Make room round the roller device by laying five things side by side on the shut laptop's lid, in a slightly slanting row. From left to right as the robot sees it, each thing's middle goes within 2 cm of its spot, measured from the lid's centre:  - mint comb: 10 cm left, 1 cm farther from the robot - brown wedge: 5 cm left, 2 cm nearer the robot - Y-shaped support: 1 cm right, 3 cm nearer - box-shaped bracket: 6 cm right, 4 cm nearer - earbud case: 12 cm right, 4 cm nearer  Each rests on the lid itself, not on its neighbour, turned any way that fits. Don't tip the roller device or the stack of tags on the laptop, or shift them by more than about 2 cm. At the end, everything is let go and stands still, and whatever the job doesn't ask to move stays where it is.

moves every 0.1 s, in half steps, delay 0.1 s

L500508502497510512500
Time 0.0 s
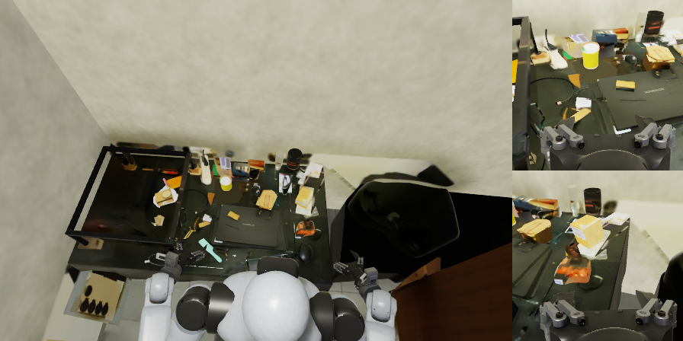C558 R601817341483560578598500521090e589769196 L442813352531559575594496465090e427763207

L499514506493520525500
L501518506493524529494
L505516507493526527494e408460544
L503518506493526527492e404452551
L502520504491528527495
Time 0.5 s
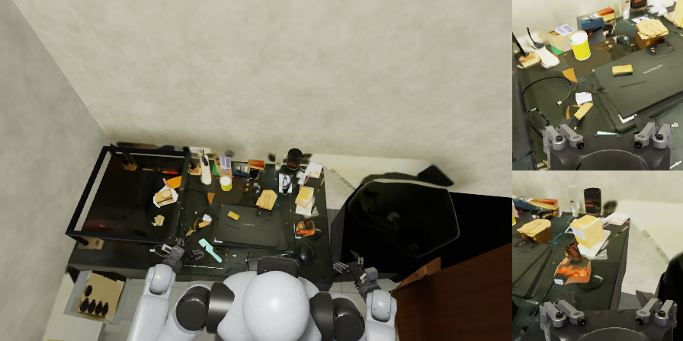C558 R601817341483560578598500521090e589769196 L442816354529569566585513449085e412758214

L500522502491528527493
L499520506491528527495
L499520506491530525494e425450574
L499520506491530523500e429444578
L497522506491530523494
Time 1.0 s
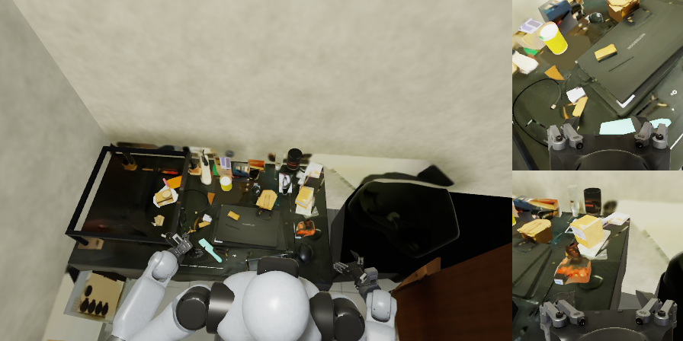C558 R601817341483560578598500521090e589769196 L443821355527580554565526428076e393748231

L497520506491530523495
L495518506492532521494
L495518506490532521500
L495518507490532519494e466454587
L497518510490532519500
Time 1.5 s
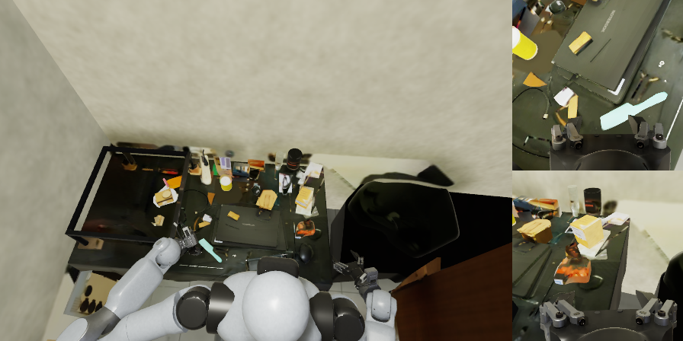C558 R601817341483560578598500521090e589769196 L443826356525589539537529412069e381737250

L493520507490534517494
L495518507490534517500
L493520509490532515494
L497518510490534513495
L493520509490534513493
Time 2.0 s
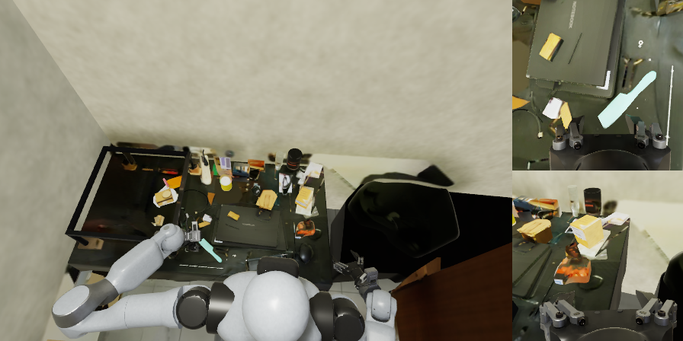C558 R601817341483560578598500521090e589769196 L443830358522595524504524403061e377728271

L495522511490536513495
L495522509489536511494
L493522507489534511500
L491520507489534511500
L493520505487536509500
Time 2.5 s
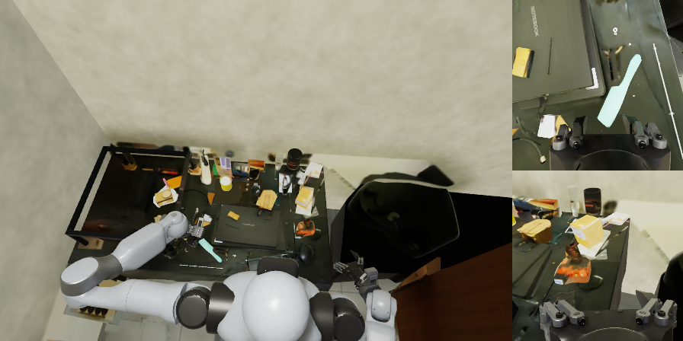C558 R601817341483560578598500521090e589769196 L443835360518598509471514405053e377722290

L493518507487536507500
L493518507489536507500
L493522507489534505500
L493524505488530503500
L492520503492520503500
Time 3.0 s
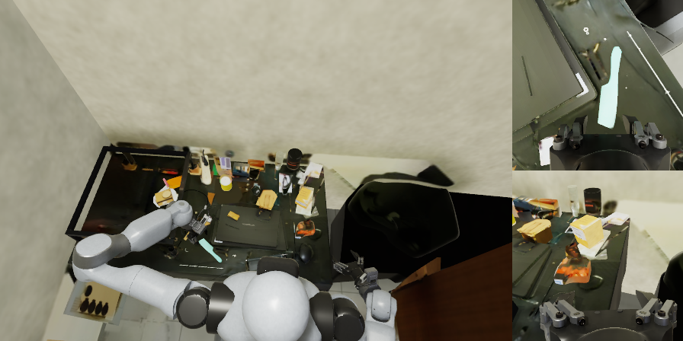C558 R601817341483560578598500521090e589769196 L443839361514599493442503419053e382717306

L494516501496510502500
L496516498498506502500
L498516500498506502500
L500514500498506500500
L498514502
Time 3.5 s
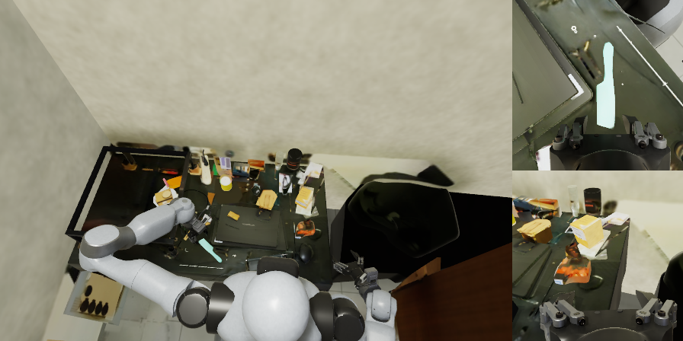C558 R601817341483560578598500521090e589769196 L442843362513599489435500424053e385717313

L496514500498504502500
L498508500
L498504500
hold
hold
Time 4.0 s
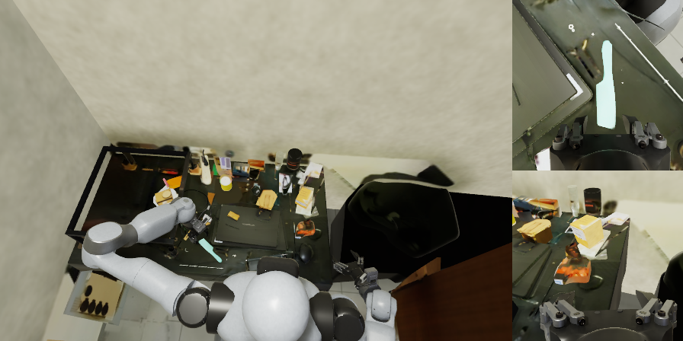C558 R601817341483560578598500521090e589769196 L442845362512598488433499426053e386717314

hold
L489500493500496500500
L481500488502494502500
L468520494502492502500
L465540504
L492540503498500500500
L528528497498506500500
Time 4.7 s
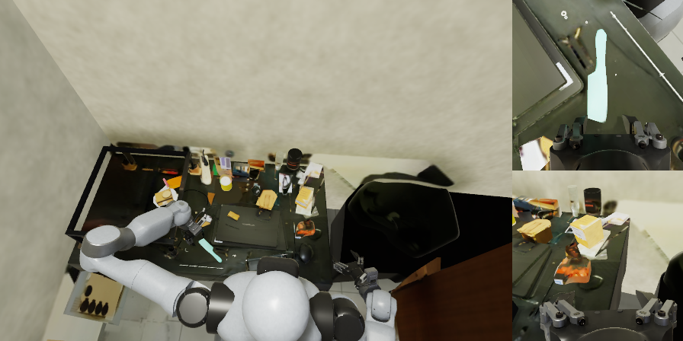C558 R601817341483560578598500521090e589769196 L436849361512599489436499423053e385718313

L539520496498508498500
L525520497
L510518499
L504512500
L502508500
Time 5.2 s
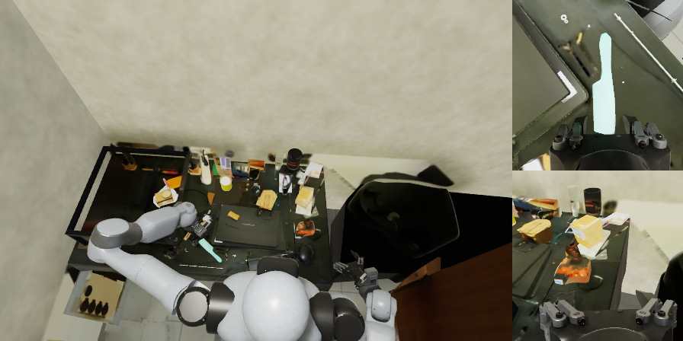C558 R601817341483560578598500521090e589769196 L442854361512598487433499426053e388719319

L500506498
L500506498
L496500496
L496500496
L498500496
hold
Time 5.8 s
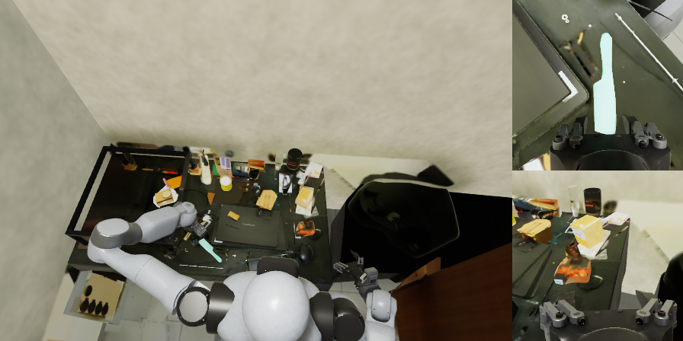C558 R601817341483560578598500521090e589769196 L442854361512598488433499426052e388719319

hold
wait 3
L498496498500500500488
L498492498500500500488
L500492502500500500470
L504494504500500500476
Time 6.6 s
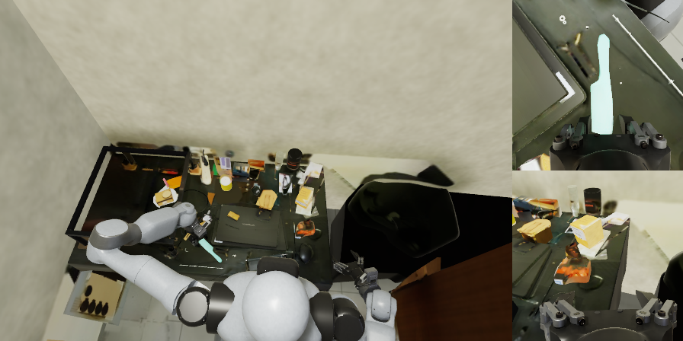C558 R601817341483560578598500521090e589769196 L441853360512598487433498426039e388719318

L504498504500500498484
L504498504
L503498506
L501498506
L501498506
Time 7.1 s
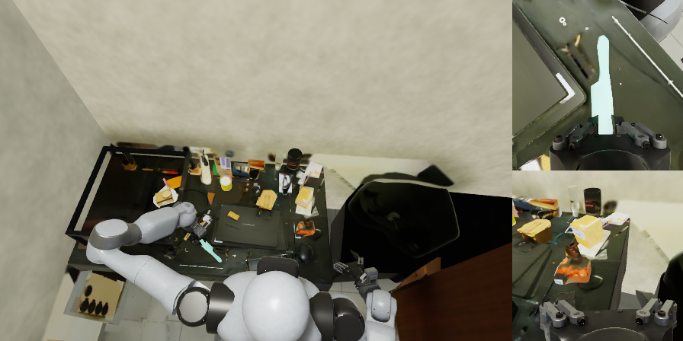C558 R601817341483560578598500521090e589769196 L441853360512598487433498426020e387719317

L496482498502496500500
L491466489502492500500
L488466483502488500500
L488474481502486500500
L493486487500492498500
L502494496
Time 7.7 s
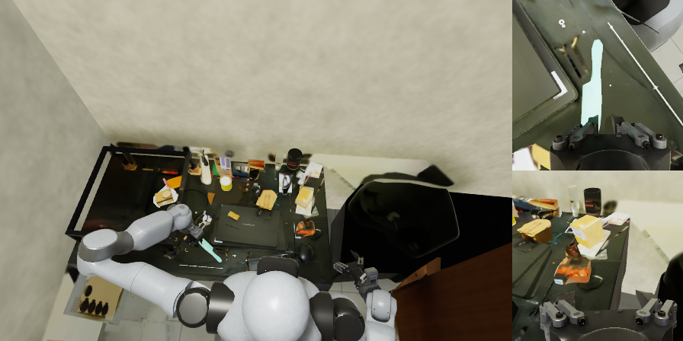C558 R601817341483560578598500521090e589769196 L438848356512599488439498420020e383718309

L502498504
L502498504
L502498504
L502498504
L502498504
L502498504
L502498504
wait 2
L500504518502504504514
L500506534503508506514
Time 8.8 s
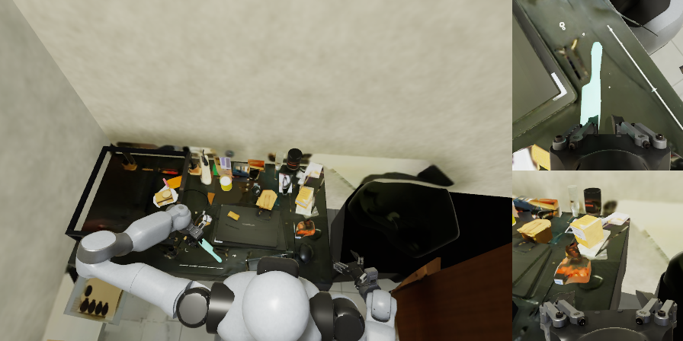C558 R601817341483560578598500521090e589769196 L438847356513598488439498420021e383718309

L490510531502508504527
L476514517500504500519
L497520506500504498514
L527522497498504498505
L531524491
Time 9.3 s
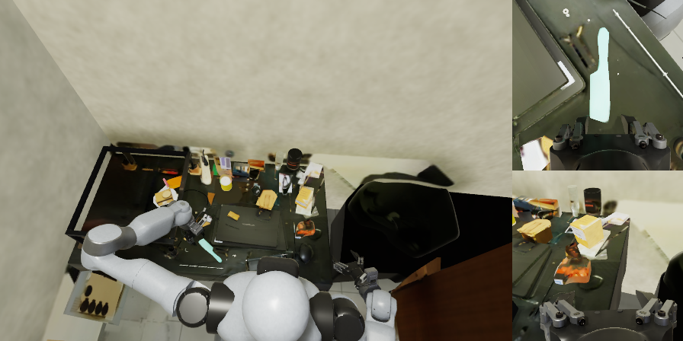C558 R601817341483560578598500521090e589769196 L438850362512599489436499423050e385718314

L517522496
L502518496
L500514498
L500508498
L500504498
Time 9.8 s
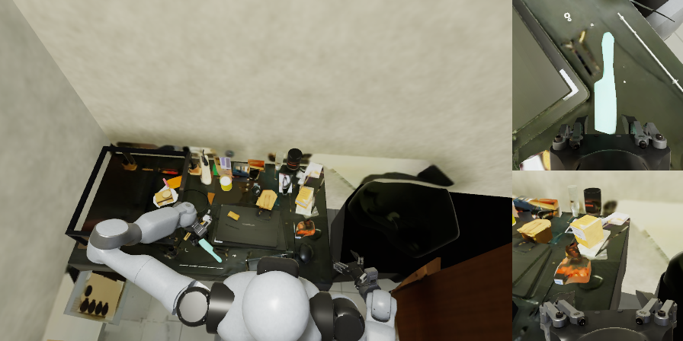C558 R601817341483560578598500521090e589769196 L441854361512599488435499424050e388719319

L500502498
L500502498
L500502496
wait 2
L500502498500502500489
L500502498500502500489
L500502498500502500492
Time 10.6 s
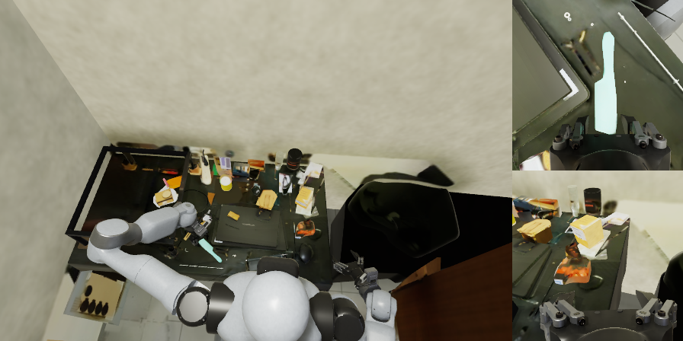C558 R601817341483560578598500521090e589769196 L442854361512599488435499424046e388719319

hold
hold
hold
hold
L498502498500500500478
L498502498500500500478
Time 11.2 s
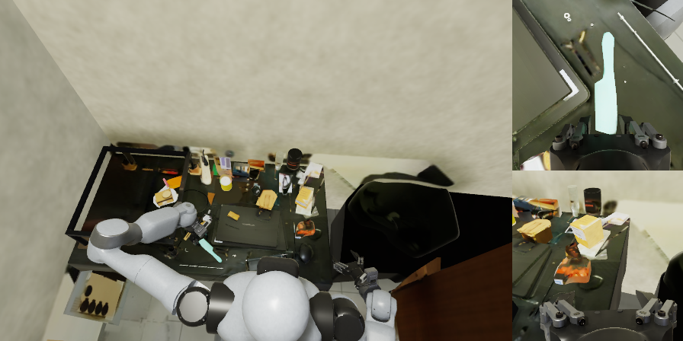C558 R601817341483560578598500521090e589769196 L442854361512599488434499424039e388719319

L498500496500500500483
L498498498500500500488
L498498498500500500488
L498498498500500500488
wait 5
L500488498
L498478496
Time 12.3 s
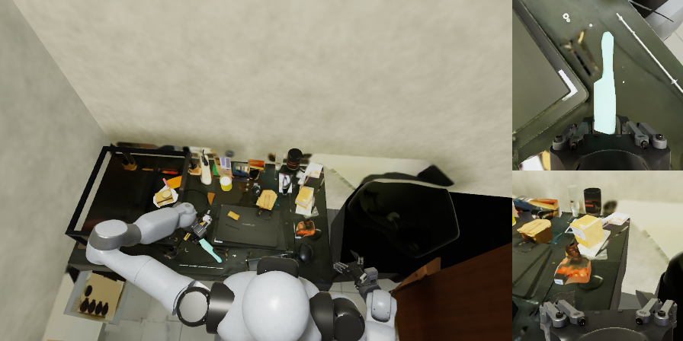C558 R601817341483560578598500521090e589769196 L441853361512599488435499424032e387719317

L495468493500498500490
L491462487500496502490
L491468487
L495476487502496500490
L497488494
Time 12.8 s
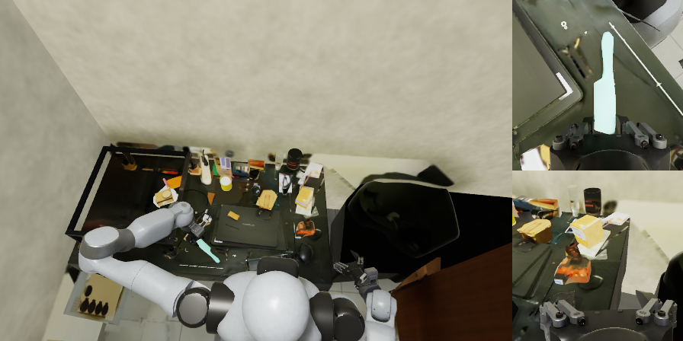C558 R601817341483560578598500521090e589769196 L439846358511599489436498423032e384718311

L500496496
hold
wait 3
L501480510500494500490
L502460518498486500490
L522460555500480498490
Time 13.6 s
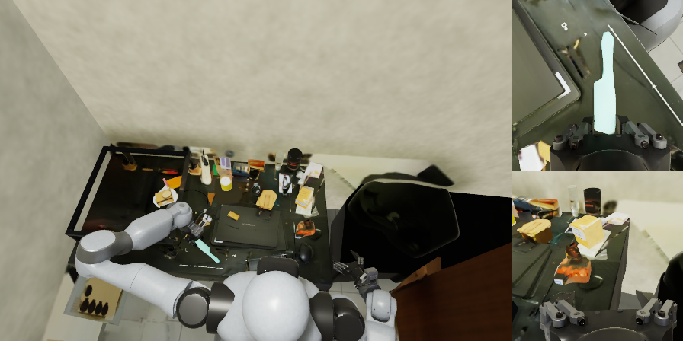C558 R601817341483560578598500521090e589769196 L439843358511599488440498420032e383717309

L539470583502478498490
L545478598504476500490
L547482596502476500490
L546492594502478500490
L544498594502478500490
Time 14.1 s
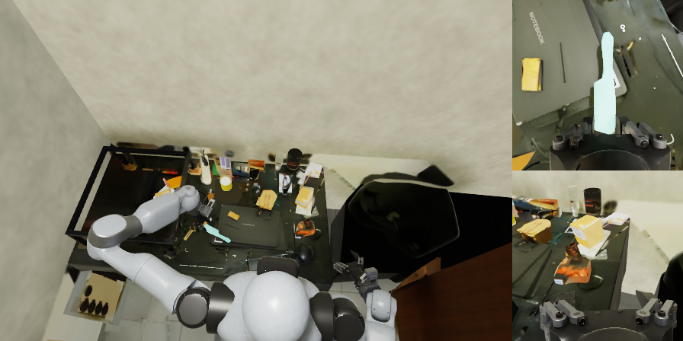C558 R601817341483560578598500521090e589769196 L449836377514599492457499410032e390715322

L538510577500478500490
L533516566500478500490
L520526540500486500490
L509530523500494500490
L503520506
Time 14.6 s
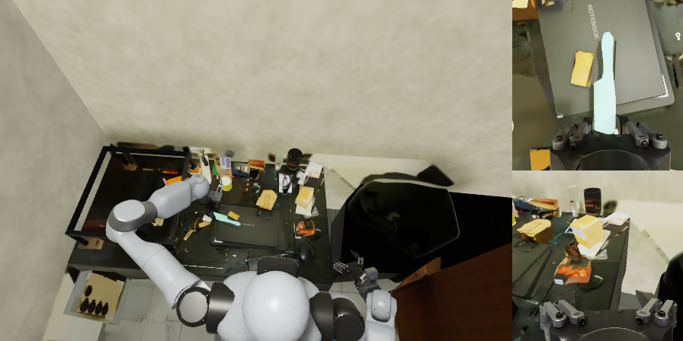C558 R601817341483560578598500521090e589769196 L457839392515599494472499404032e399716334

L504506504
L504500504
L504500502
L504500502
L504500502
L504500502
L504500502
L504500502
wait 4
L502510500
L504520500
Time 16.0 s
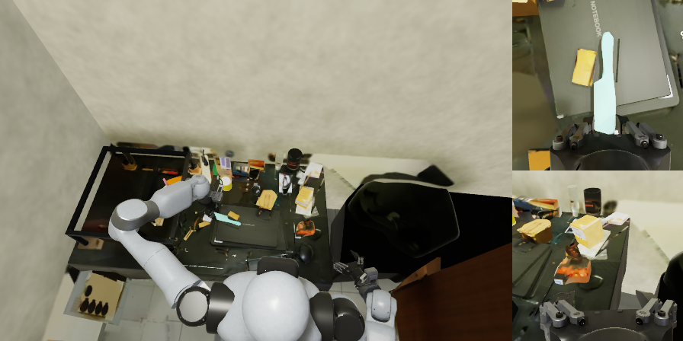C558 R601817341483560578598500521090e589769196 L457841393516599494472499404032e400718336

L502524498
L500520498
L498512498500496500490
L498508496500492500490
L497504492500484500490
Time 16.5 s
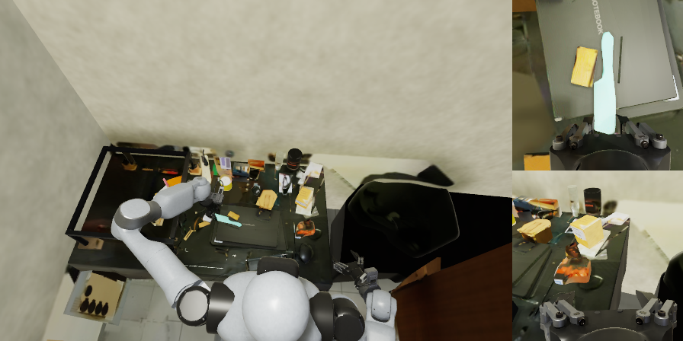C558 R601817341483560578598500521090e589769196 L458846393516599495474499403032e401720336

L498502486500476500490
L498500484500472500490
L500500482500470498490
L500500482500474498490
L500500482498476500490
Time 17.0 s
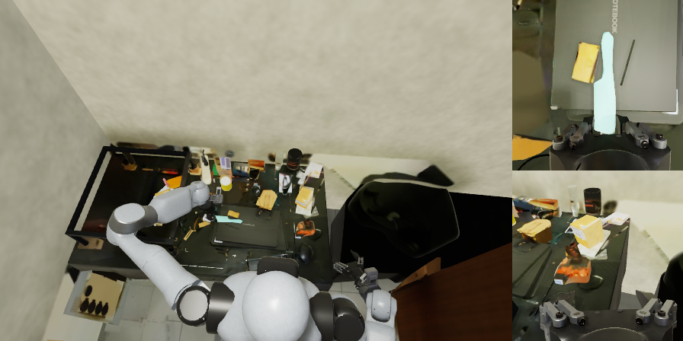C558 R601817341483560578598500521090e589769196 L457846391517599499497500400032e397721333

L504500486498482500490
L503500490500486500490
L501500492500494500490
L501500494e500490500
Le502490502
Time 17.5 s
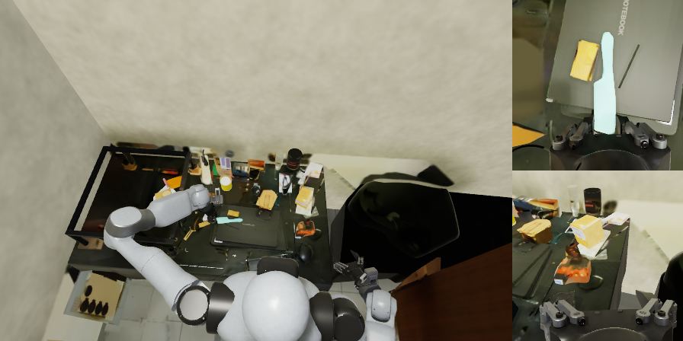C558 R601817341483560578598500521090e589769196 L457846388517599501509499400032e395722330

hold
hold
hold
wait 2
L500500500500500500515
L500500500500500500515
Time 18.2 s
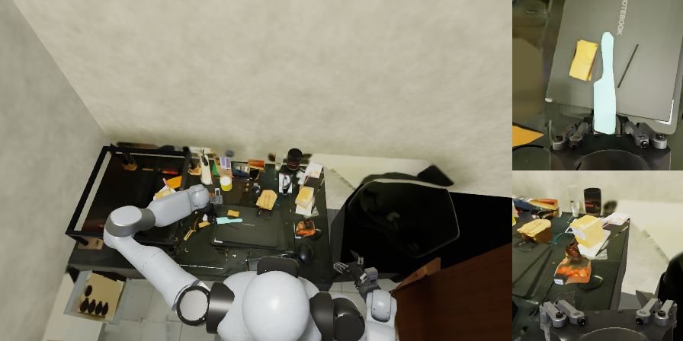C558 R601817341483560578598500521090e589769196 L457846388517599501509499400033e396721331

L500500500500500500512
hold
hold
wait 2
L498476504500494500500
L497454510500490500500
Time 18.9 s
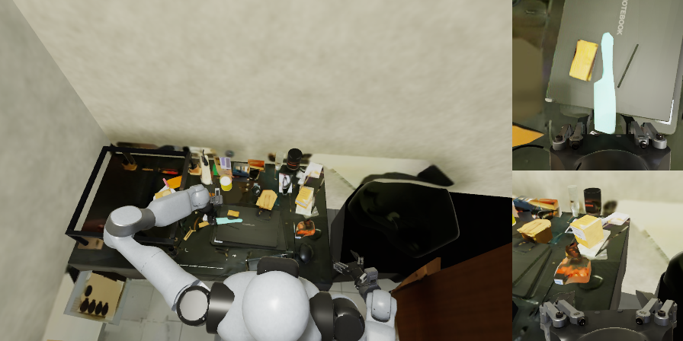C558 R601817341483560578598500521090e589769196 L457845388516599500510499400045e396721330

L488452533502470498500
L482464550504452496500
L476478556504450496505e498492496
L476486554504454498505e511474511
L474490555504458500508
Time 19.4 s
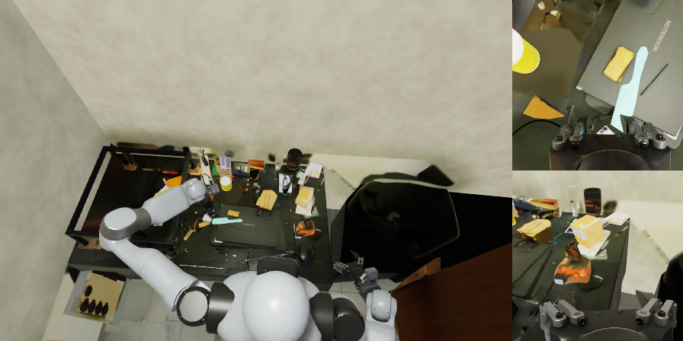C558 R601817341483560578598500521090e589769196 L454837397518598508541500409047e394718329

L476490554504458500505
L474494555504456500507e531458530
L471494557504454500505
L471500563504450500508
L475504564504448498506e525498525
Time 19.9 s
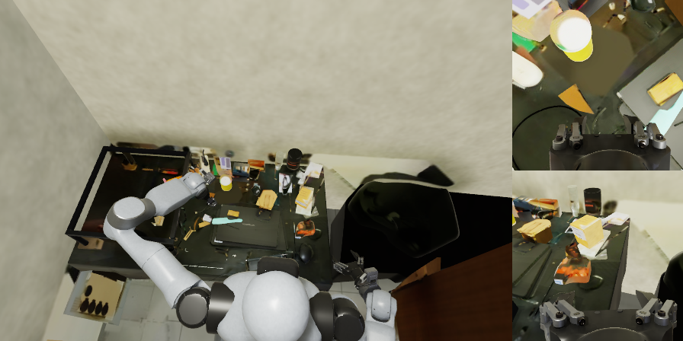C558 R601817341483560578598500521090e589769196 L450835411514597518574501433057e401711335

L479510562504448496500
L477512562504446496500
L483518556502448496500e536508534
L490522551500450496500e548502542
L484528532500468500500
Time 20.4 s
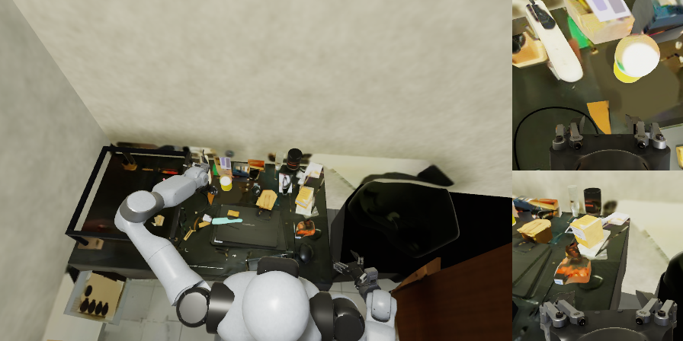C558 R601817341483560578598500521090e589769196 L447837426508596526597499475061e407713341

L484534518502484502500
L490526503500494500500
L498510500e513496508
L498500504e509490505
L496498504
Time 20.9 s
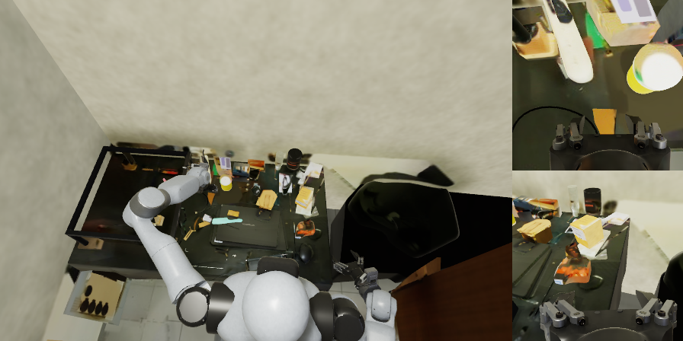C558 R601817341483560578598500521090e589769196 L445842429505596527599498486061e412715345

hold
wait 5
L500516500500500500493
L502532500502502500493
L502544498500504502490
L502548498498502502493e532512524
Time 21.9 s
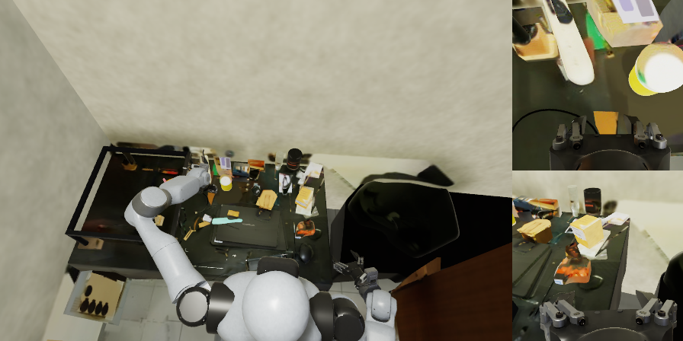C558 R601817341483560578598500521090e589769196 L445846430505596528599499485055e413715347

L500538502e532506522
L496528498
L496518498
L502514498
L502508500500500500476e513496508
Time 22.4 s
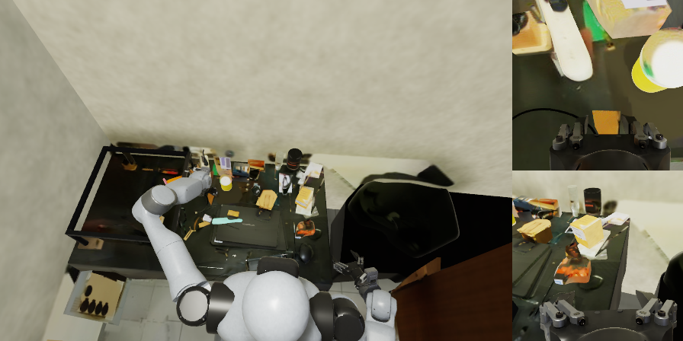C558 R601817341483560578598500521090e589769196 L445852430505596527599499485050e418718350

L502506498500500500476e511494507
L500502500500502500482
L500500500500500500486
L500500500500500500486
L500500500500500500486
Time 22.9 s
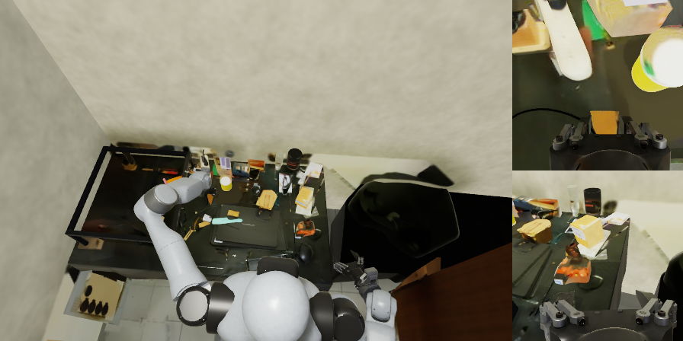C558 R601817341483560578598500521090e589769196 L445853430505596527599499485040e419717351

L504482496500504500490
L505464494500508502490
L509458491500516502490
L514464483500522502490
L508482485498512500490e508470499
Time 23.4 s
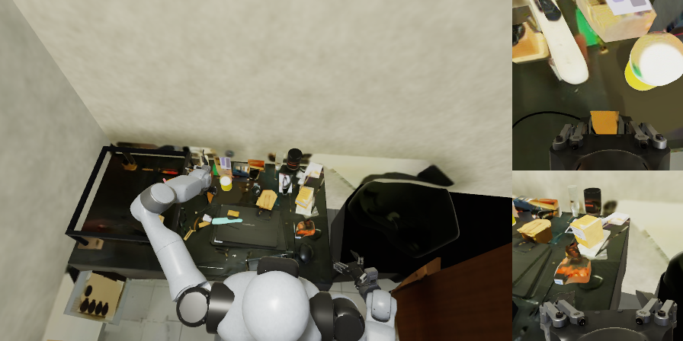C558 R601817341483560578598500521090e589769196 L446847429506596527597501477040e418713350

L505496493e512482503
hold
hold
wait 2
L512484485500518502490
L521468472498534504490
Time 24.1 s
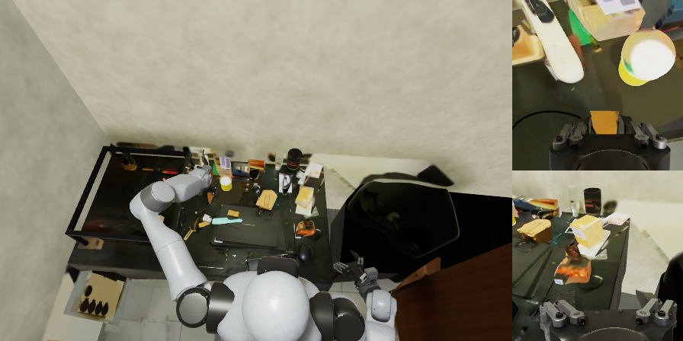C558 R601817341483560578598500521090e589769196 L447845427507596525596500471040e419708349

L535462458495544506490
L542468450493548505490e528442499
L553476442494550503490e538442504
L551480443496550504490
L551486439496550504490
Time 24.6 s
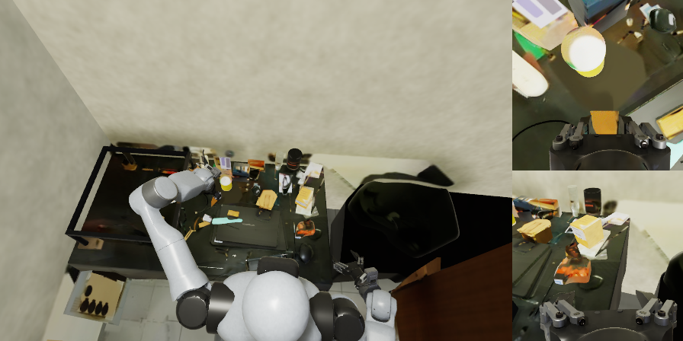C558 R601817341483560578598500521090e589769196 L457838417513598518577502436040e424697349

L557488440496550502490
L561490441496550500490
L557494440496550500490e534472504
L557496440496550500490e532476504
L557496440498550498490
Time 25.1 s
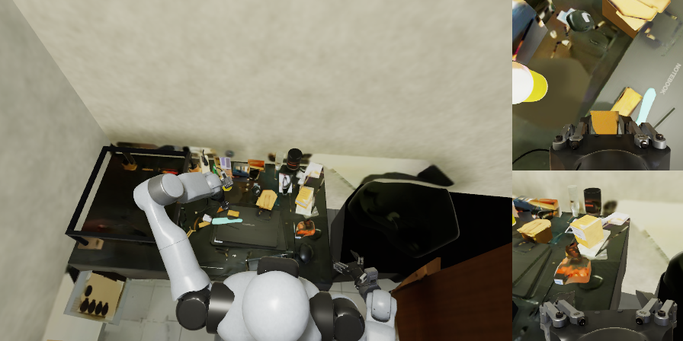C558 R601817341483560578598500521090e589769196 L471835403518598508541500409040e430690349

L559500438498548496490
L562502437496550496490
L555510440496550496490
L550514447499550494490
L542526448499546494490
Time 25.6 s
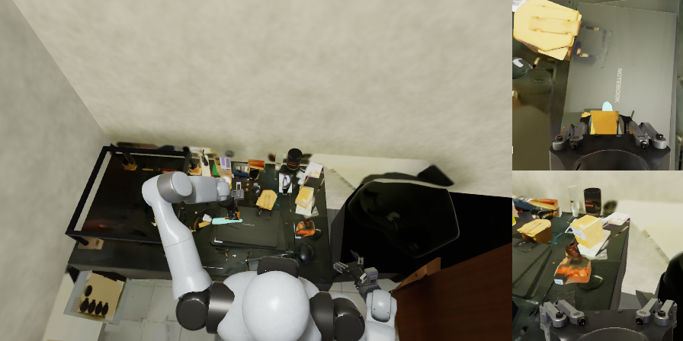C558 R601817341483560578598500521090e589769196 L485836389523597498497499400040e436688351

L538534452499544494490e510528515
L524538466498528496490e502534514
L516536484498514496490
L504520496
L504506500
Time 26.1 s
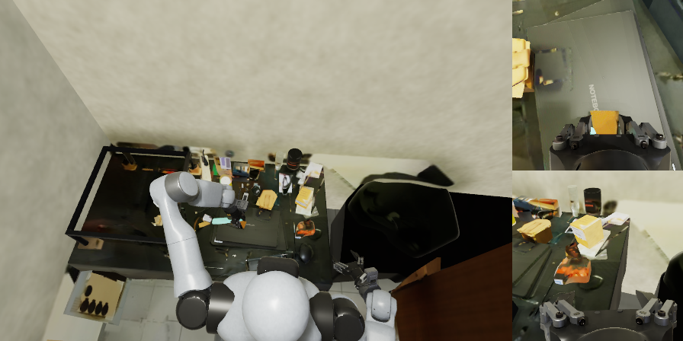C558 R601817341483560578598500521090e589769196 L491843381525596491471498404040e439694354

hold
hold
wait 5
L500506498
L498512496
L498512496
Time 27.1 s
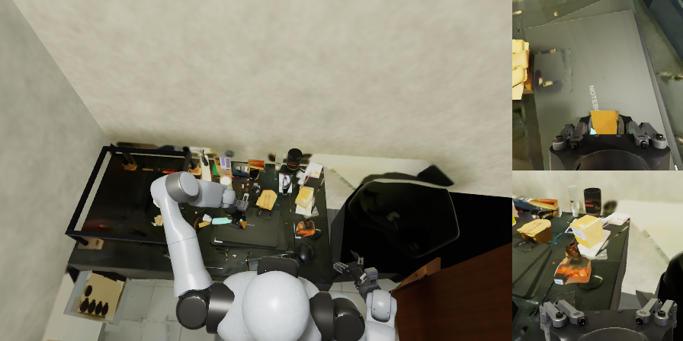C558 R601817341483560578598500521090e589769196 L492844381526596491471499404040e439695354

L498510498
L500506500
hold
hold
hold
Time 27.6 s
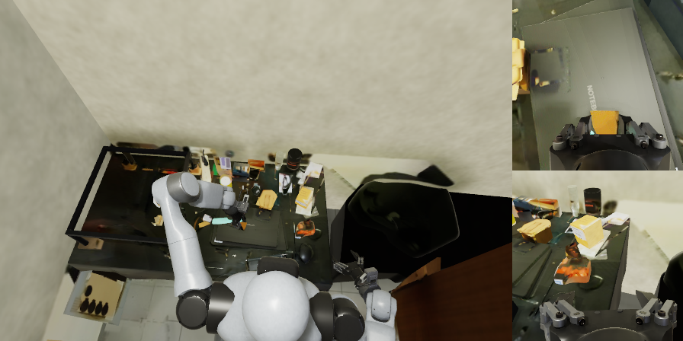C558 R601817341483560578598500521090e589769196 L492846381526596491470499404040e440696355

L496500502
L494500503
L494500503500498500514
L494502501500498500510
L496502500500500500508
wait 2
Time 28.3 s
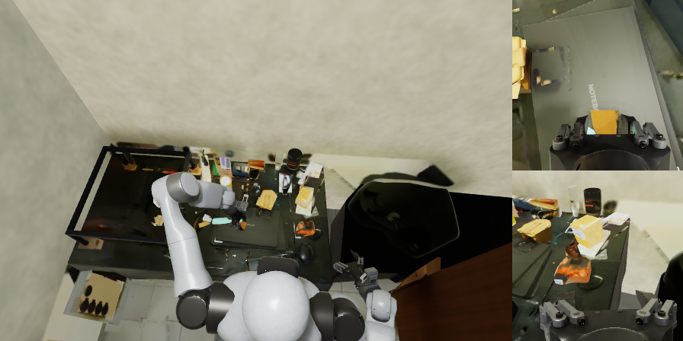C558 R601817341483560578598500521090e589769196 L491846381526596491470499404049e439695355

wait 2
L490478499498496502500
L486456496497492506500
L460450495492474515500
L439460487487460523500
L417474485487456525495e474476479
L411482484489456527495e472484483
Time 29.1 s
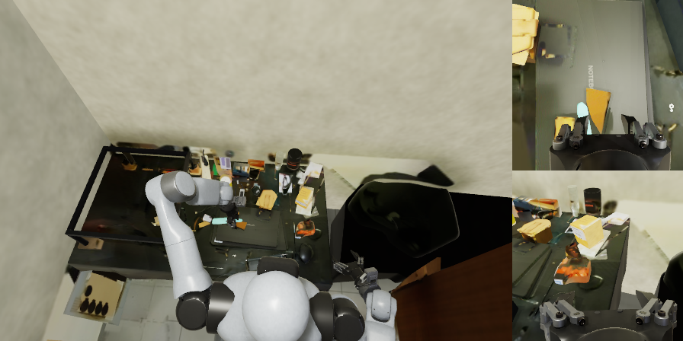C558 R601817341483560578598500521090e589769196 L481838380515598489492490401049e437688351

L408488481489454527492
L408488481491454525494
L409492484493454527492
L413498482495454530495e524486503
L417506487497456530493e539492510
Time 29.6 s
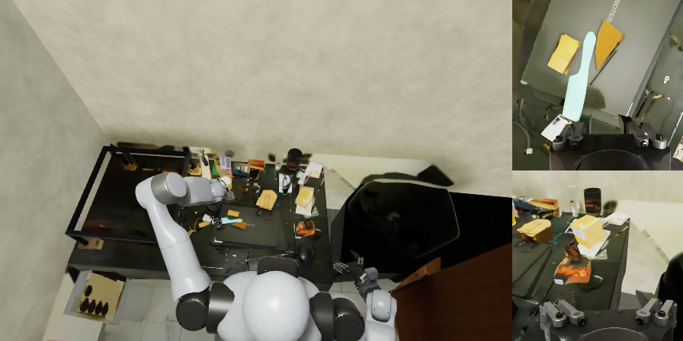C558 R601817341483560578598500521090e589769196 L458836376497599483536485408039e433686348

L409510490498458534495
L404514491499460528500
L404516491498464520500
L412520496500470514500e515512512
L426522500501476510500e528512515
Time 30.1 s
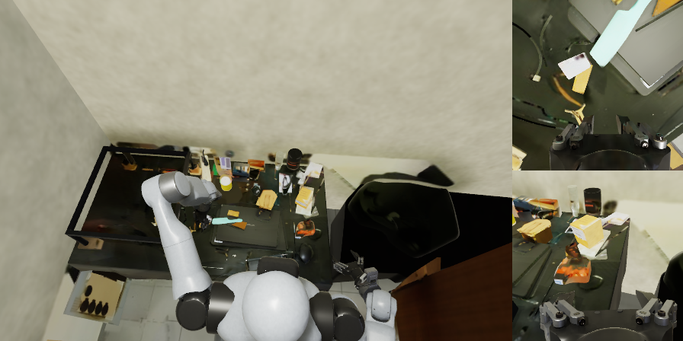C558 R601817341483560578598500521090e589769196 L436839374482596478568496427034e436687350

L448524498501488508500
L468528498500492504500
L490518497e523512513
L496506500e525502509
hold
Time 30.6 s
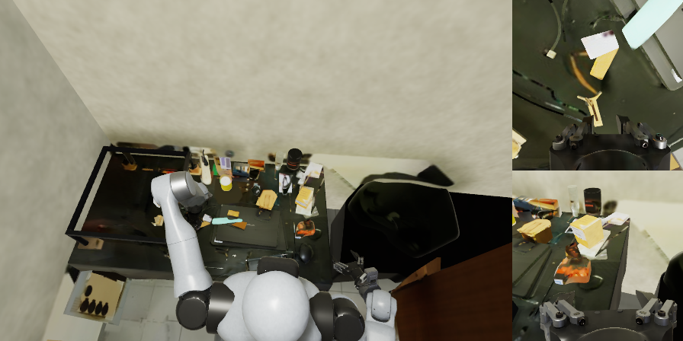C558 R601817341483560578598500521090e589769196 L427844374480595476575499433034e440691353

hold
hold
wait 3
L516508498504502500500
L533518496506504501500
L517492492507506505500e540478501
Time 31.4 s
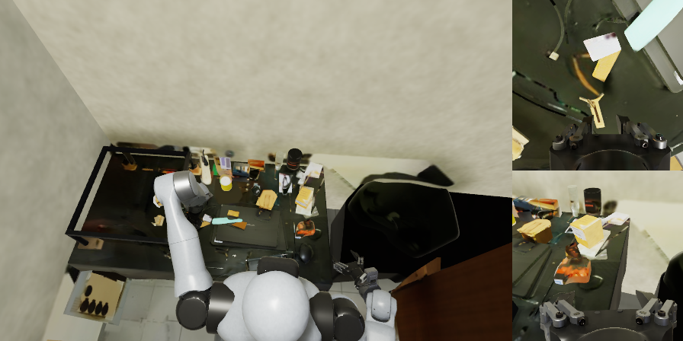C558 R601817341483560578598500521090e589769196 L428845374479595478574501433034e443691354

L487464494509506509500e541458491
L460486499506506519500
L460530497499508522500
L471558491496508520500
L478560498496506518500
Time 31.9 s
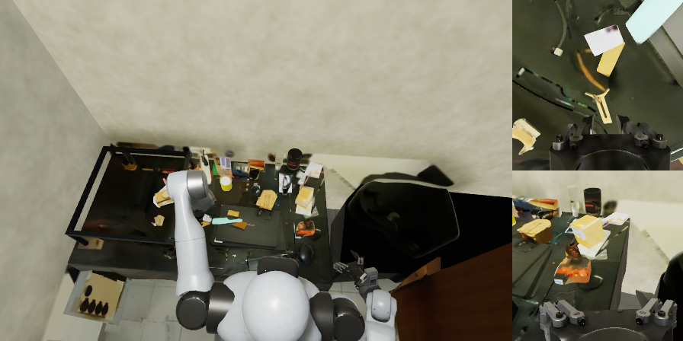C558 R601817341483560578598500521090e589769196 L424846374466593484569513429034e451691356

L484542498493500505500
L490528501493496493500
L489500505496490481500
L496484504497488473500e459480487
L495490506498490480500e475488491
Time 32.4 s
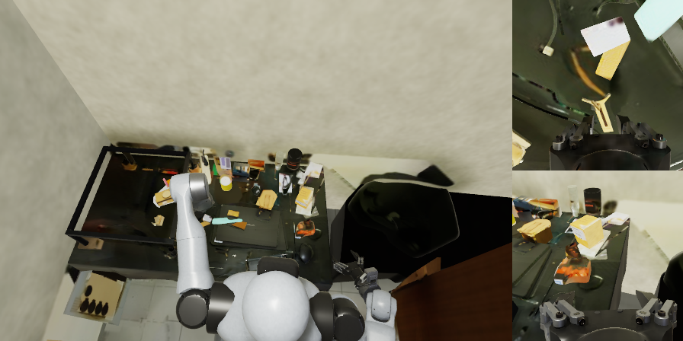C558 R601817341483560578598500521090e589769196 L422853373472593478572505431034e450699358

L493508507499494490500
L496516500
L496514500
L498508500
Le510504503
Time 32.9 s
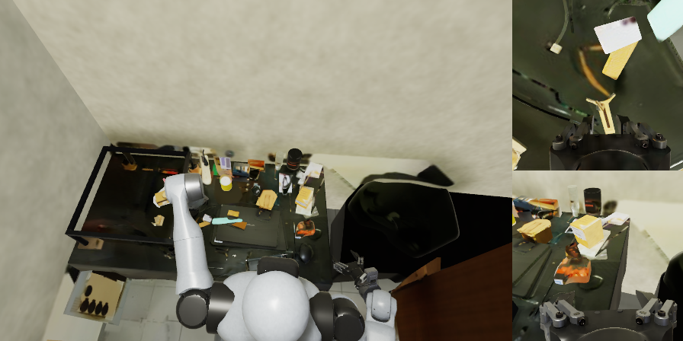C558 R601817341483560578598500521090e589769196 L421854374479595476575499433034e447699358

L500502500500500500473e508500501
L500500500500500500473
L500500500500500500482
L500500500500500500491
L500500500500500500491
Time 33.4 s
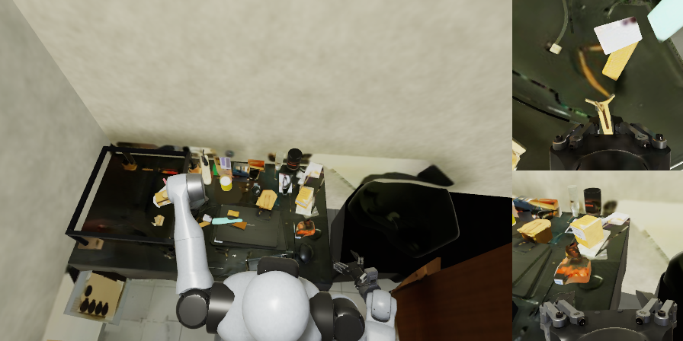C558 R601817341483560578598500521090e589769196 L421854374480595476575499433017e448699358

L500500500500500500491
L508486499500504500490
L518470498500510500490
L526468499498516500490
L528476499498516498490
L519488496498510498490
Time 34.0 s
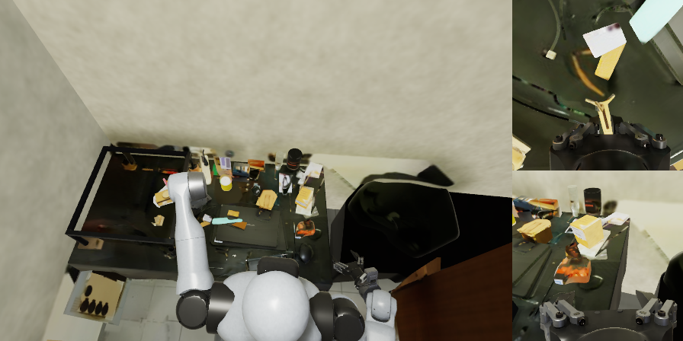C558 R601817341483560578598500521090e589769196 L424850374478595477570499428017e450695357

L506496497
hold
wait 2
L516486498498520496490
L532472500499538490490
L544464499499548488490
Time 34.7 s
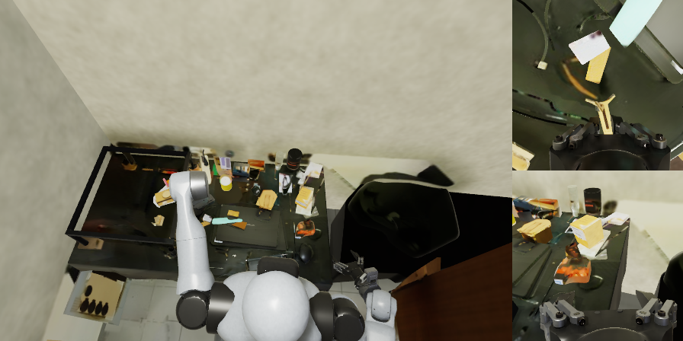C558 R601817341483560578598500521090e589769196 L428847374478595479560497420017e452692356

L545466497499550488490e477454475
L549470494499550488490e463460476
L557476496500548486490
L565482497499550488490
L563486497499550490490e483480486
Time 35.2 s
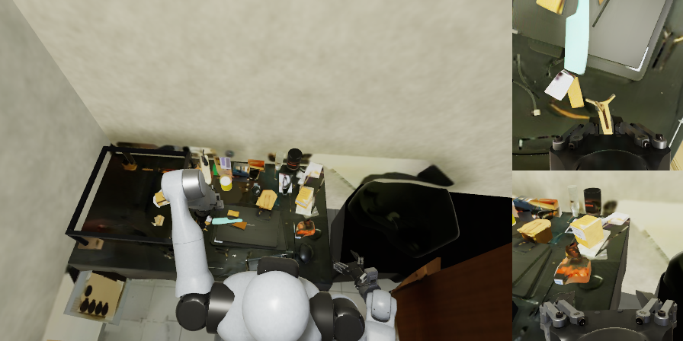C558 R601817341483560578598500521090e589769196 L439840374481597489518492402017e450682351

L565492495501550490490e469488486
L571494496501548488490
L573496496501552490490
L566496500503552492490e492496497
L565498495503552492490e478502496
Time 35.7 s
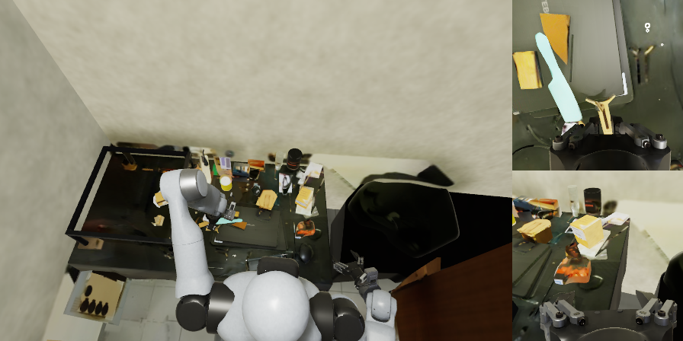C558 R601817341483560578598500521090e589769196 L455838374485599498471494405017e451679349

L567498494503548490490
L567496496503550492490
L565494497504552496490e498502500
L567496498506552497490e488506503
L573498492507550495490
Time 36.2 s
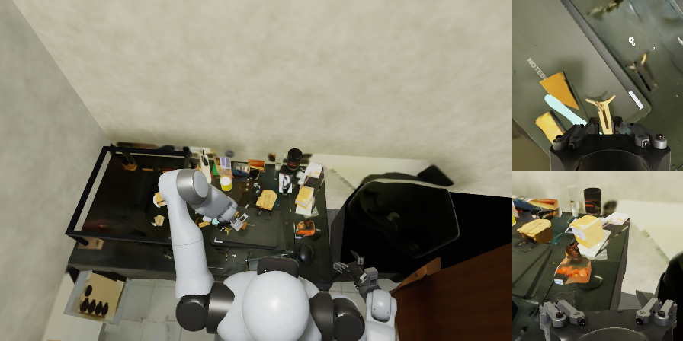C558 R601817341483560578598500521090e589769196 L470837374491599508430499428017e450678349

L574498490506552497490
L574496490506552499490e505510507
L569496494508550499490e489516509
L569500492508548497490
L557504492510550501490
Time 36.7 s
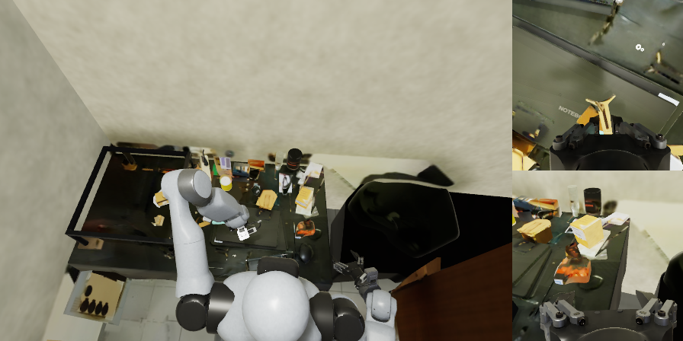C558 R601817341483560578598500521090e589769196 L487836374498598518406504467017e452680351

L549506496510552501490e503518510
L534510500510552503490e483526512
L530514501510548503490
L524526501511546505490
L514538502511544505490e504544521
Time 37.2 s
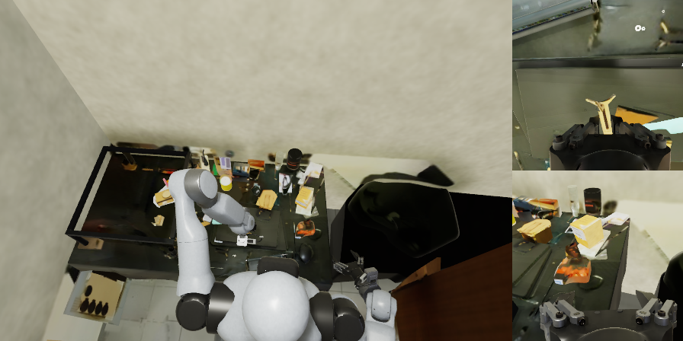C558 R601817341483560578598500521090e589769196 L498838375506596527401503514017e456684353

L502540500506526505490e471554523
L500532500502508500490
L506520501
L502514500e465532508
L500508502500500500516e463526506
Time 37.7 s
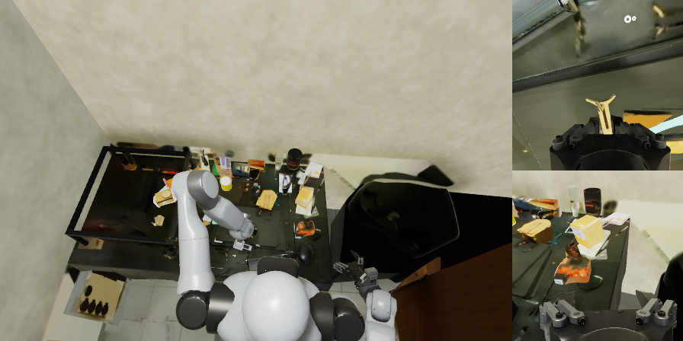C558 R601817341483560578598500521090e589769196 L499846375509595530405499531017e455692357

L502504500500498498516
L504500502500500500513
hold
hold
hold
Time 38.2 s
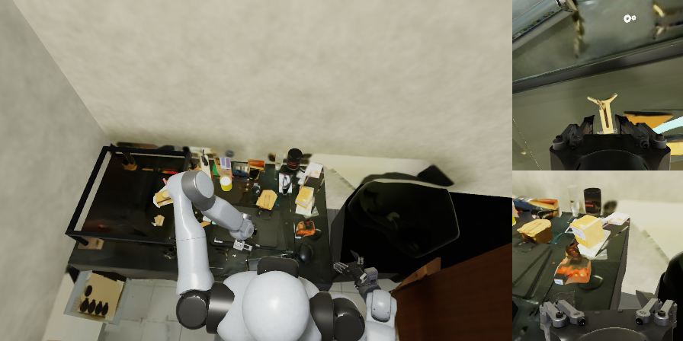C558 R601817341483560578598500521090e589769196 L499846375509595530405499531031e450694357

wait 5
L498482500496488496500
L498462502493478491500
L495464507488464485505
L493478505484454482505e413514482
L491488509482448482507e415528484
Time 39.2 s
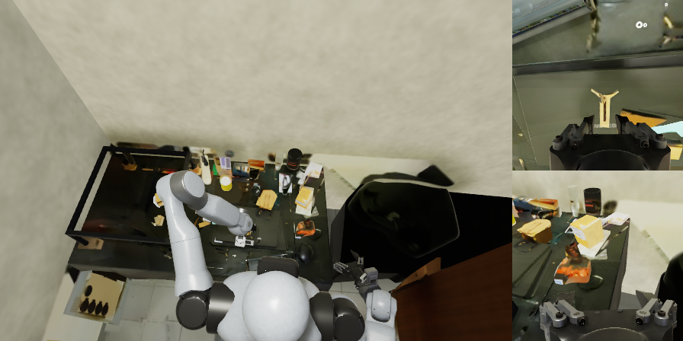C558 R601817341483560578598500521090e589769196 L498841375510596525401507511033e442693354

L493494509482448482500
L490496513482448484506
L488498513481448486500
L488498515481448488507
L486500515479446490505
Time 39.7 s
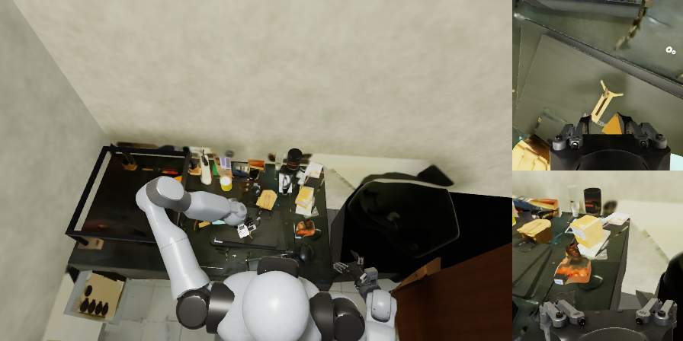C558 R601817341483560578598500521090e589769196 L496840377514598513409518463041e426699351

L486500515479446490507
L486502517481448490505
L486502515479448492506
L485504512479446494500
L486506517478446496500
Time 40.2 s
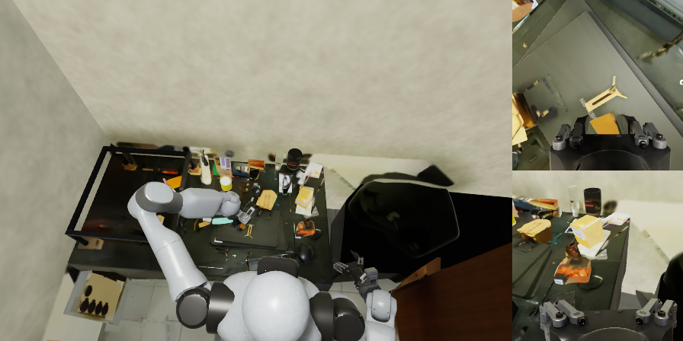C558 R601817341483560578598500521090e589769196 L493840379519598501439513422050e418706348

L486510513476448497500
L488520513482458498500e486540498
L491528511488468499500e490540501
L494526501492484499500
L496518504498494500500
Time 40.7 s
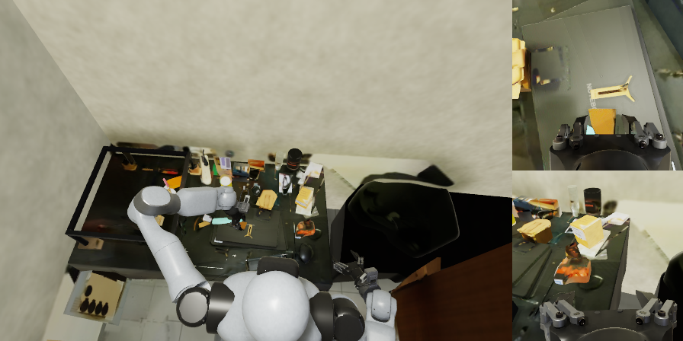C558 R601817341483560578598500521090e589769196 L491844381522597493471500404051e415713348

L500510502500498500480
L500504500500500500480
L500500500500500500485
L500500502500500500492
L498500502500500500492
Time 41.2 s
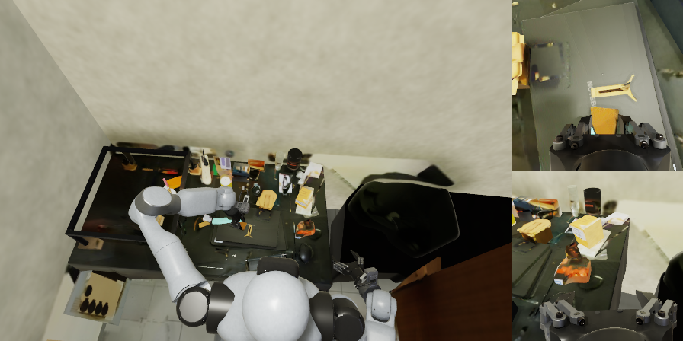C558 R601817341483560578598500521090e589769196 L491846381523597493472499404039e415715348

L500500502500500500492
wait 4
L498500498500496500490
L496500498500494500490
L496500496
L498500496
hold
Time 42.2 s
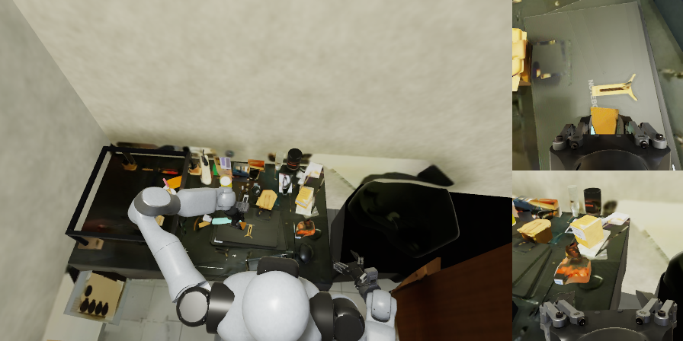C558 R601817341483560578598500521090e589769196 L490846381523597493475499403039e415715348

hold
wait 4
L500500500500500500514
L500500500500500500512
L500500500500500500510
hold
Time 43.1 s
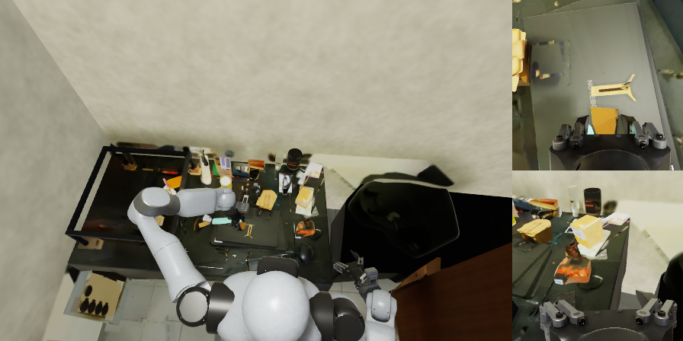C558 R601817341483560578598500521090e589769196 L490846381523597493475499403049e415715347

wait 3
L500492500
L500482500
L488462501
L478446501
L445438502
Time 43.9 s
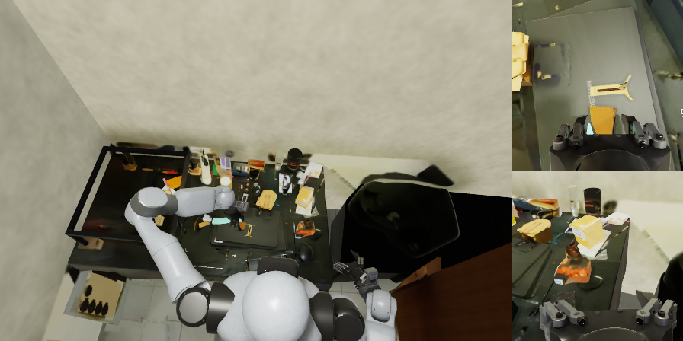C558 R601817341483560578598500521090e589769196 L489841381523597493475499403050e412712345

L422436499500498500500
L401440499498496498500
L400444499
L395448500500496498496
L398448498
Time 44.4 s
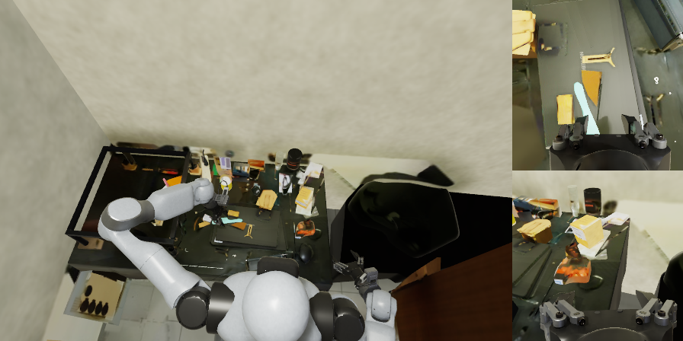C558 R601817341483560578598500521090e589769196 L468826380525597492476498403050e398705330

L396450498500496498495
L395448500
L393448504500496500500
L395446504500496498500
L395448502
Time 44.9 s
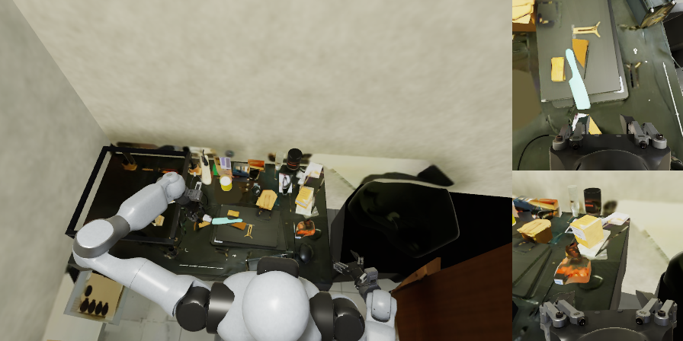C558 R601817341483560578598500521090e589769196 L442813378526596491478497403046e386705310

L393448502
L391454502500496500494
L389460501500494500494
L385486501500494500494
L383506501498496498500
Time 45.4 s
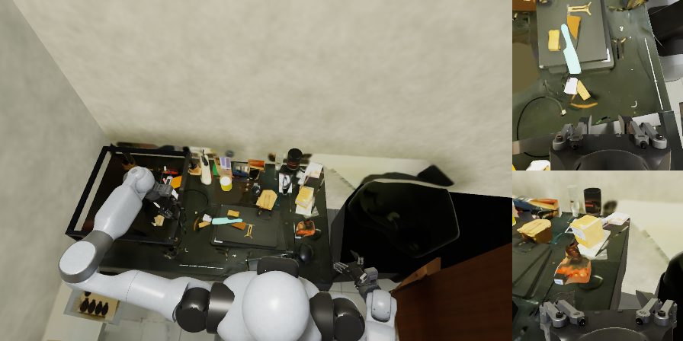C558 R601817341483560578598500521090e589769196 L416802377527596491479497402041e380710297

L390540497496494498500
L398564498494492495500
L421590489492496497500e517482548
L433600486492496501500e521484561
L479602471493500505500
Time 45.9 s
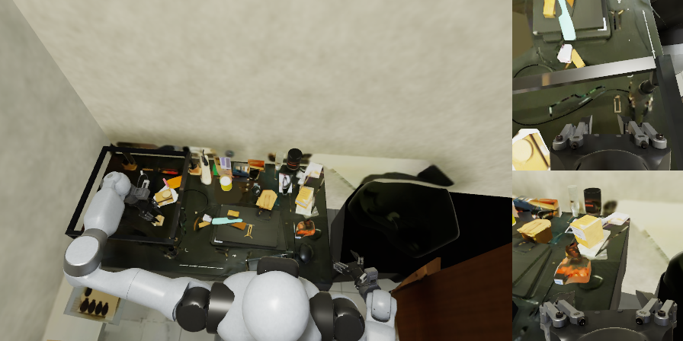C558 R601817341483560578598500521090e589769196 L395815377532594490482496402039e381711300

L516598466495502509500
L548576465497504508500
L556560470497506508500
L542546481500504504500
L526540485
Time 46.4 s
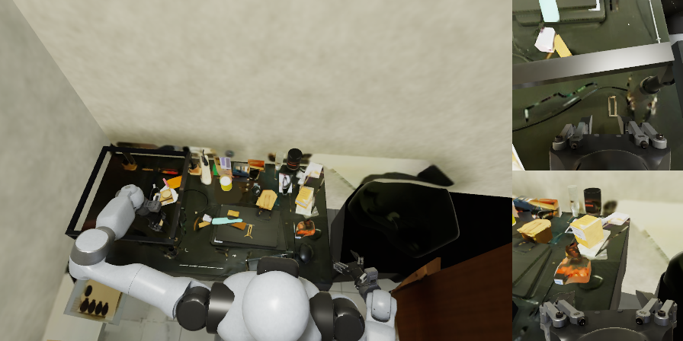C558 R601817341483560578598500521090e589769196 L400835372526596488481493402039e382711306

L507522491
L501508494
hold
hold
L492502515490502503500
L488502533481502504500
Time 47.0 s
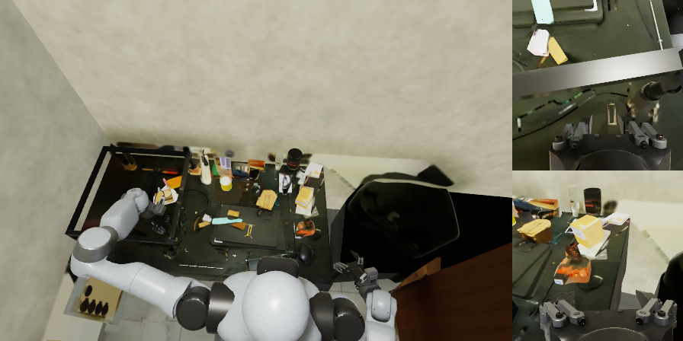C558 R601817341483560578598500521090e589769196 L403839371526596486481491402039e384712310

L485496559479504508500
L485496563475504507500
L491500541485504504500
L490508515
L494518467508498501500
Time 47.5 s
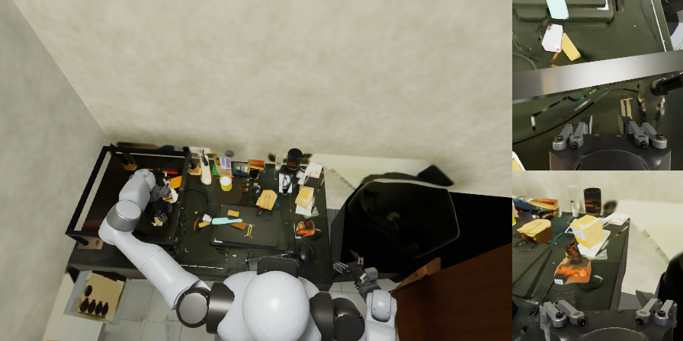C558 R601817341483560578598500521090e589769196 L402838381523593470478475406039e396714330

L500524446516498498500
L508530430517498496500
L513536439517498496500
L513538457513498495500
L508540467508498497500
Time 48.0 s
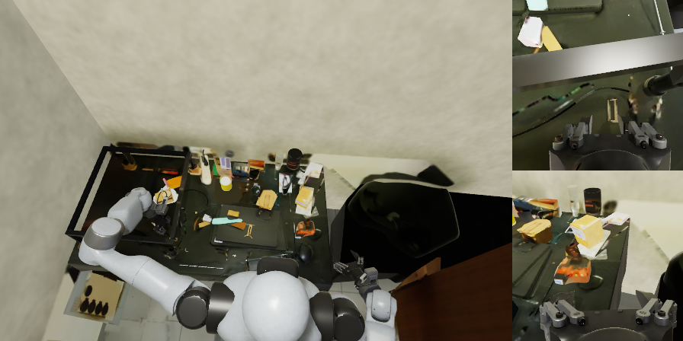C558 R601817341483560578598500521090e589769196 L402846370524596484480489403039e387712316

L504530484
L502524486
L498516496
L498512500
L498506502502500500467
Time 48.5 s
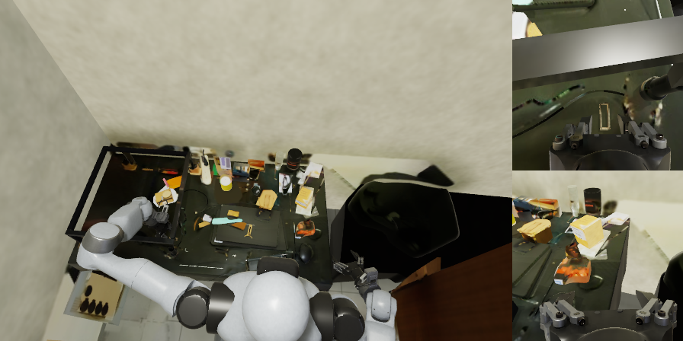C558 R601817341483560578598500521090e589769196 L402852366525596487481491402039e385714313

L500502502502502500467
L500500500500502500477
L500500500500500498493
L500500500500500500493
L498500502500500500493
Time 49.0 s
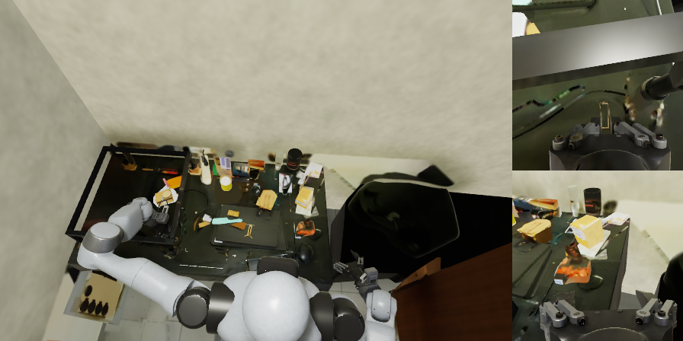C558 R601817341483560578598500521090e589769196 L403853366525596487480492402013e385715313

L497484512500498502490
L496468520498496502490
L498466532498494502490
L496474536500494504490
L495486524
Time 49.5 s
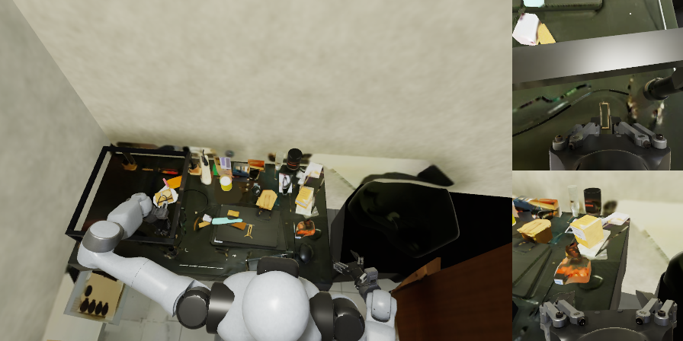C558 R601817341483560578598500521090e589769196 L402848370524596486483490402013e386713314

L497494510
hold
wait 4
L496474502500496500490
L490450501500492500490
L484418502504488500490
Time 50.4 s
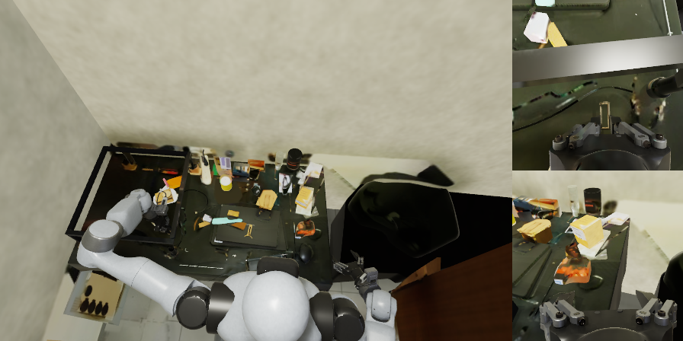C558 R601817341483560578598500521090e589769196 L401844372523596487486490402013e385712312

L480398500504488502490
L485384506506486501490
L489380509508484501490
L501382506508482501490
L517382508508480501490
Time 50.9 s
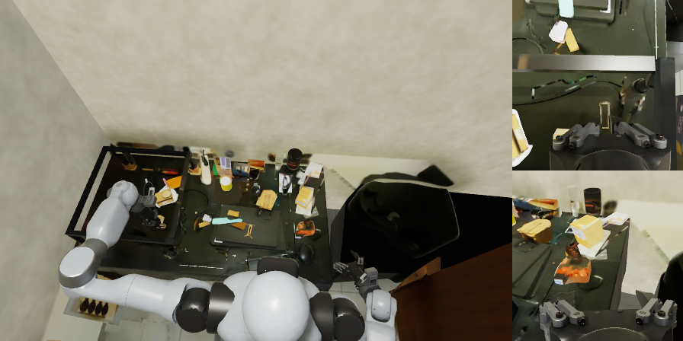C558 R601817341483560578598500521090e589769196 L395818371521597491500491400013e378715292

L559402511510478499490
L593426511510476497490
L600464501506484497490
L586488502504490498490
L579504499502490498490
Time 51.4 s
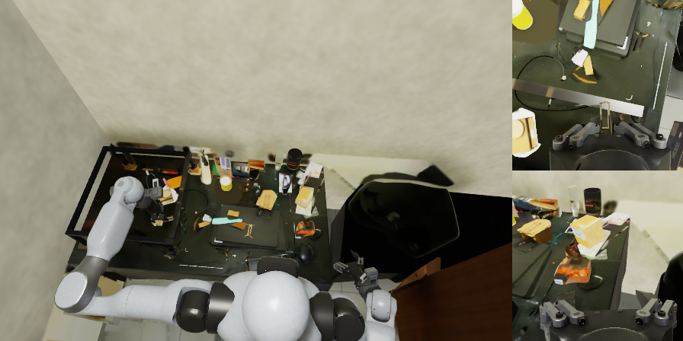C558 R601817341483560578598500521090e589769196 L410800372523597501521496402013e376727282

L553506496
L551512494500496500490
L563518497500492500490
L575522492500492500490
L549516492
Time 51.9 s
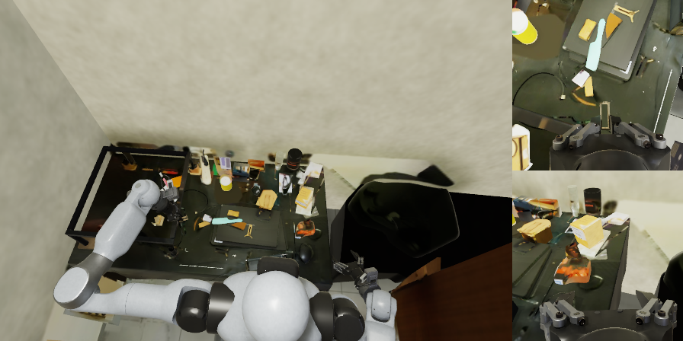C558 R601817341483560578598500521090e589769196 L426802373524597505529497404013e377723284

L550518490498496500490
L561522497500492500490
L557524490500496502490
L557524490498496500490
L561526493498494500490
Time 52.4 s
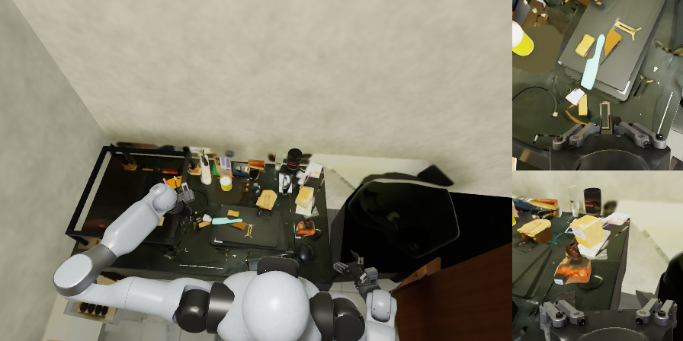C558 R601817341483560578598500521090e589769196 L441806372525597507535497407013e379712291

L543520491
L548524487498496502490e525450543
L561524493500492500490e530450554
L568528488498496500490
L544520489
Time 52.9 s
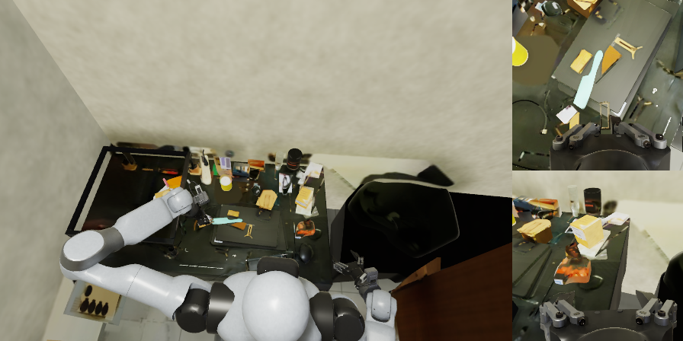C558 R601817341483560578598500521090e589769196 L455811372525597508542497409013e385698303

L545518491500498500490e527472543
L561520495500494498490e540466557
L572524486498496500490
L548518489
L551516490498500498490
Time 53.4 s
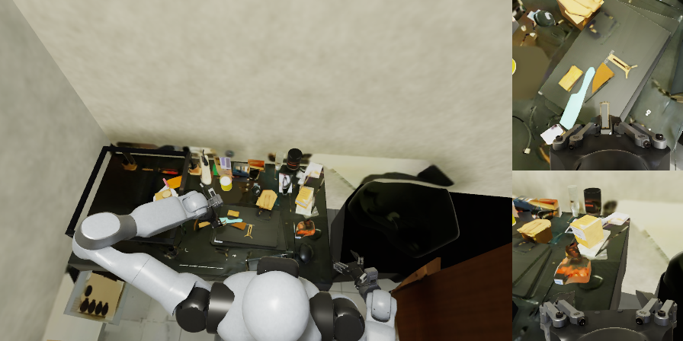C558 R601817341483560578598500521090e589769196 L468815371525596509546496411013e393693316

L563520493500496498490e553472560
L576522491500496498490e570464572
L546518487
L546518489498498500490
L563520493498494498490e562484555
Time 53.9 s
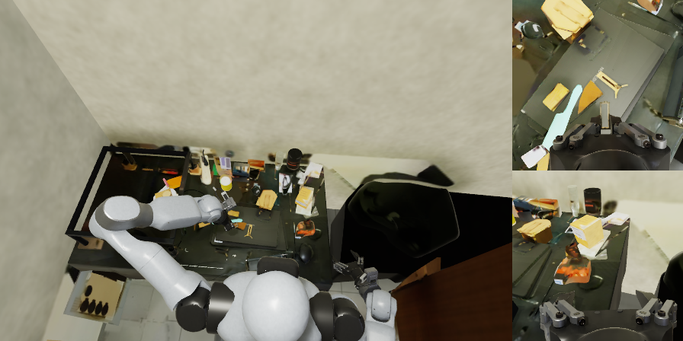C558 R601817341483560578598500521090e589769196 L482819370526596510549496413013e404688328

L575522492498496498490e579480563
L545516495
L545518495500496500490
L561522499500490498490e563504545
L573528492500492498490e576506553
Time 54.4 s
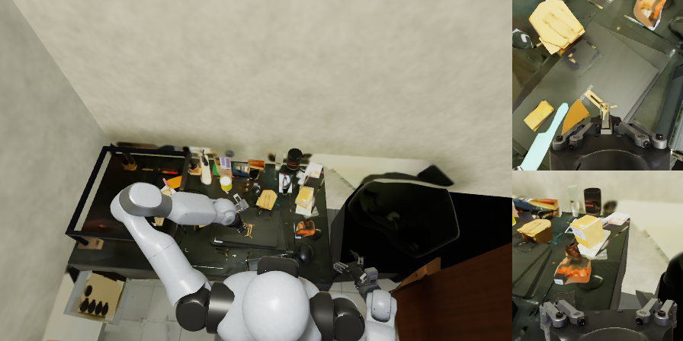C558 R601817341483560578598500521090e589769196 L496824370527596511554494416013e417688340

L547520497
L540530501500490502490
L545542509502480504490
L552546504502480504490
L532528500500490500490
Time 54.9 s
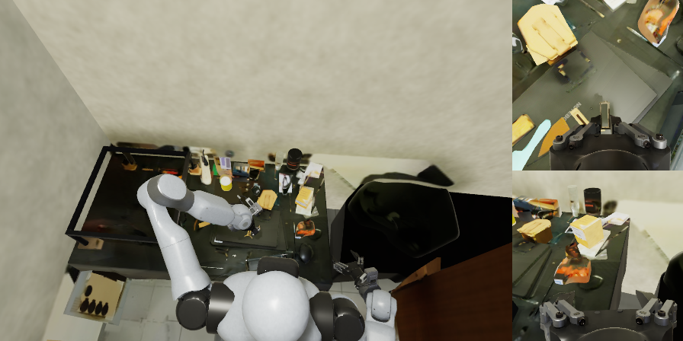C558 R601817341483560578598500521090e589769196 L509831370524596515564496423013e432692350

L512528503500494500490
L499534510502490502490
L497536506502490504490
L500528504502492502490
L502518502
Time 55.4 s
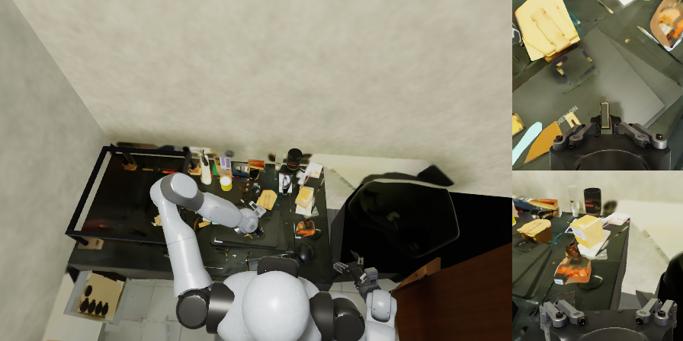C558 R601817341483560578598500521090e589769196 L511839372521596518570498429013e438698355

L500516500
L500516500
L498516500500498502490
L498516500
L498512500
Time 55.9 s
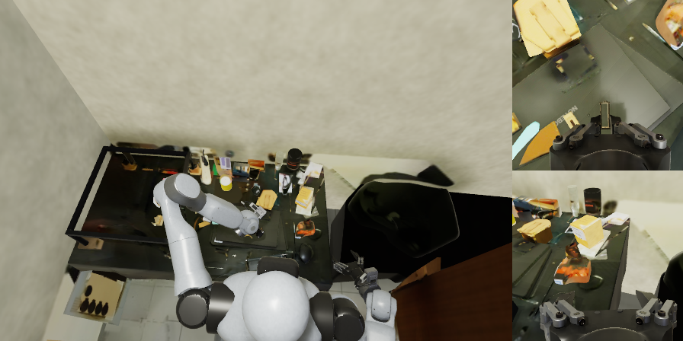C558 R601817341483560578598500521090e589769196 L511842372520596519572499430013e439701356

L498512500
L500512500
L500508500500500500516
L500504500500500500516
L500502500500500500513
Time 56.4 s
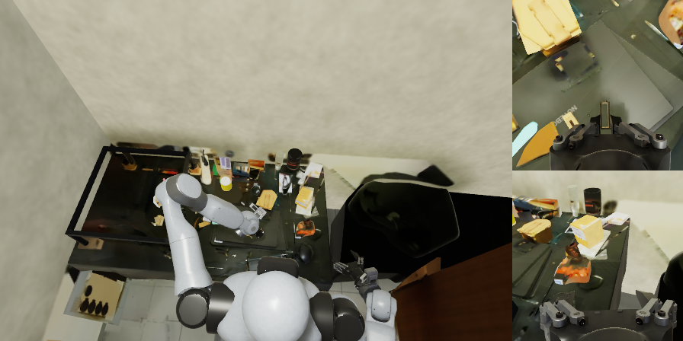C558 R601817341483560578598500521090e589769196 L511844372520596519572499431019e440703357

hold
hold
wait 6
L500478500502502500500
L498454502502506500500
L497438512504522504500
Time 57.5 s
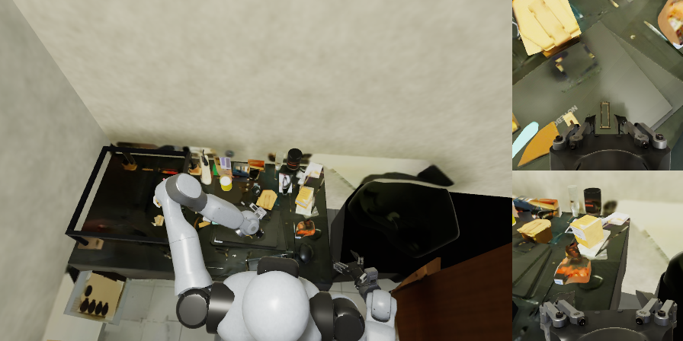C558 R601817341483560578598500521090e589769196 L511842372519596519571499430027e440701357

L497434524506538505500
L493454540507548507500
L486476549507552509500
L484486571509552511512
L482486587511550511512
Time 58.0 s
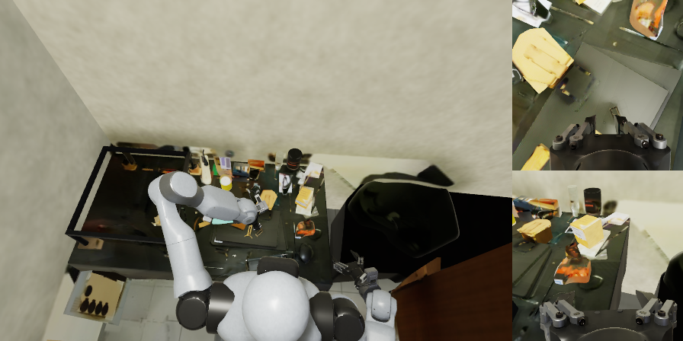C558 R601817341483560578598500521090e589769196 L510832379521597515538506408029e440690353

L483488599511550511517
L482490601511552513511e542488505
L483492599511550513515
L486494591509550511510
L488500589509552513514
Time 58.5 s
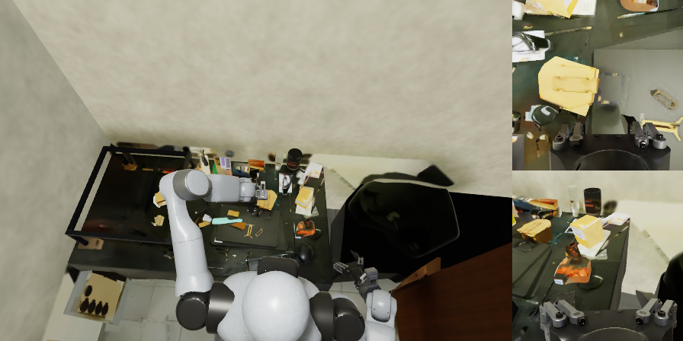C558 R601817341483560578598500521090e589769196 L507830400518598512489514402051e449688354

L488506589509552513509e518538518
L494508590509552513509e512552521
L502508591507550511505
L508508587507550513500
L504508585506550515500e530562520
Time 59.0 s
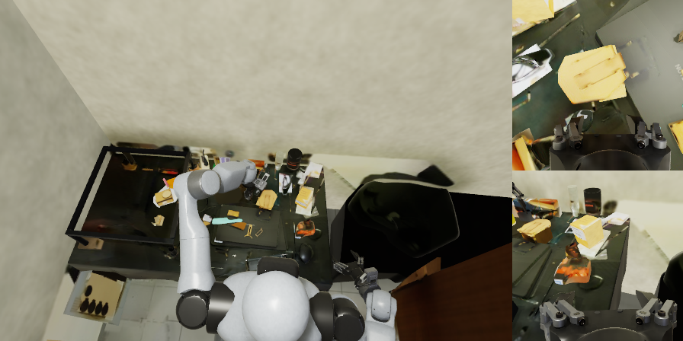C558 R601817341483560578598500521090e589769196 L506832420512599510442516420065e457697358

L502516575504550515500e520572520
L510520568503546510500
L509528545503530506500
L505530529502514504500
L497520512e493536505
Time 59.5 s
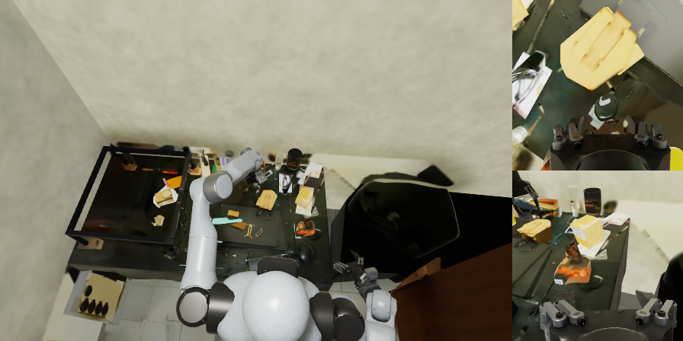C558 R601817341483560578598500521090e589769196 L507837434506599510415510448065e465711362

L499506506e486518502
L504498502
hold
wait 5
L492508497502500496500
L483516492503500494500
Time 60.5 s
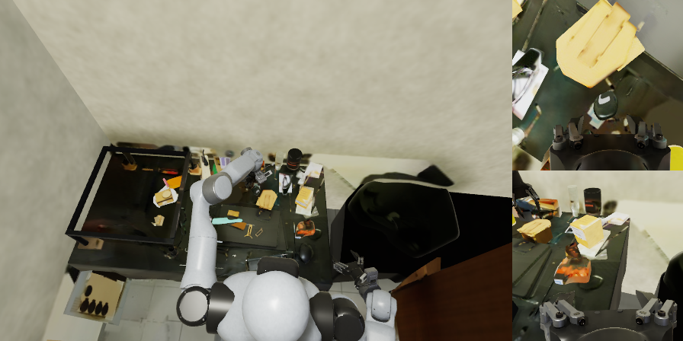C558 R601817341483560578598500521090e589769196 L507839436506599510414510449065e464716363

L491532495500500500500
L509544505498500504500e512560503
L517550506e514570504
L514548502
L504532502
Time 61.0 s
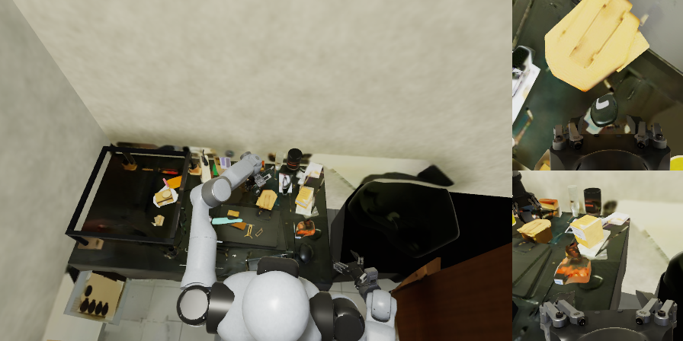C558 R601817341483560578598500521090e589769196 L506848436506599510414510449065e463723363

L504522500
L502512502
L502512500e492522499
L502506500500502502463e492518499
L504504498500500500463
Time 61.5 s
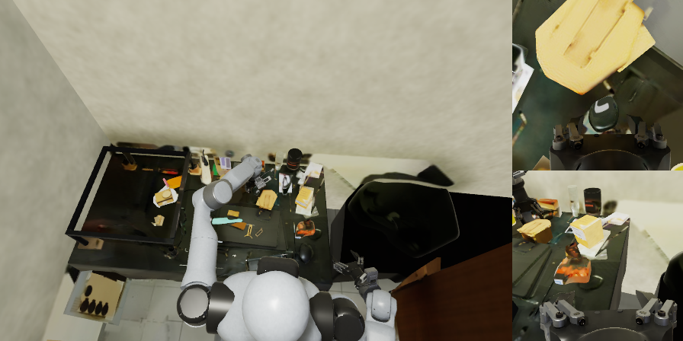C558 R601817341483560578598500521090e589769196 L506853436505599510414509450061e464729363

L502498502500500500472
L500500500500500500489
L502500500500500500489
L502500498500500500489
L498482496
L497464494
L493454493
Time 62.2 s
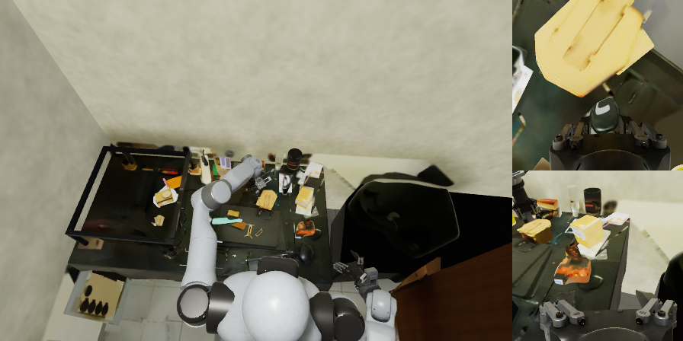C558 R601817341483560578598500521090e589769196 L506851435505599510414509450040e462728363

L493458489
L497478490e472486499
L503492494e484500498
L507500495
L503502494
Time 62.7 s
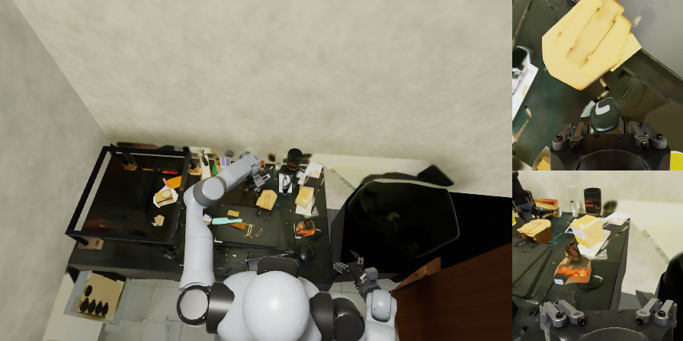C558 R601817341483560578598500521090e589769196 L505845435505599510414509450040e457723363

L502500498
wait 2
L491478487
L481458476
L483430456500504502490
L491418437498504504490
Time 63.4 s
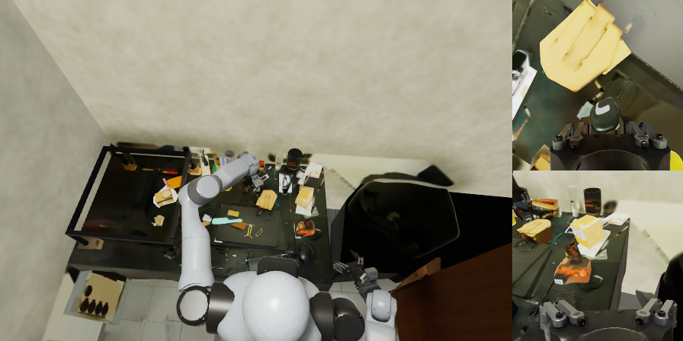C558 R601817341483560578598500521090e589769196 L502840431505599510414509449040e452718362

L518436411498506502490e452440482
L538460400498504502490e462460484
L557486386496506502490
L563494388496506502490
L561504392498506502490
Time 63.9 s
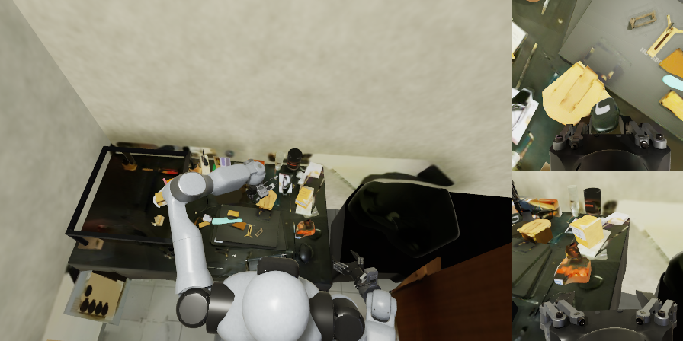C558 R601817341483560578598500521090e589769196 L508829410502600509413507451040e444705359

L563508392498506502490
L563516392496506500490
L562522396e519524508
L546532399e513534510
L536538397498506502490
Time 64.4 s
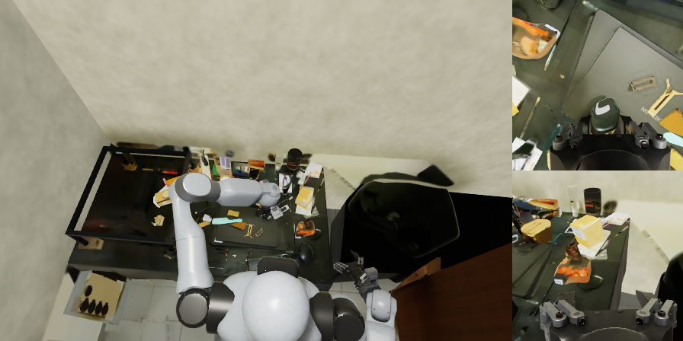C558 R601817341483560578598500521090e589769196 L522832386502600508412506452040e448706360

L519544424
L508548445e507544509
L497544472e495546506
L500534480
L501520494
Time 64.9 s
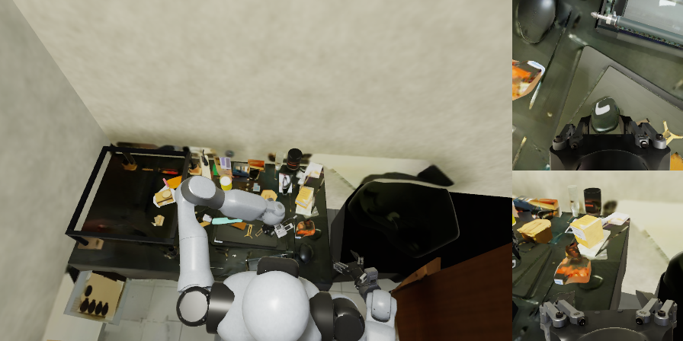C558 R601817341483560578598500521090e589769196 L525842372501600507411504454040e451714362

L500514500
L500508500500500500518
L500504500500500500518e496512500
L500502500500500500514e494510499
hold
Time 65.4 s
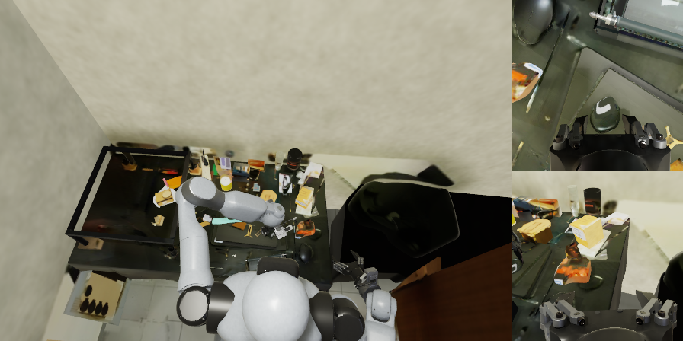C558 R601817341483560578598500521090e589769196 L526845372502600507411505454054e450717362

hold
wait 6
L498480500
L496460498
L475446487
L455444475498502502500
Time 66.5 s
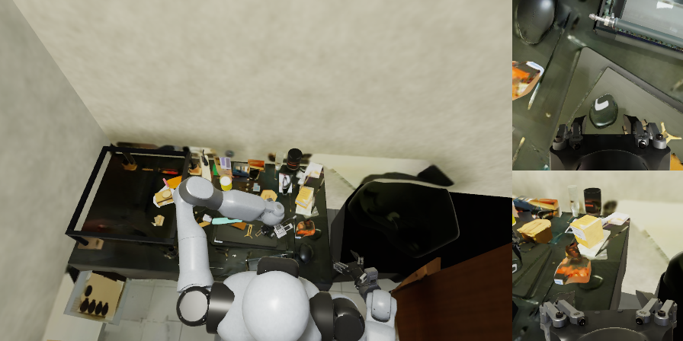C558 R601817341483560578598500521090e589769196 L524840372501600507411505454055e447715361

L439446487498502502512
L441446507500502500512e431464474
L442454517502500500520e435470472
L454462513500500498514
L465472508500500498520
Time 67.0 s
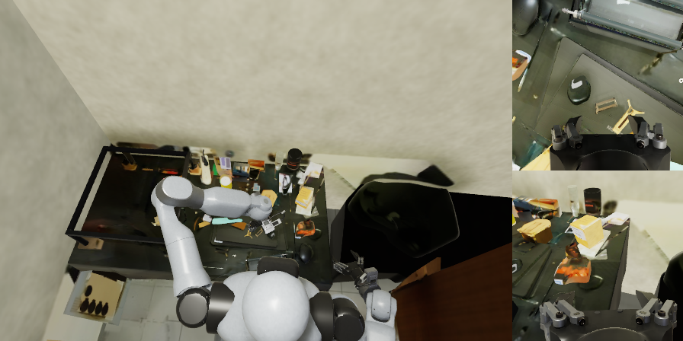C558 R601817341483560578598500521090e589769196 L511828372501600507411504454073e433706356

L467478506500500500513
L484488500500502502509
L494496499
hold
hold
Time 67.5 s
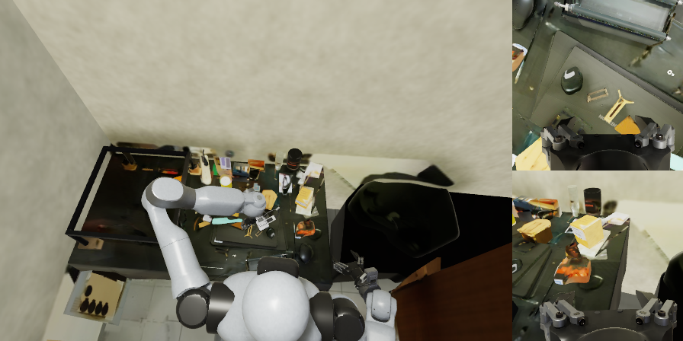C558 R601817341483560578598500521090e589769196 L506824373501600507411504454089e428703353

hold
hold
hold
hold
hold
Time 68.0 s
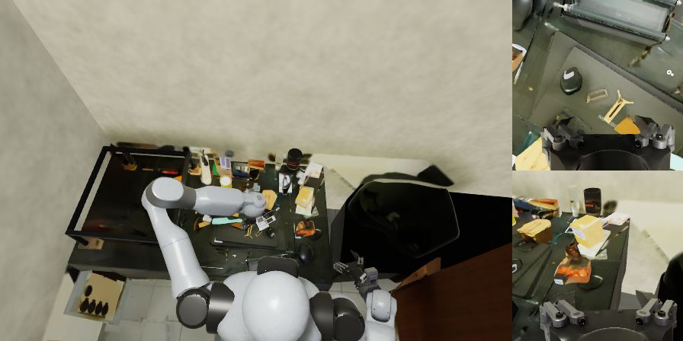C558 R601817341483560578598500521090e589769196 L506824373501600507411504454089e428703353

hold
hold
hold
hold
hold
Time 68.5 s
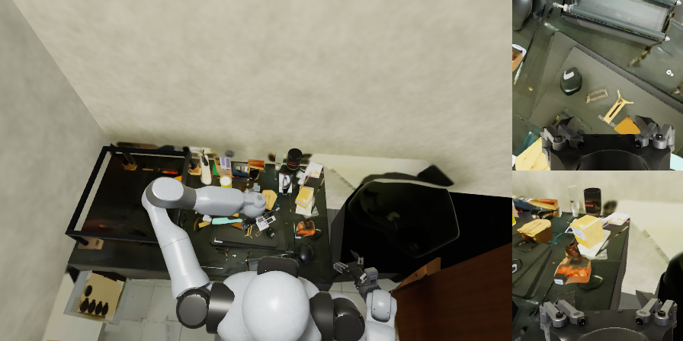C558 R601817341483560578598500521090e589769196 L506824373501600507411504454089e428703353

done
